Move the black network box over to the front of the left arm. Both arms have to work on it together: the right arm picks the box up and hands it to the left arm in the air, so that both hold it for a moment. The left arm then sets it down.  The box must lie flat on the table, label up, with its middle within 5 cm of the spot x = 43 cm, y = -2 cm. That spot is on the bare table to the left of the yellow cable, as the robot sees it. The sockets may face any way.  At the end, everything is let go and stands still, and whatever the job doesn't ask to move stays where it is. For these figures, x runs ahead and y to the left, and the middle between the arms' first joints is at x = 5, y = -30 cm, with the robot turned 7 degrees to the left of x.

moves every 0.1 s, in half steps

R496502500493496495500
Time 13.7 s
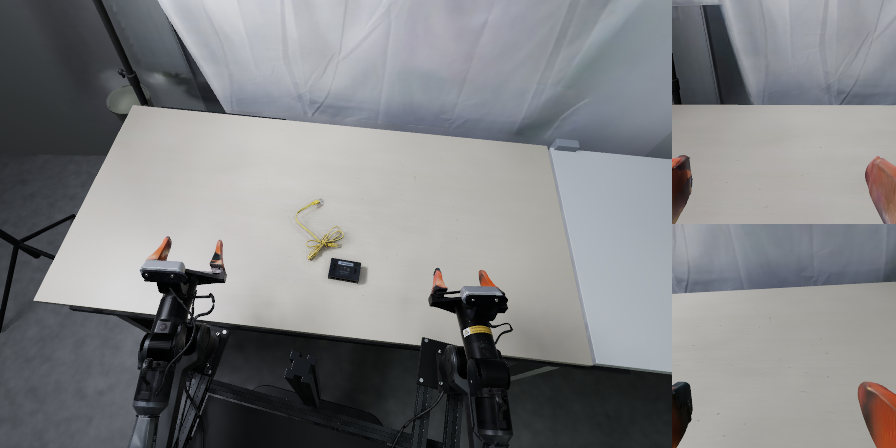C561 R575696329503527596599511494100 L429685343505510599600505495100

R490502503487492489500
R480502506478484482500
R471498509474476478500
R463496513472470476500
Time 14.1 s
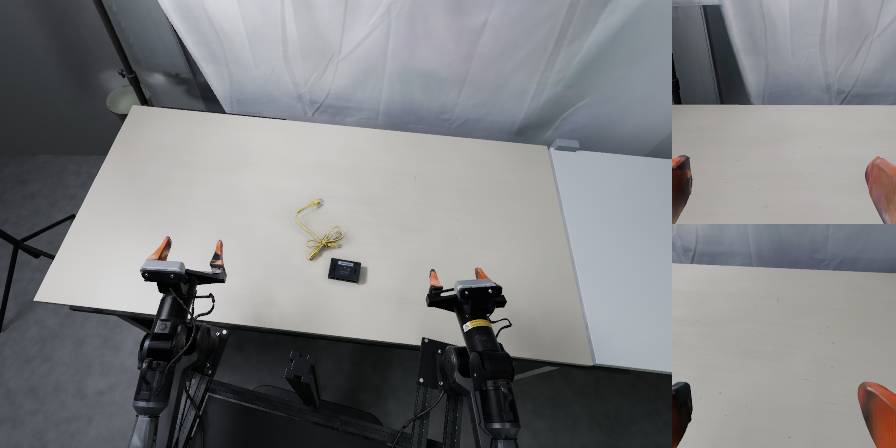C561 R572696329497538593600502502100 L429685343505510599600505495100

R459498516470468477500
R457500518470466477500
R459502518472466476500
R458504520474464476500
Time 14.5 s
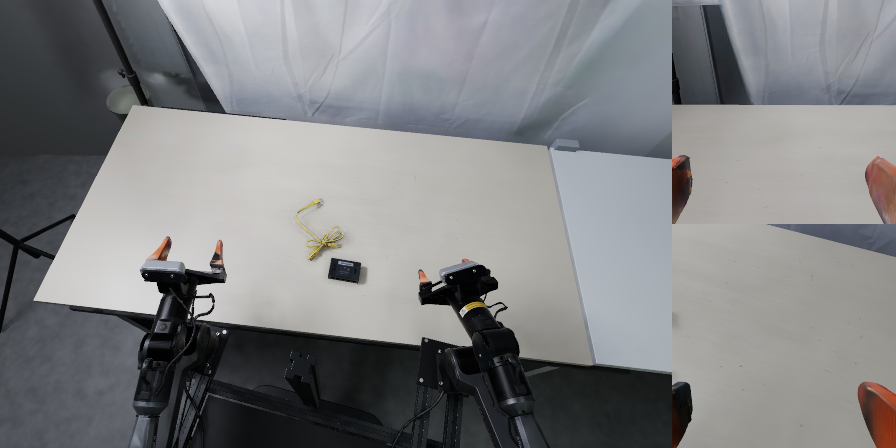C561 R565696332487553583597492521100 L429685343505510599600505495100

R456506522474462476500
R452508524474460480500
R450510525476458482500
R448514525476458482500
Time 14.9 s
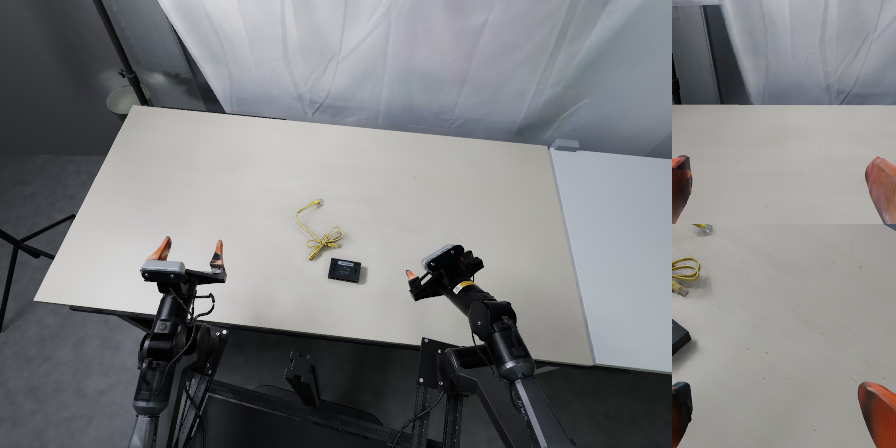C561 R558698336476567571589485544100 L429685343505510599600505495100

R446518525478458484500
R444520525478458484500
R442524523479456486500
R438528524479456488500
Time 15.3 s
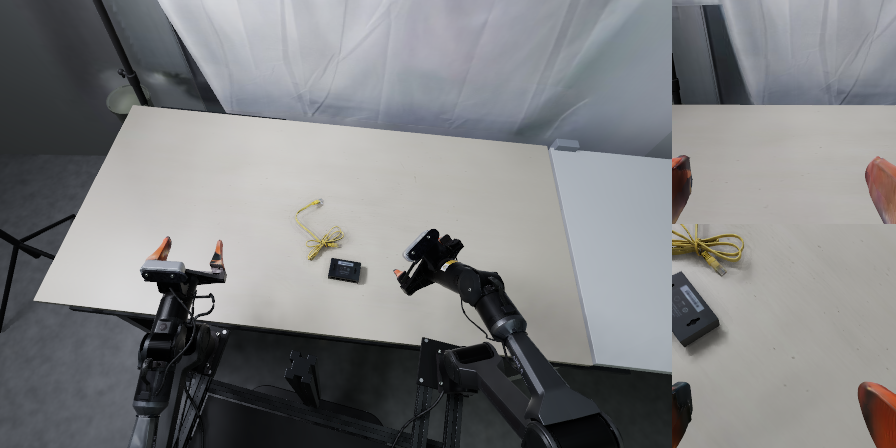C561 R549701340468577555575484565100 L429685343505510599600505495100

R436532522479454490500
R434536522481454490500
R434538520481452492500
R431544516481452494500
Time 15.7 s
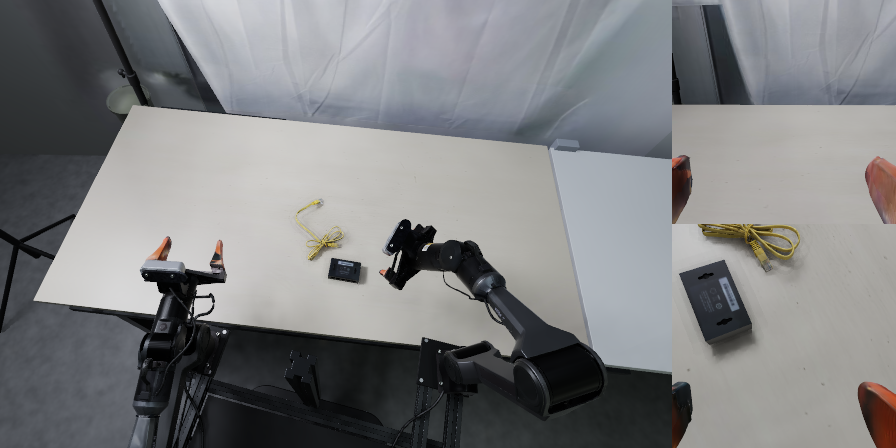C561 R539708344462585537555489583100 L429685343505510599600505495100

R431546514482454496500
R449534509488468497500
R456532504490472499500
R460530502490474501500
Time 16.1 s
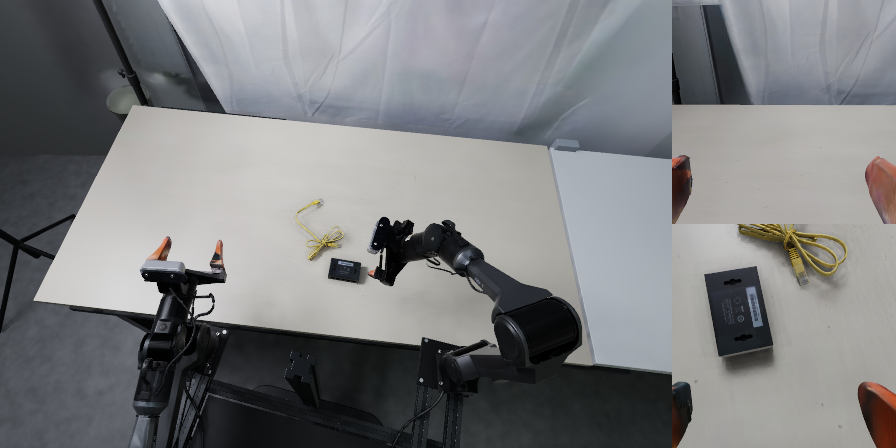C561 R532714347458588524539493592100 L429685343505510599600505495100

R460530502490474501500
R464526501490476501500
R474518498494484501500
R478514496494486501500
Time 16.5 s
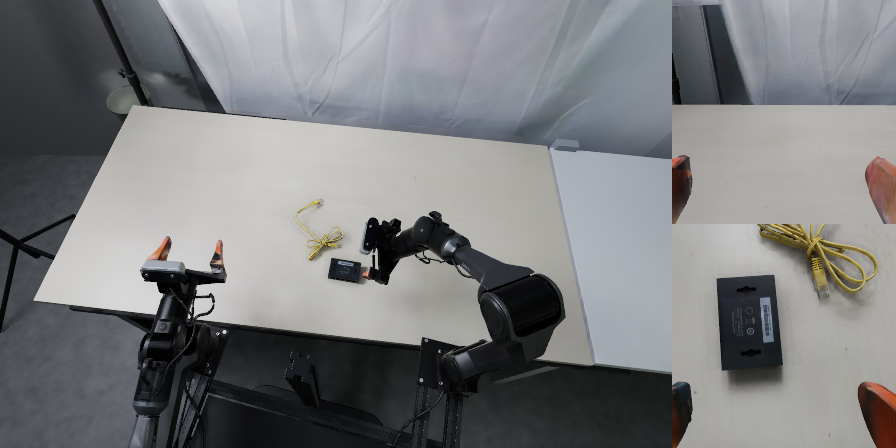C561 R527718347456588516529497596100 L429685343505510599600505495100

R480514496494488501500
R480514498494488503500
R480514496494490503500
R482514496494490503500
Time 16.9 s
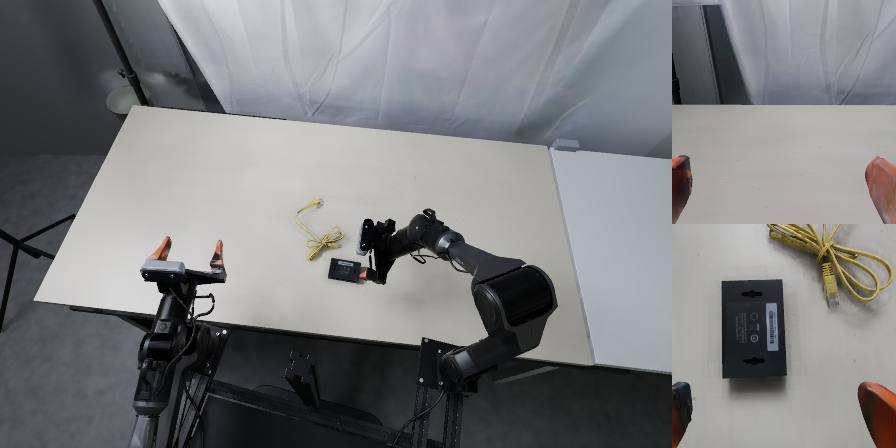C561 R525721348455589513524498597100 L429685343505510599600505495100

R480512496494488501500
R484510495494490501500
R488506495496494502500
R491504495
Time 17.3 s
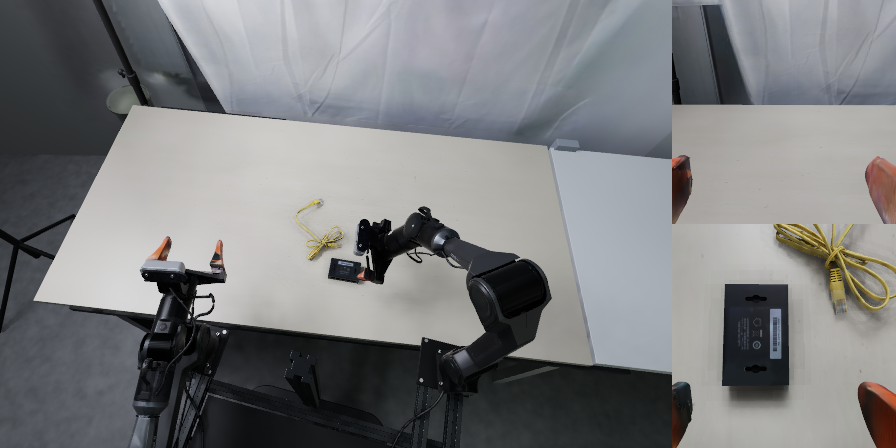C561 R523722348455589510521499598100 L429685343505510599600505495100

R493502495
R495502494
R495502494
R495502494
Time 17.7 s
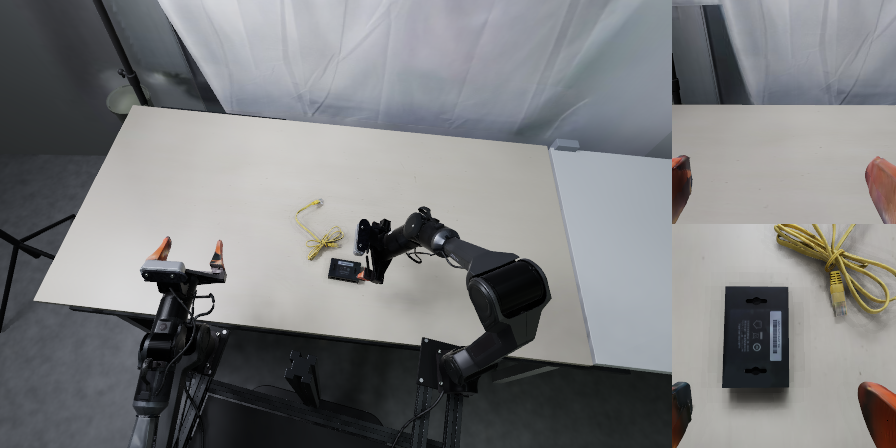C561 R523722348454588510520499598100 L429685343505510599600505495100

R495502494
R496502496
R498500496
hold
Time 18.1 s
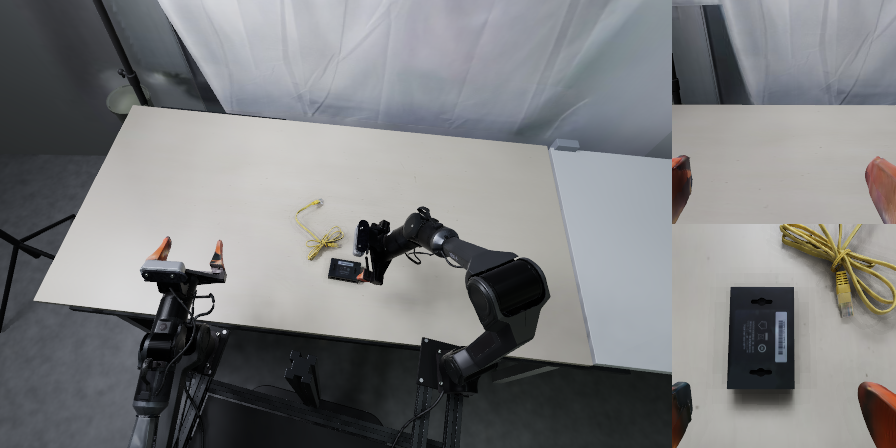C561 R523722347454588508520501598100 L429685343505510599600505495100

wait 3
R498512496500498498500
R493526493
R491542491500498496500
R491552491
R493552495501502494500
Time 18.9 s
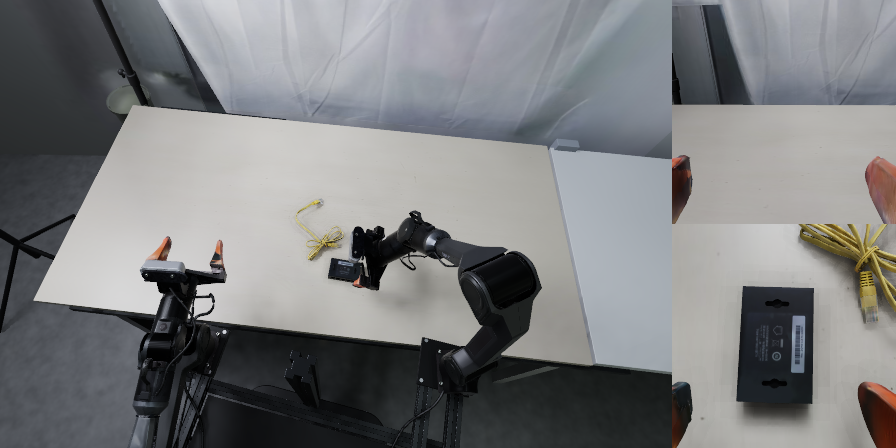C561 R520728345455589506517502599100 L429685343505510599600505495100

R496542496501502494500
R498536498
R500530500
R500528500
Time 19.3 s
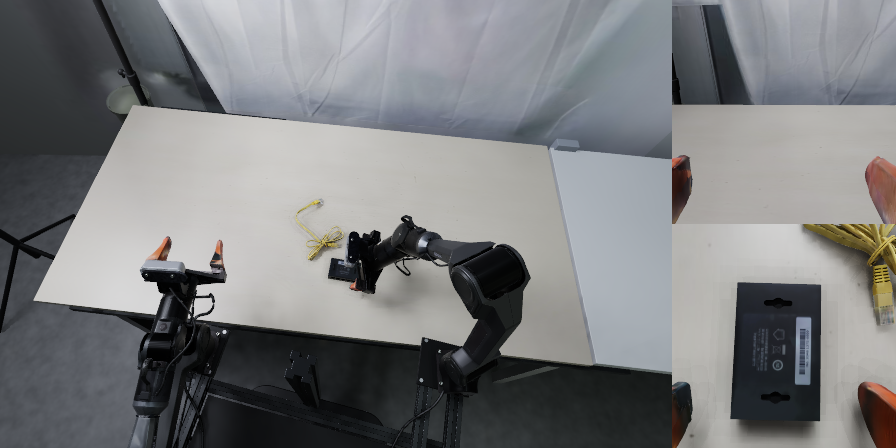C561 R519733345456590507517501598100 L429685343505510599600505495100

R500524500
R502520500
R502520500
R502522500
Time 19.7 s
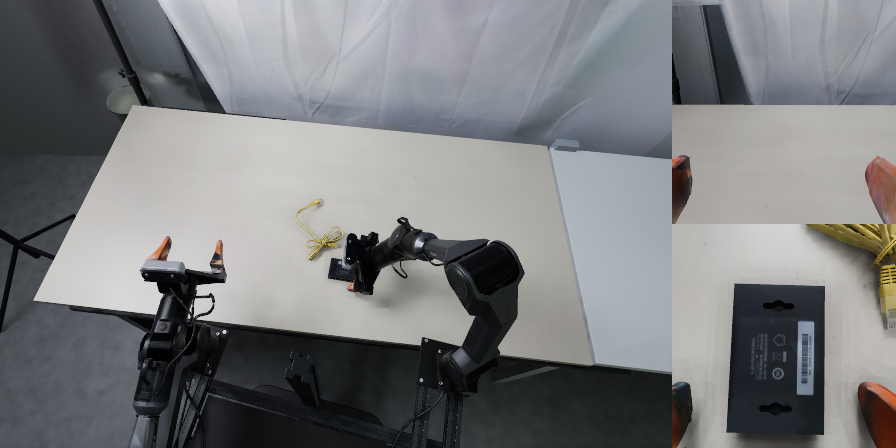C561 R518735345456589507517501598100 L429685343505510599600505495100

R502520500
R506514499
R508510499
R508508499
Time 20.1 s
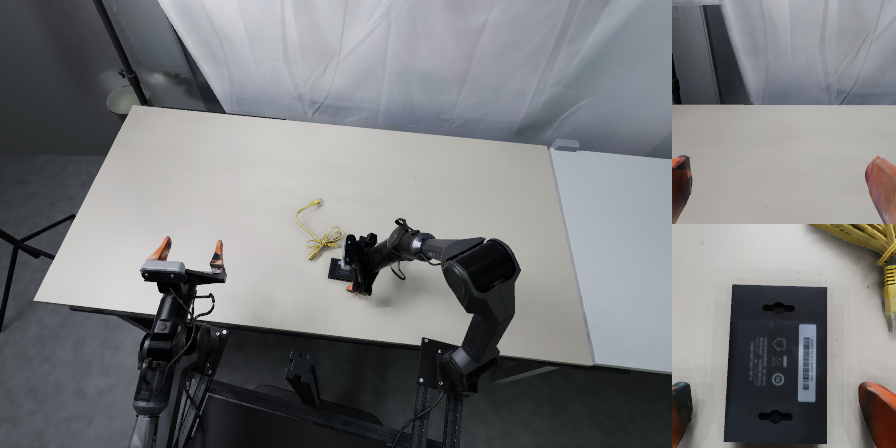C561 R517736345456589507517501598100 L429685343505510599600505495100

R508508499
R508508497
R506506497
R504504498
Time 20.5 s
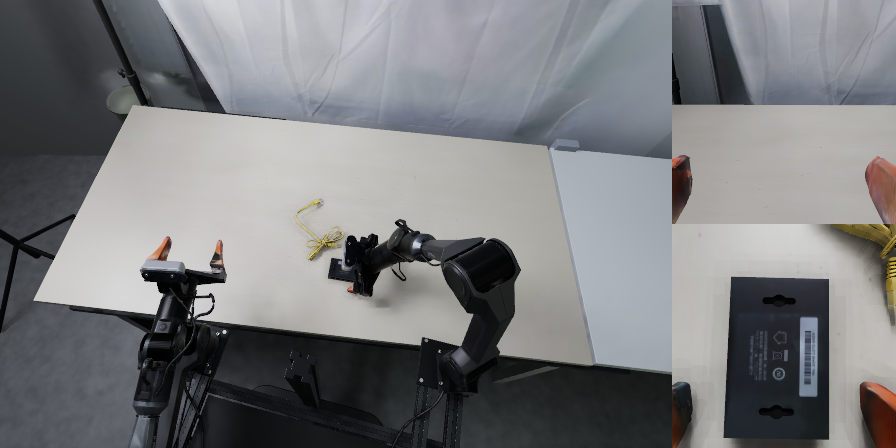C561 R518737345457590507518501598100 L429685343505510599600505495100

hold
hold
hold
hold
R500500500500500498460 L508502501492504505500
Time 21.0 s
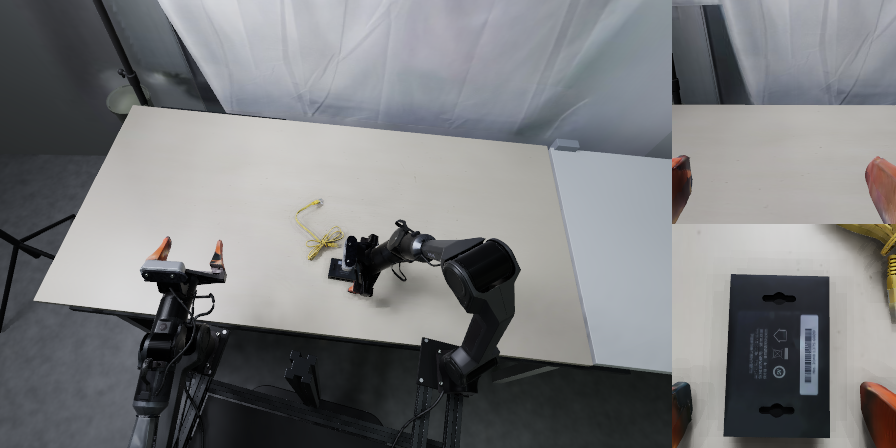C561 R518737345457590507518501598093 L429685343505510599600505495100

R500500500500500498460 L518504500485508509500
R500500502500500500460 L527508506473514516500
R500500502500498500460 L533510507466518521500
R500500502502498500460 L537512511464522523500
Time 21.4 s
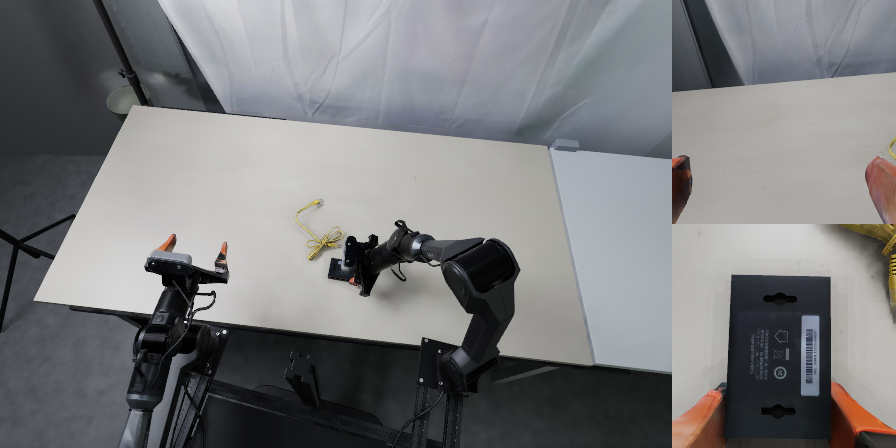C561 R518737344457590507519501598052 L432686343510525596598514487100

R500500502500498500460 L539514511464524523500
R500482500500498500460 L543516510464528521500
R500464500500498500460 L545514510466528521500
R494436503501494506490 L541512508469528517500
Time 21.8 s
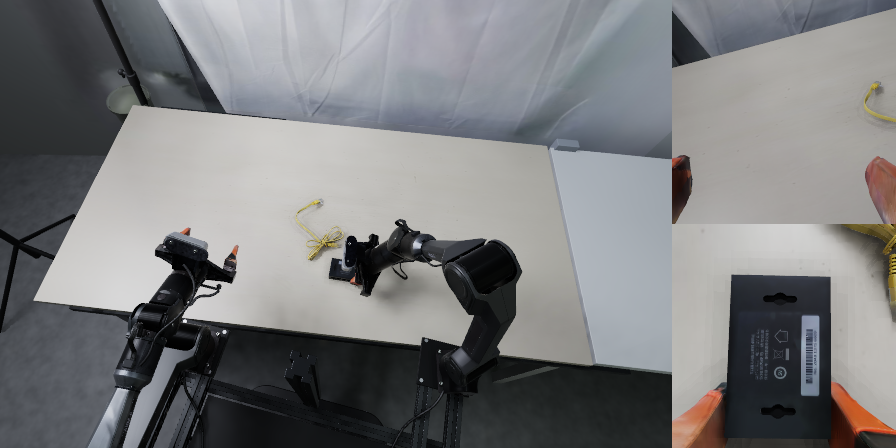C561 R518736344458591507517501599052 L438689345518545587593522470100

R488412505501488512490 L537510507475526514500
R487400507501484516490 L535510505477526512500
R490426505499488512490 L526506504485518507500
R477434512499488512490 L526506504484518505500
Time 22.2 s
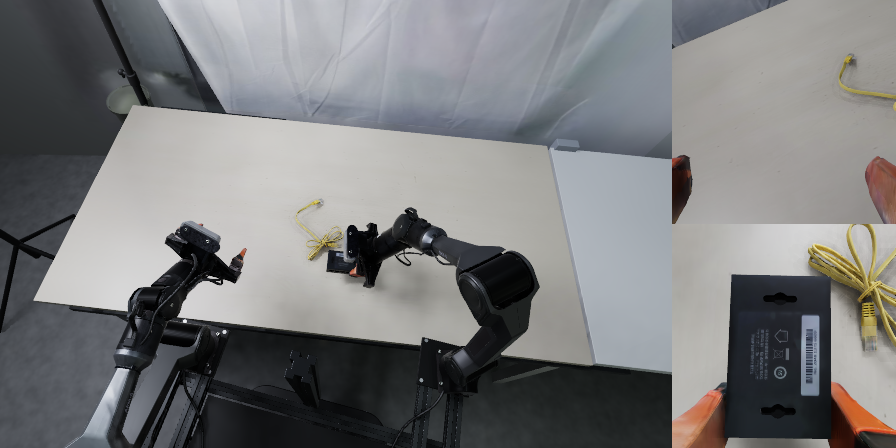C561 R516724345452588503509501600052 L443690346524556579586525456100

R462434521499486514490 L531506505484520505500
R451424531500482518490 L537508507481524508500
R443438533500482518490 L545508508479530508500
R439454534497482516490 L553510509475536510500
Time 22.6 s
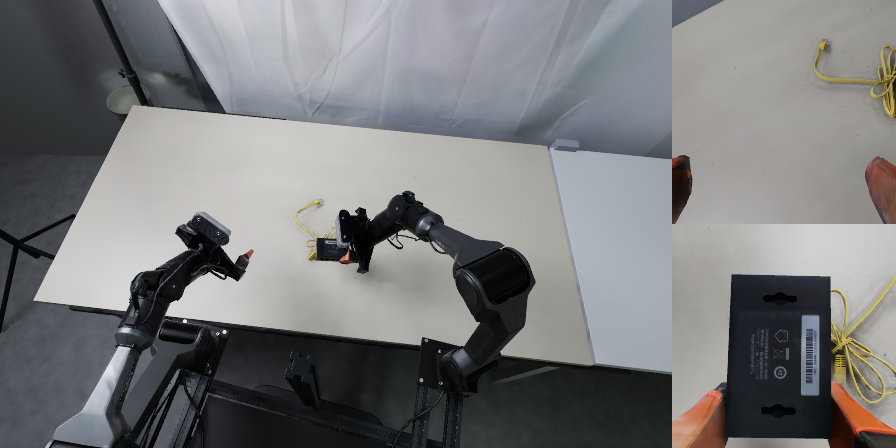C561 R509714351446584499499500600052 L448691347531565569578524443100

R444468529497484514490 L561510507475542508500
R450474523497488512490 L565512506475544508500
R467480509499492510490 L567512506476546504500
R480484502499496508490 L569510506478548502500
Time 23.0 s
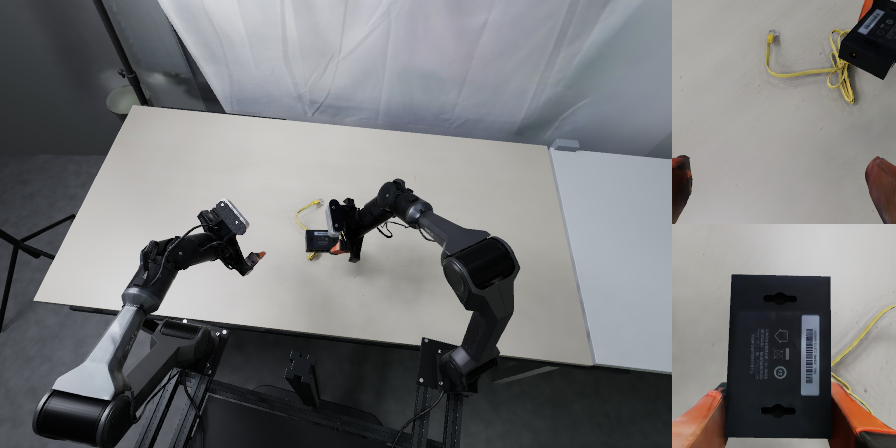C561 R503713355442582496494501600052 L457693349541575551561519423100

R488486497499498506490 L573510506480548500500
R490486497 L575510503482550498500
R492486497 L575512503482550496500
R492486497 L573510504483548493500
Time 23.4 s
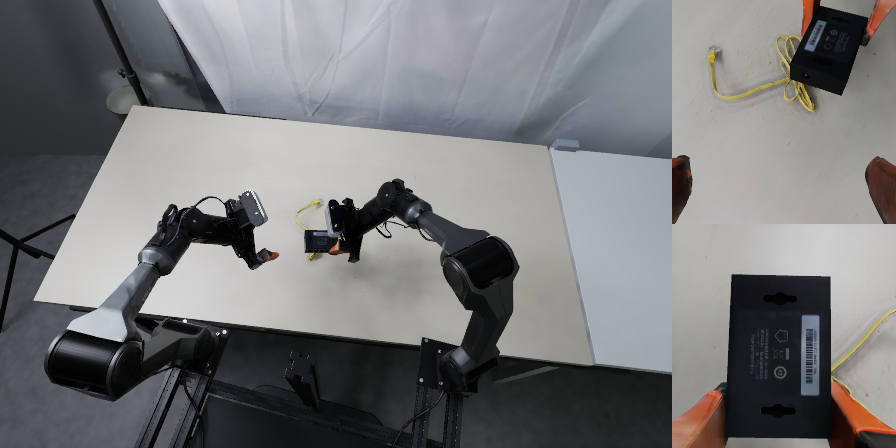C561 R502712355442581495493501600052 L467696351552580531539510409100

R492488499 L554506499487534493500
R494490499 L548504498491530491500
R498494500 L544504498491526491500
L544504498491526491500
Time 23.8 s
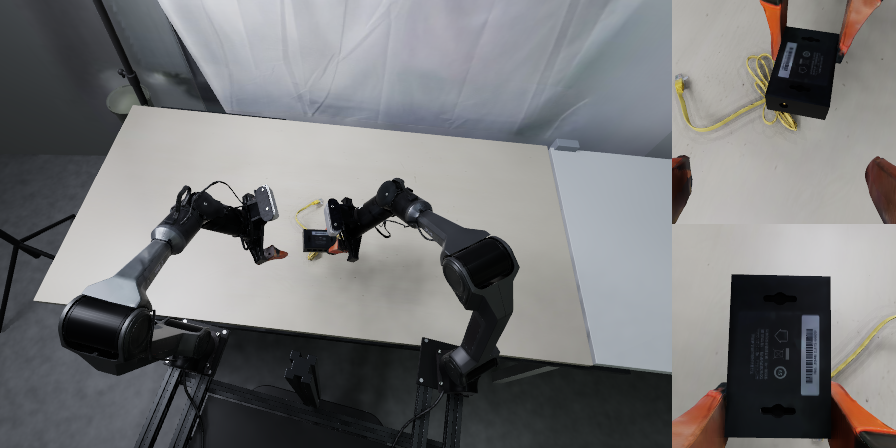C561 R501711355441580495493502600052 L474697353558579519525505403100

L540504498491524493500
L530502495493518493500
L528500494493514493500
L528500494493514493500
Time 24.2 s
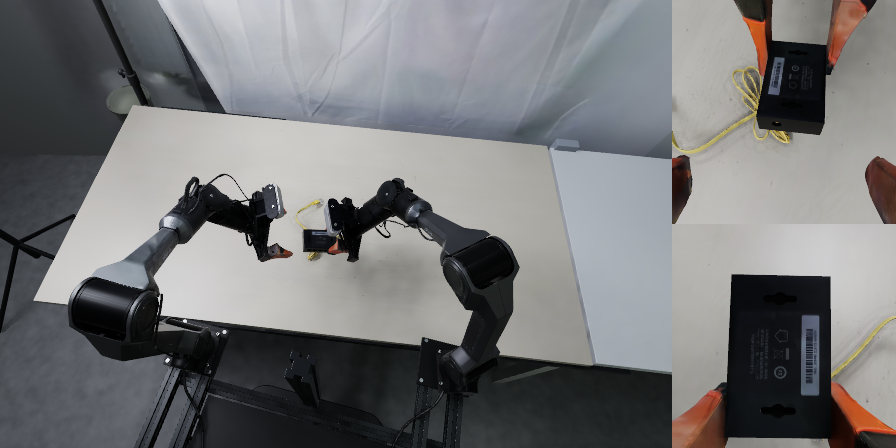C561 R501711355441580495493502600052 L477698353561578512517503401100

L528500496493514493500
L528500496493516493500
L526500494495514492500
L521500492495510494500
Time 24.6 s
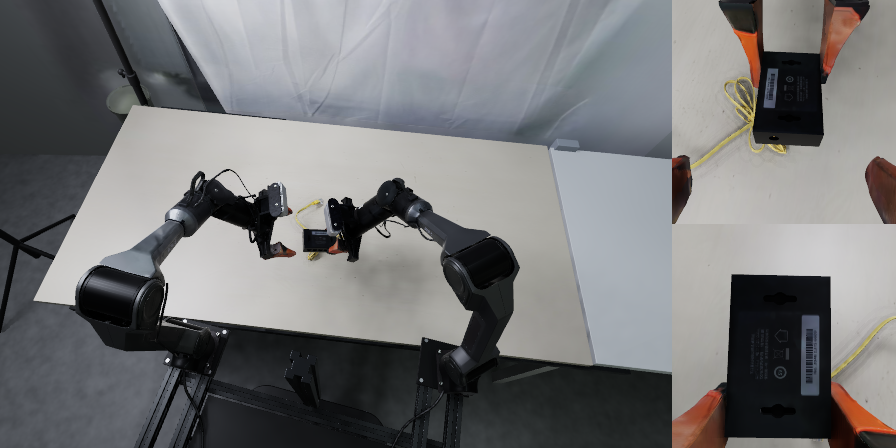C561 R501711355440580495493501600052 L480699354563577508511501401100

L515498493496506496500
L513498493496504496500
L511498493496504496500
L511498491496504496500
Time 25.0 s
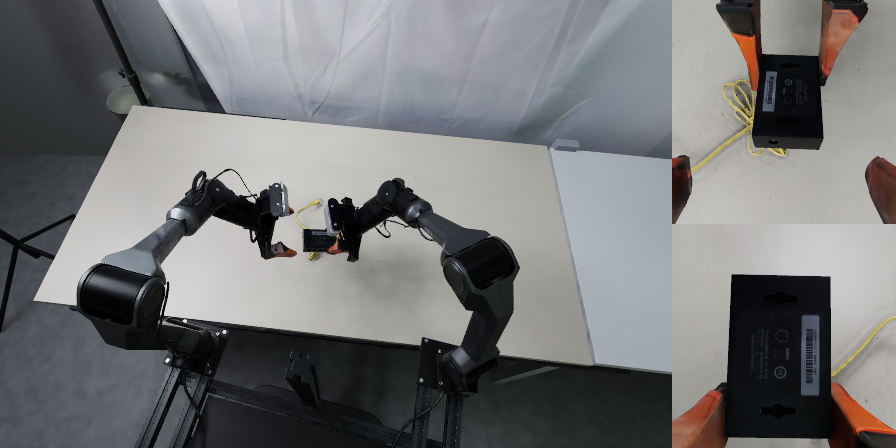C561 R501711355440580495493501600052 L481699354563577507510501400100

L511498491496504496500
L509498493
L506498495
hold
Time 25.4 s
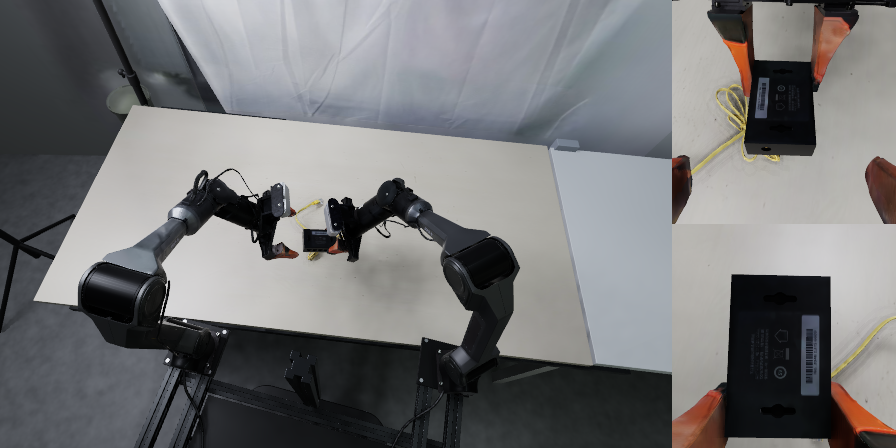C561 R501711355440580495493501600052 L482698353565576505508499400100

hold
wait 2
L516516503
L530530503
L529530507
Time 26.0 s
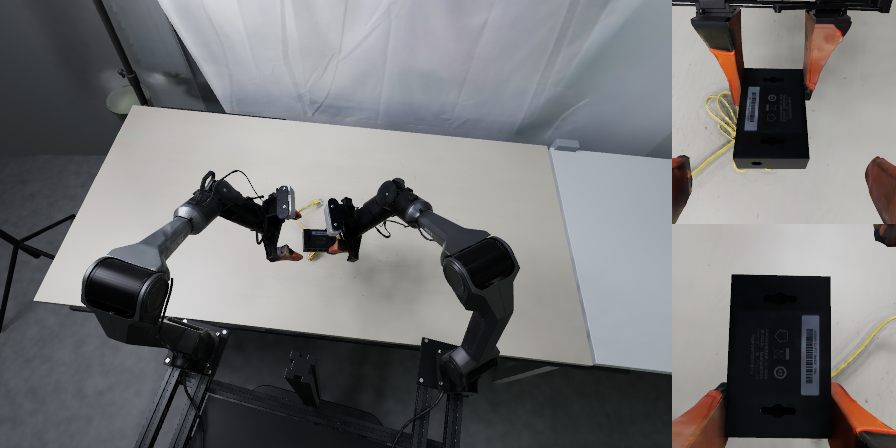C561 R501711355440580495493501600052 L485700352565576502506498400100

L523532510502498500500
L517532509
L516530505
L512526505
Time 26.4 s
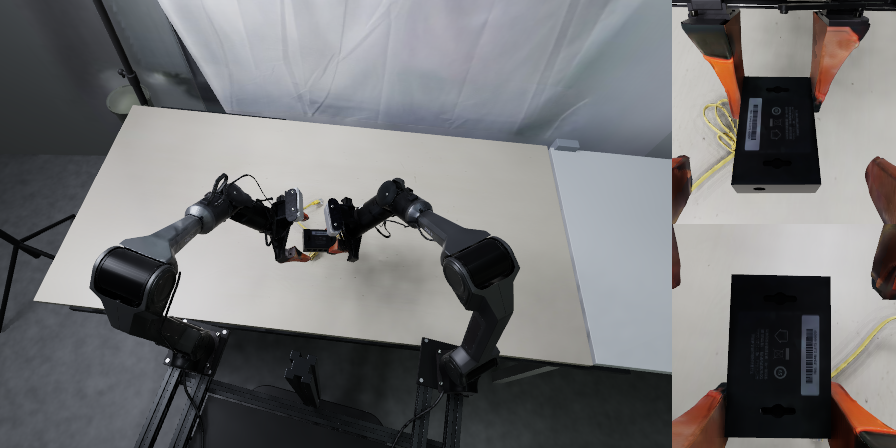C561 R501711355440580495493501600052 L489704353566575502506498400100

L510524505
L505518506
L504518504
L504518504
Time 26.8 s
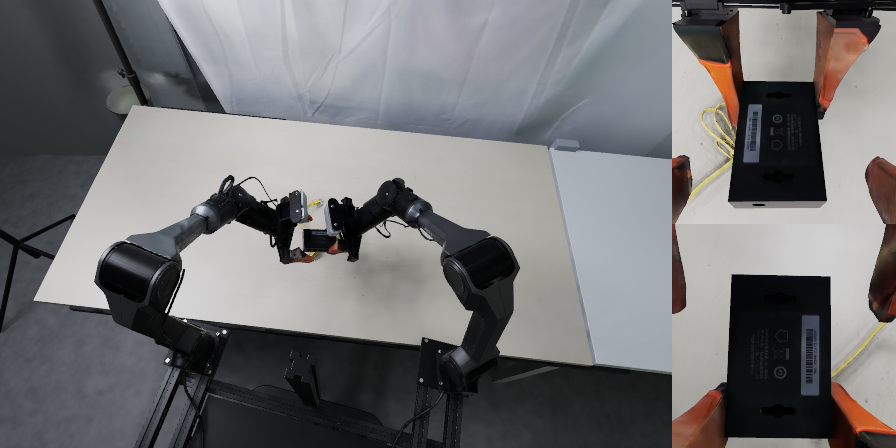C561 R501711355440580495493501600052 L491706353566575503506498400100

L504520504
L504520504
L500516502
L496512502
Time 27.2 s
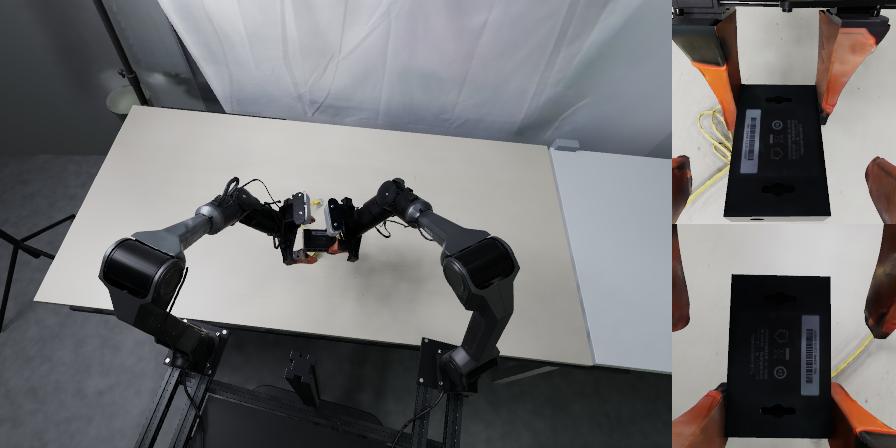C561 R501711355440580495493501600052 L493708354566575503506498400100

L494510503
L494508503
L494508503
L494508503
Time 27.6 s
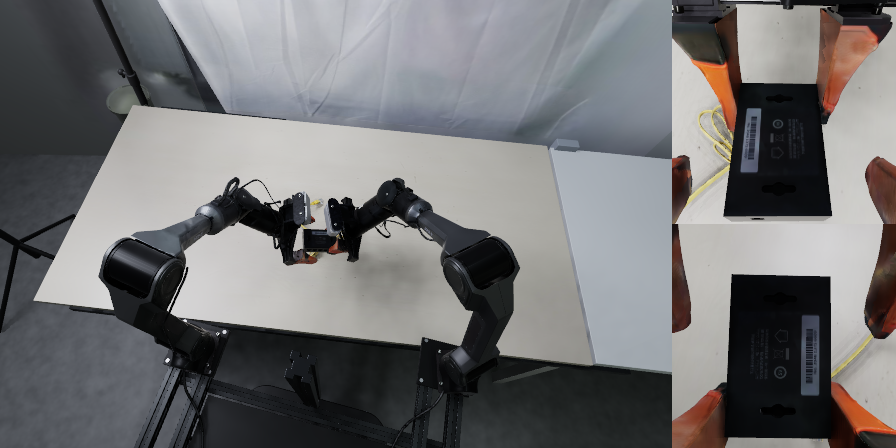C561 R501711355440580495493501600052 L492708354566575503506499400100

L494508503
L496504500
hold
hold
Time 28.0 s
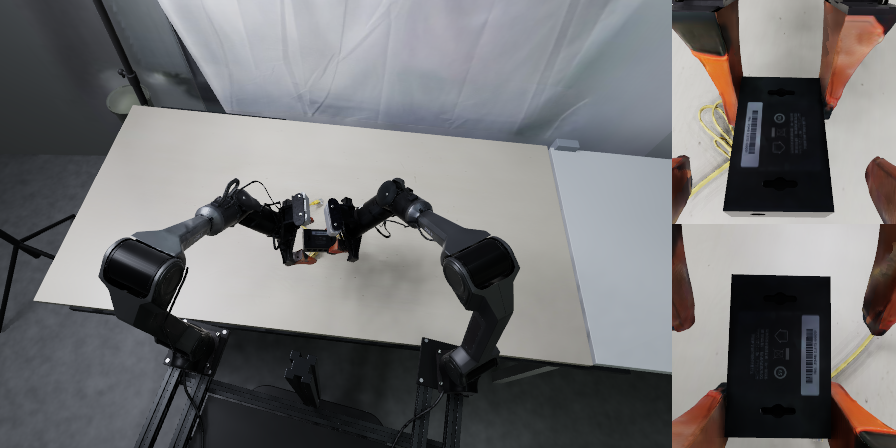C561 R501711355440580495493501600052 L492709354565576504507499400100

hold
hold
L500500500500502500460
L500500500500502500460
L500500500500500500460
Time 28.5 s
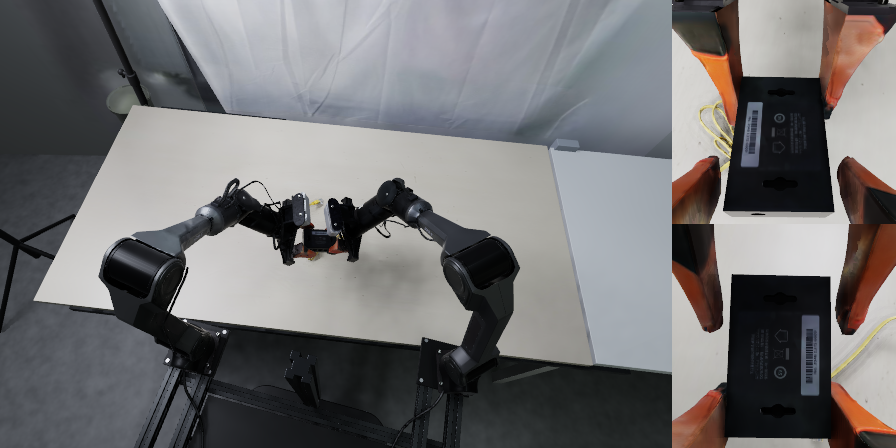C561 R501711355440580495493501600052 L492709354565576504507499400059

L500500500500500500460
L500500500500500500460
L500500500500502500460
L500500500500502500460
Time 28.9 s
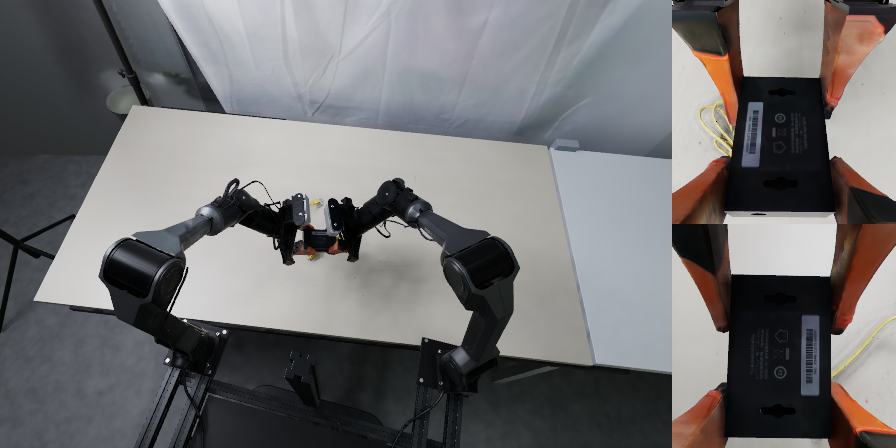C561 R501711355440580495493501600052 L492709354565576504507499400052

L500500500500500500460
hold
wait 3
R500500500500500500540
R500500500500500500540
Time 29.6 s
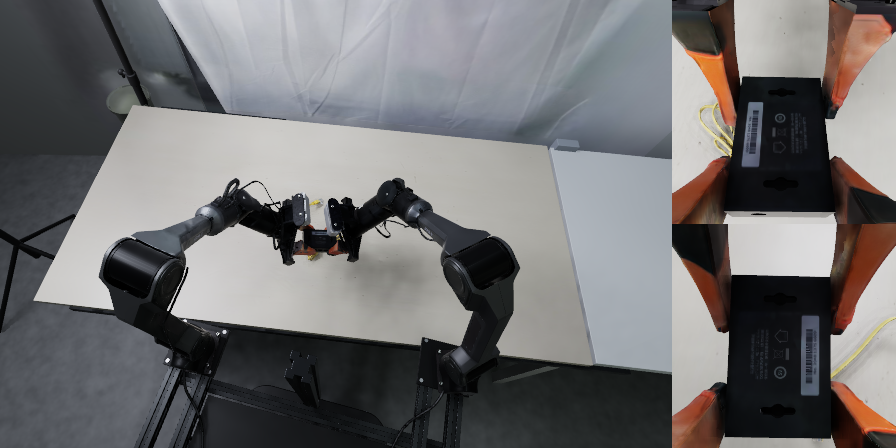C561 R501711355440580495493501600068 L492709354565576504507499400052

R500500500500500500540
R500502500500500500522
R500502500500500500506
hold
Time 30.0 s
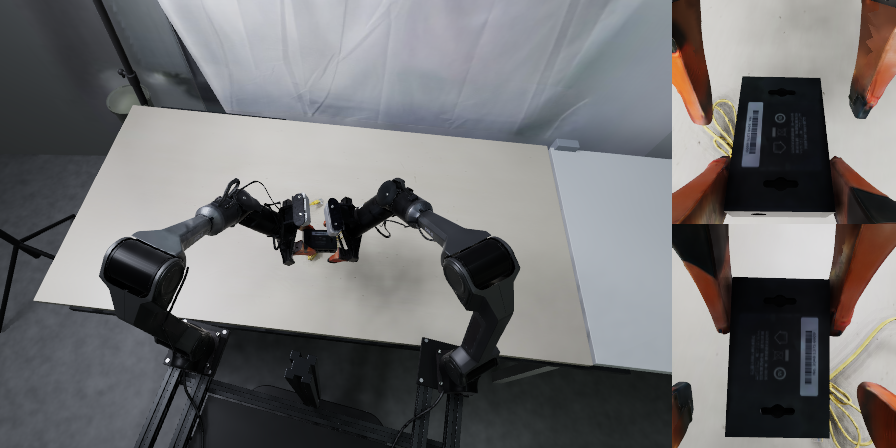C561 R501711355440580495493501600099 L492709354565576503507499400052

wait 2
R512490501
R522478502
R551472504500510500500 L491498509500494500490
R573472508498520498500 L482498518498490502490
R581480505498524496500 L478498522498488502490
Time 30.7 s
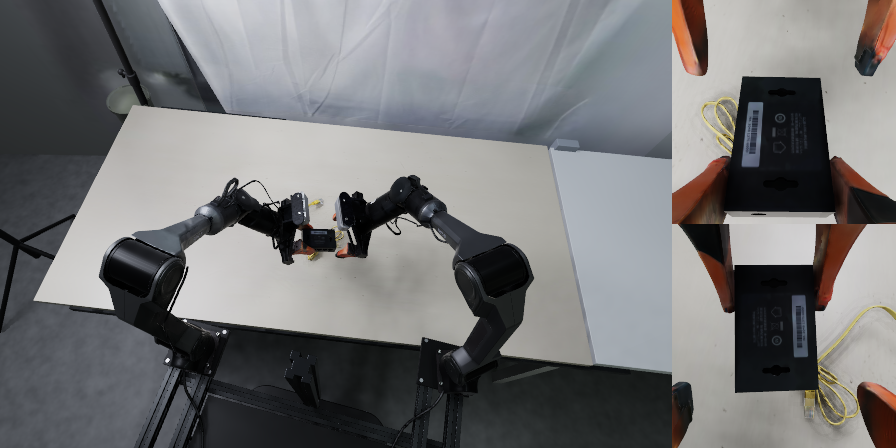C561 R508705356439579500499499600099 L491709355565576504509498400052

R576494501496524496500 L465498533499474508490
R570504500496522496500 L456498544499464512490
R548510500498514496500 L447496555503454516490
R528510499498508498500 L443496559506452518490
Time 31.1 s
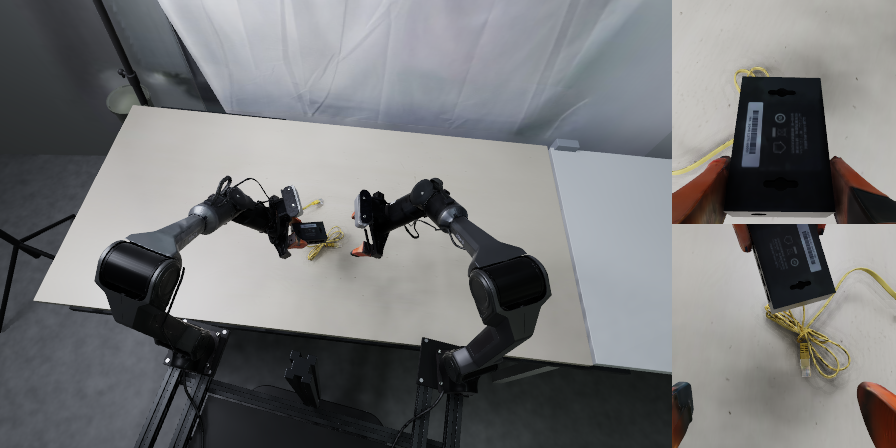C561 R517704356439579505509501600099 L484710360558581513527497404052

R512508499 L443496559509450515490
R508506501 L443496559511448513490
R508506501 L443498559513448511490
R508506501 L441500558515448511490
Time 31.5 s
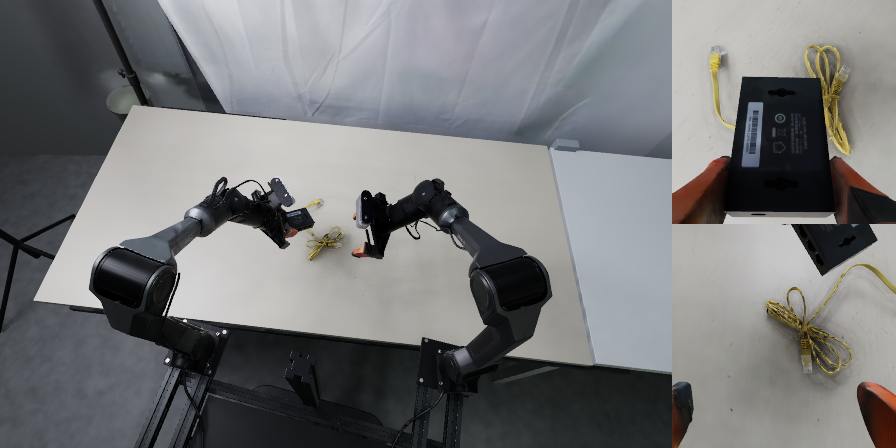C561 R518705356440580505510501600099 L476711368545584530552503414052

R506504501 L441502558519450508490
R504502502 L441502558520450504490
L443506559524450500490
L443506559526450498490
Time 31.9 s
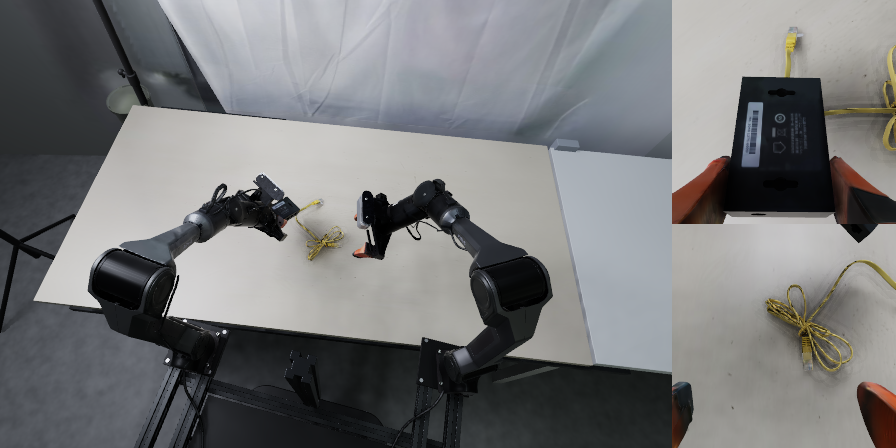C561 R518705356440580505510502599099 L467713376532582548572512432052

L441514561528452496490
L441522563528452494490
L443526555524458496490
L460524542519468488490
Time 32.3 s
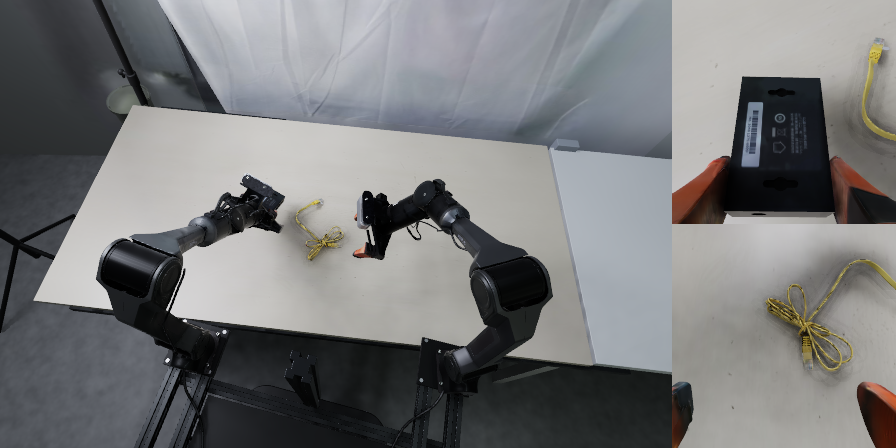C561 R518705356440580505510502599099 L458718383518576563587517454052

L464532541522472482490
L471546539522474474490
L477550536521474470490
L487534529518480474490
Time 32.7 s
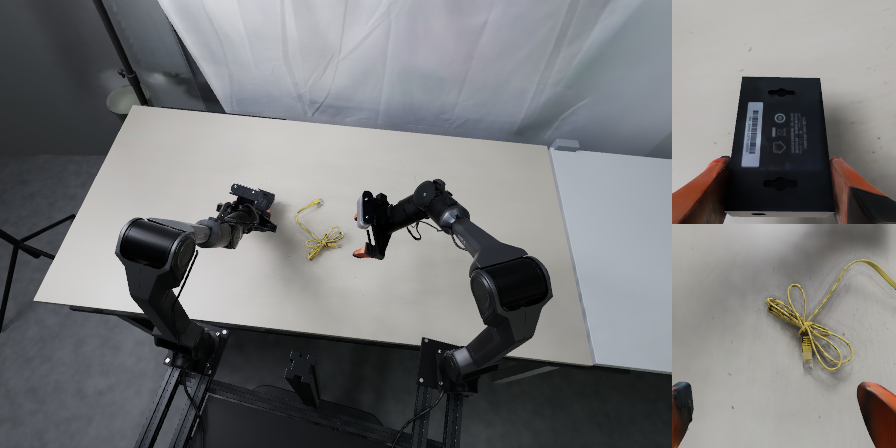C561 R518705356440580505510502599099 L452728388515569570595510470052

L492526525514486477490
L496522520510490481490
L499522516509494483490
L501510512507498487490
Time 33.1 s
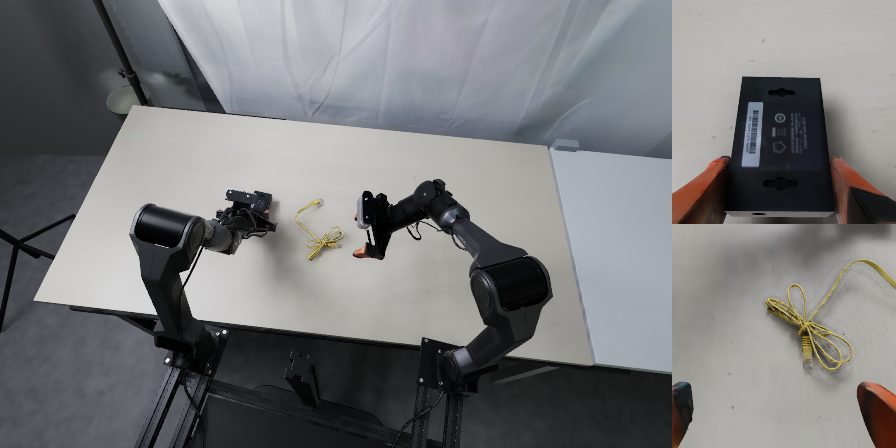C561 R518705356440580505510502599099 L451733390516566573597502476052

L503508510507500493490
L503506508508500495490
L503510508506500497490
L503508508506500497490
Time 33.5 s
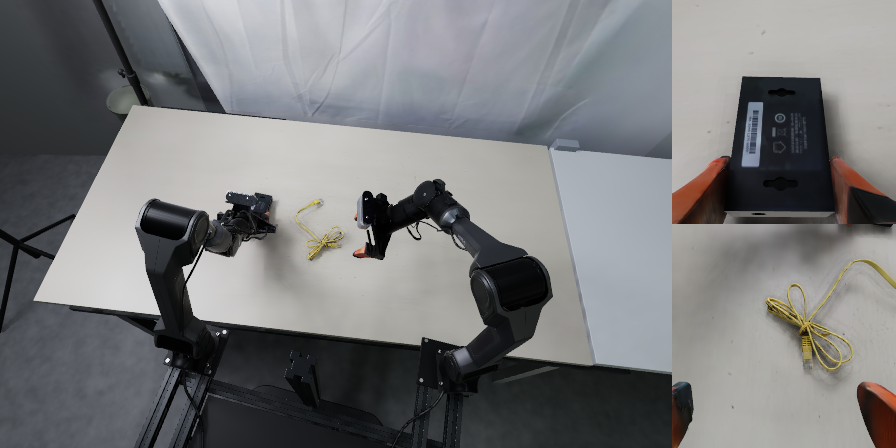C561 R518705356440580505510502599099 L451736390517566573597501477052

L503504508506500497490
L503504508508500497490
L503510506
L502508504
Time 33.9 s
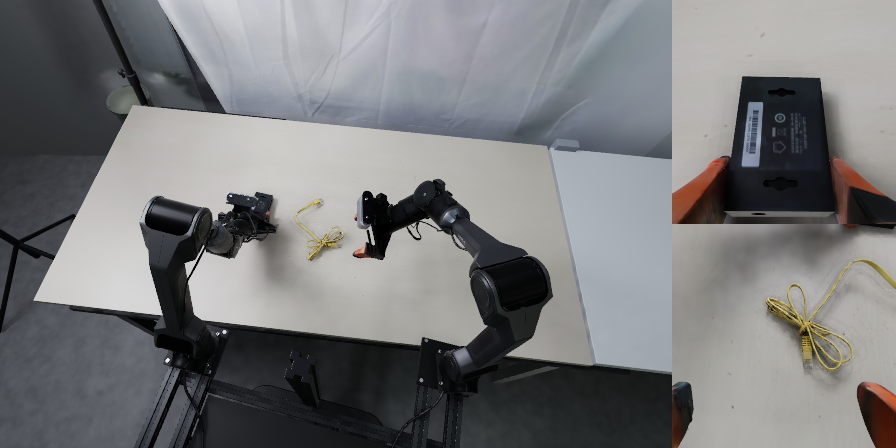C561 R519705356440580505510502599099 L451737391518563575597501476052

L500506500
L498506498
L498506498
L498506498
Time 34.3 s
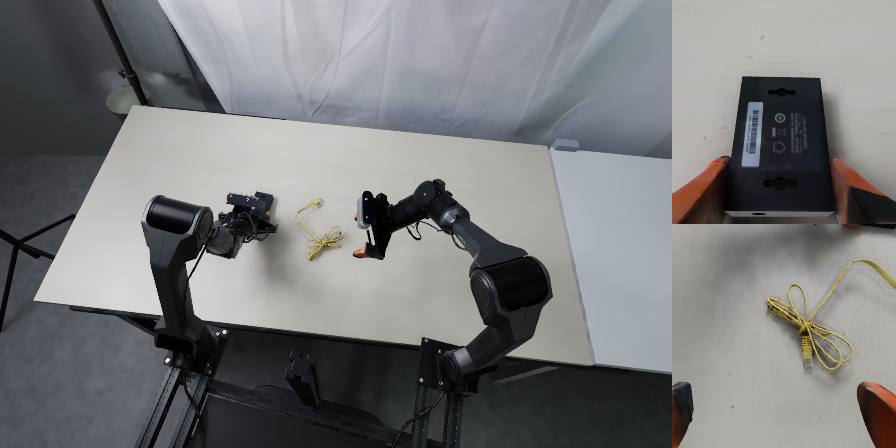C561 R519705356440580505510502599099 L451737392518563576597501476052

L498506498
L498504496
L500504496
L500504496
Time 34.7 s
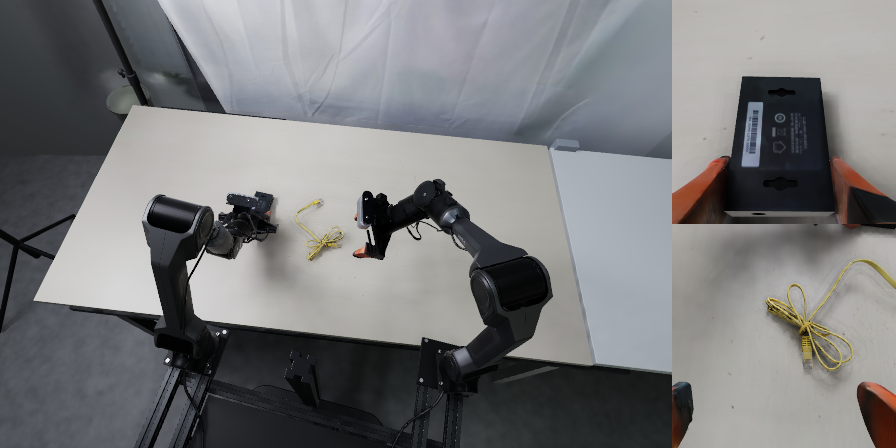C561 R519705356440580505510502599099 L451737392518562576597501476052

L498504496
L498504496
L498504498
hold
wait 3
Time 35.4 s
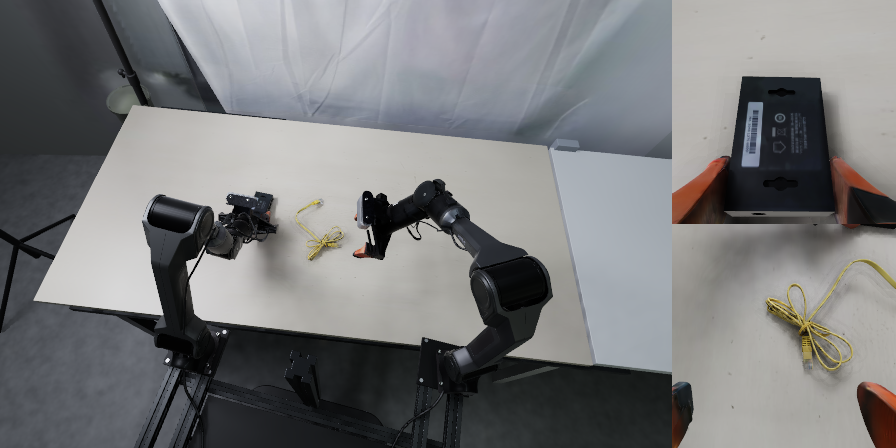C561 R519705356440580505510502599099 L451737392518562576597500477052

L500502498498500500540
L500502498498500500540
L500500498498502500540
L502492504502502500521
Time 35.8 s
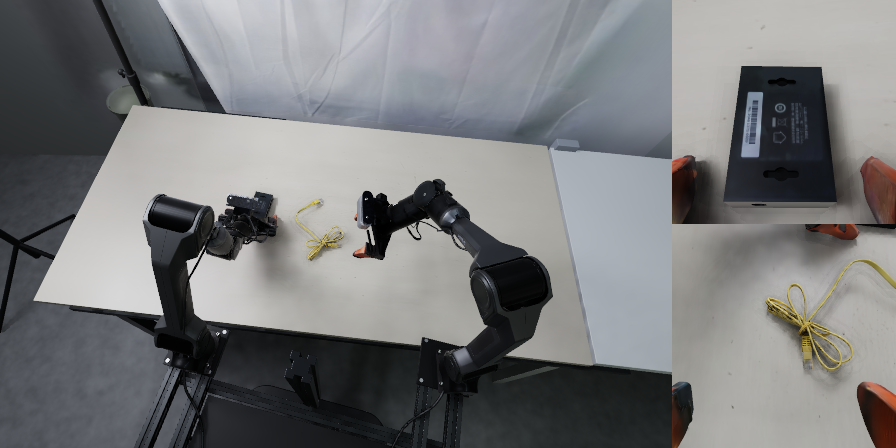C561 R519705356440580505510502599099 L451738391518564575597501477095

L502494504502500500506
L502494504
L502494504
L502494504
L502494504
L502494504
L497478494502500498500
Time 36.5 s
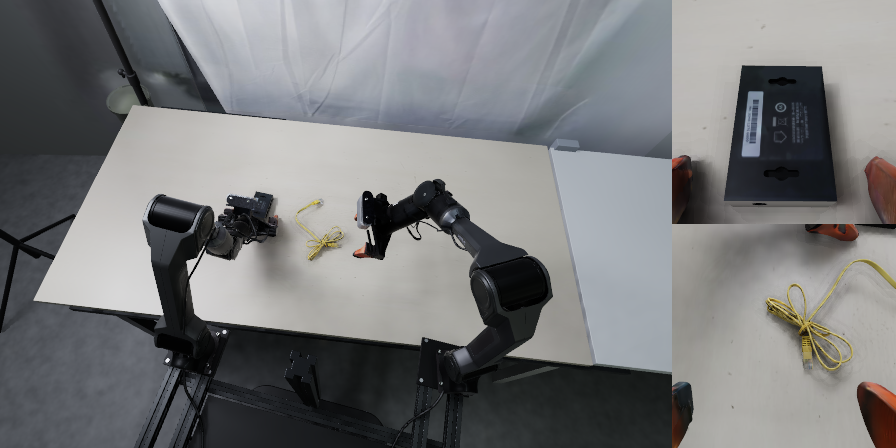C561 R519705356440580505510502599099 L451738390518564575597501477098

L494462482502498496500
L490436461
L487418445
L487424445
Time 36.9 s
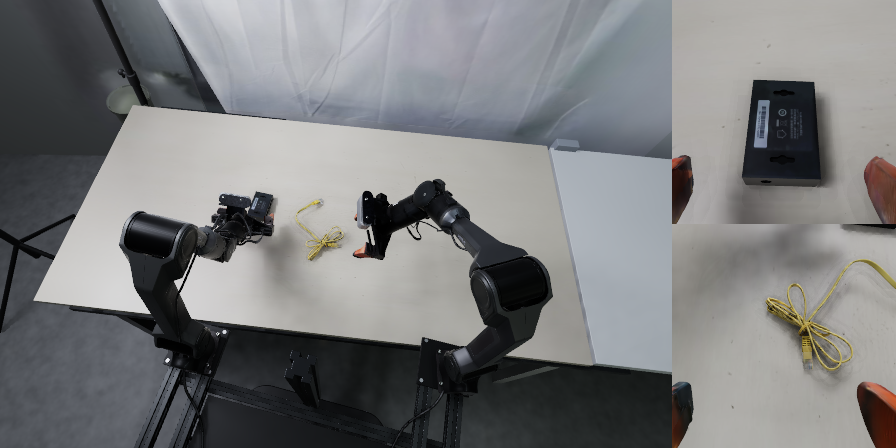C561 R519705356440580505510502599099 L449727385518563576598499478098

L490438451
L495464470
L497484484
L499496494
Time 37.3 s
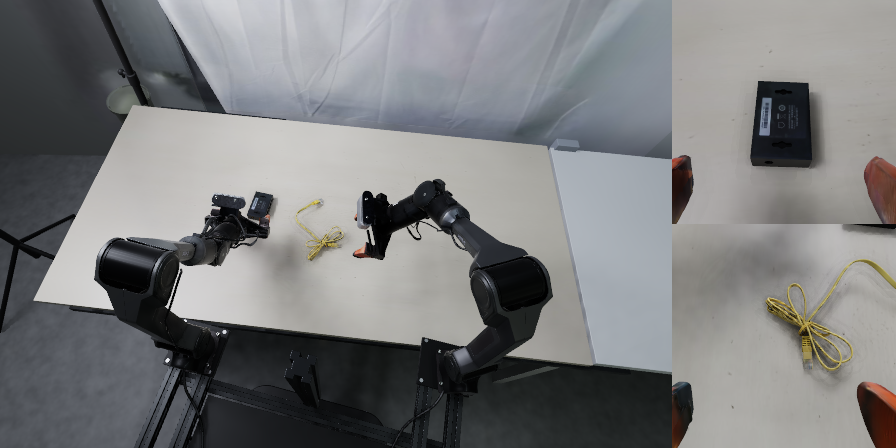C561 R519705356440580505510502599099 L448721380518563575598499478098

hold
hold
hold
hold
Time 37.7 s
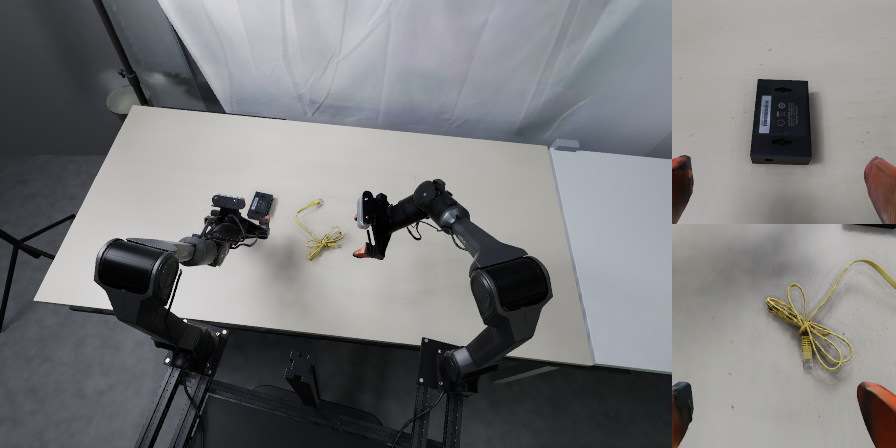C561 R519705356440580505510502599099 L448721380518564575598499478098

hold
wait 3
L500498502
L500498502
hold
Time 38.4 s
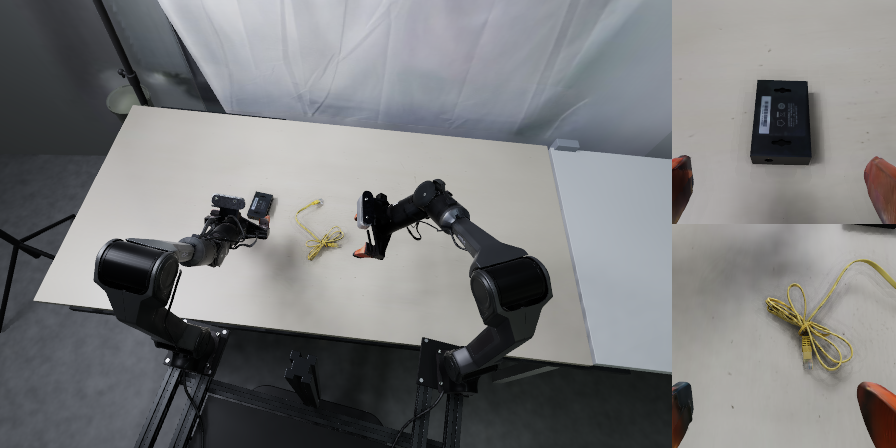C561 R519705356440580505510502599099 L448721380518563575597499478098

hold
hold
hold
hold
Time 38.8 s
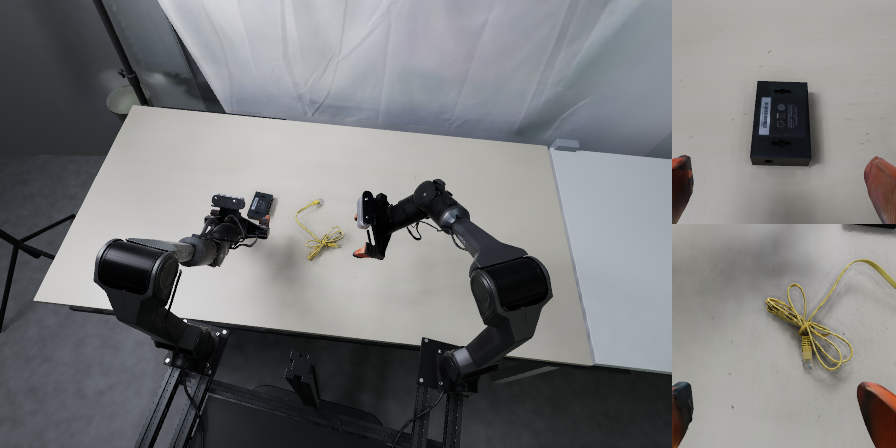C561 R519705356440580505510502599099 L448721380518563575597499478098

hold
hold
hold
hold
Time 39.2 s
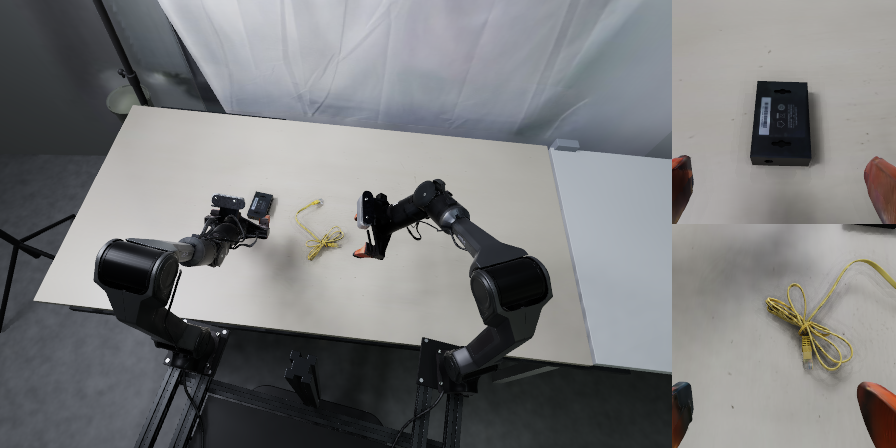C561 R519705356440580505510502599099 L448721380518563575597499478098

done
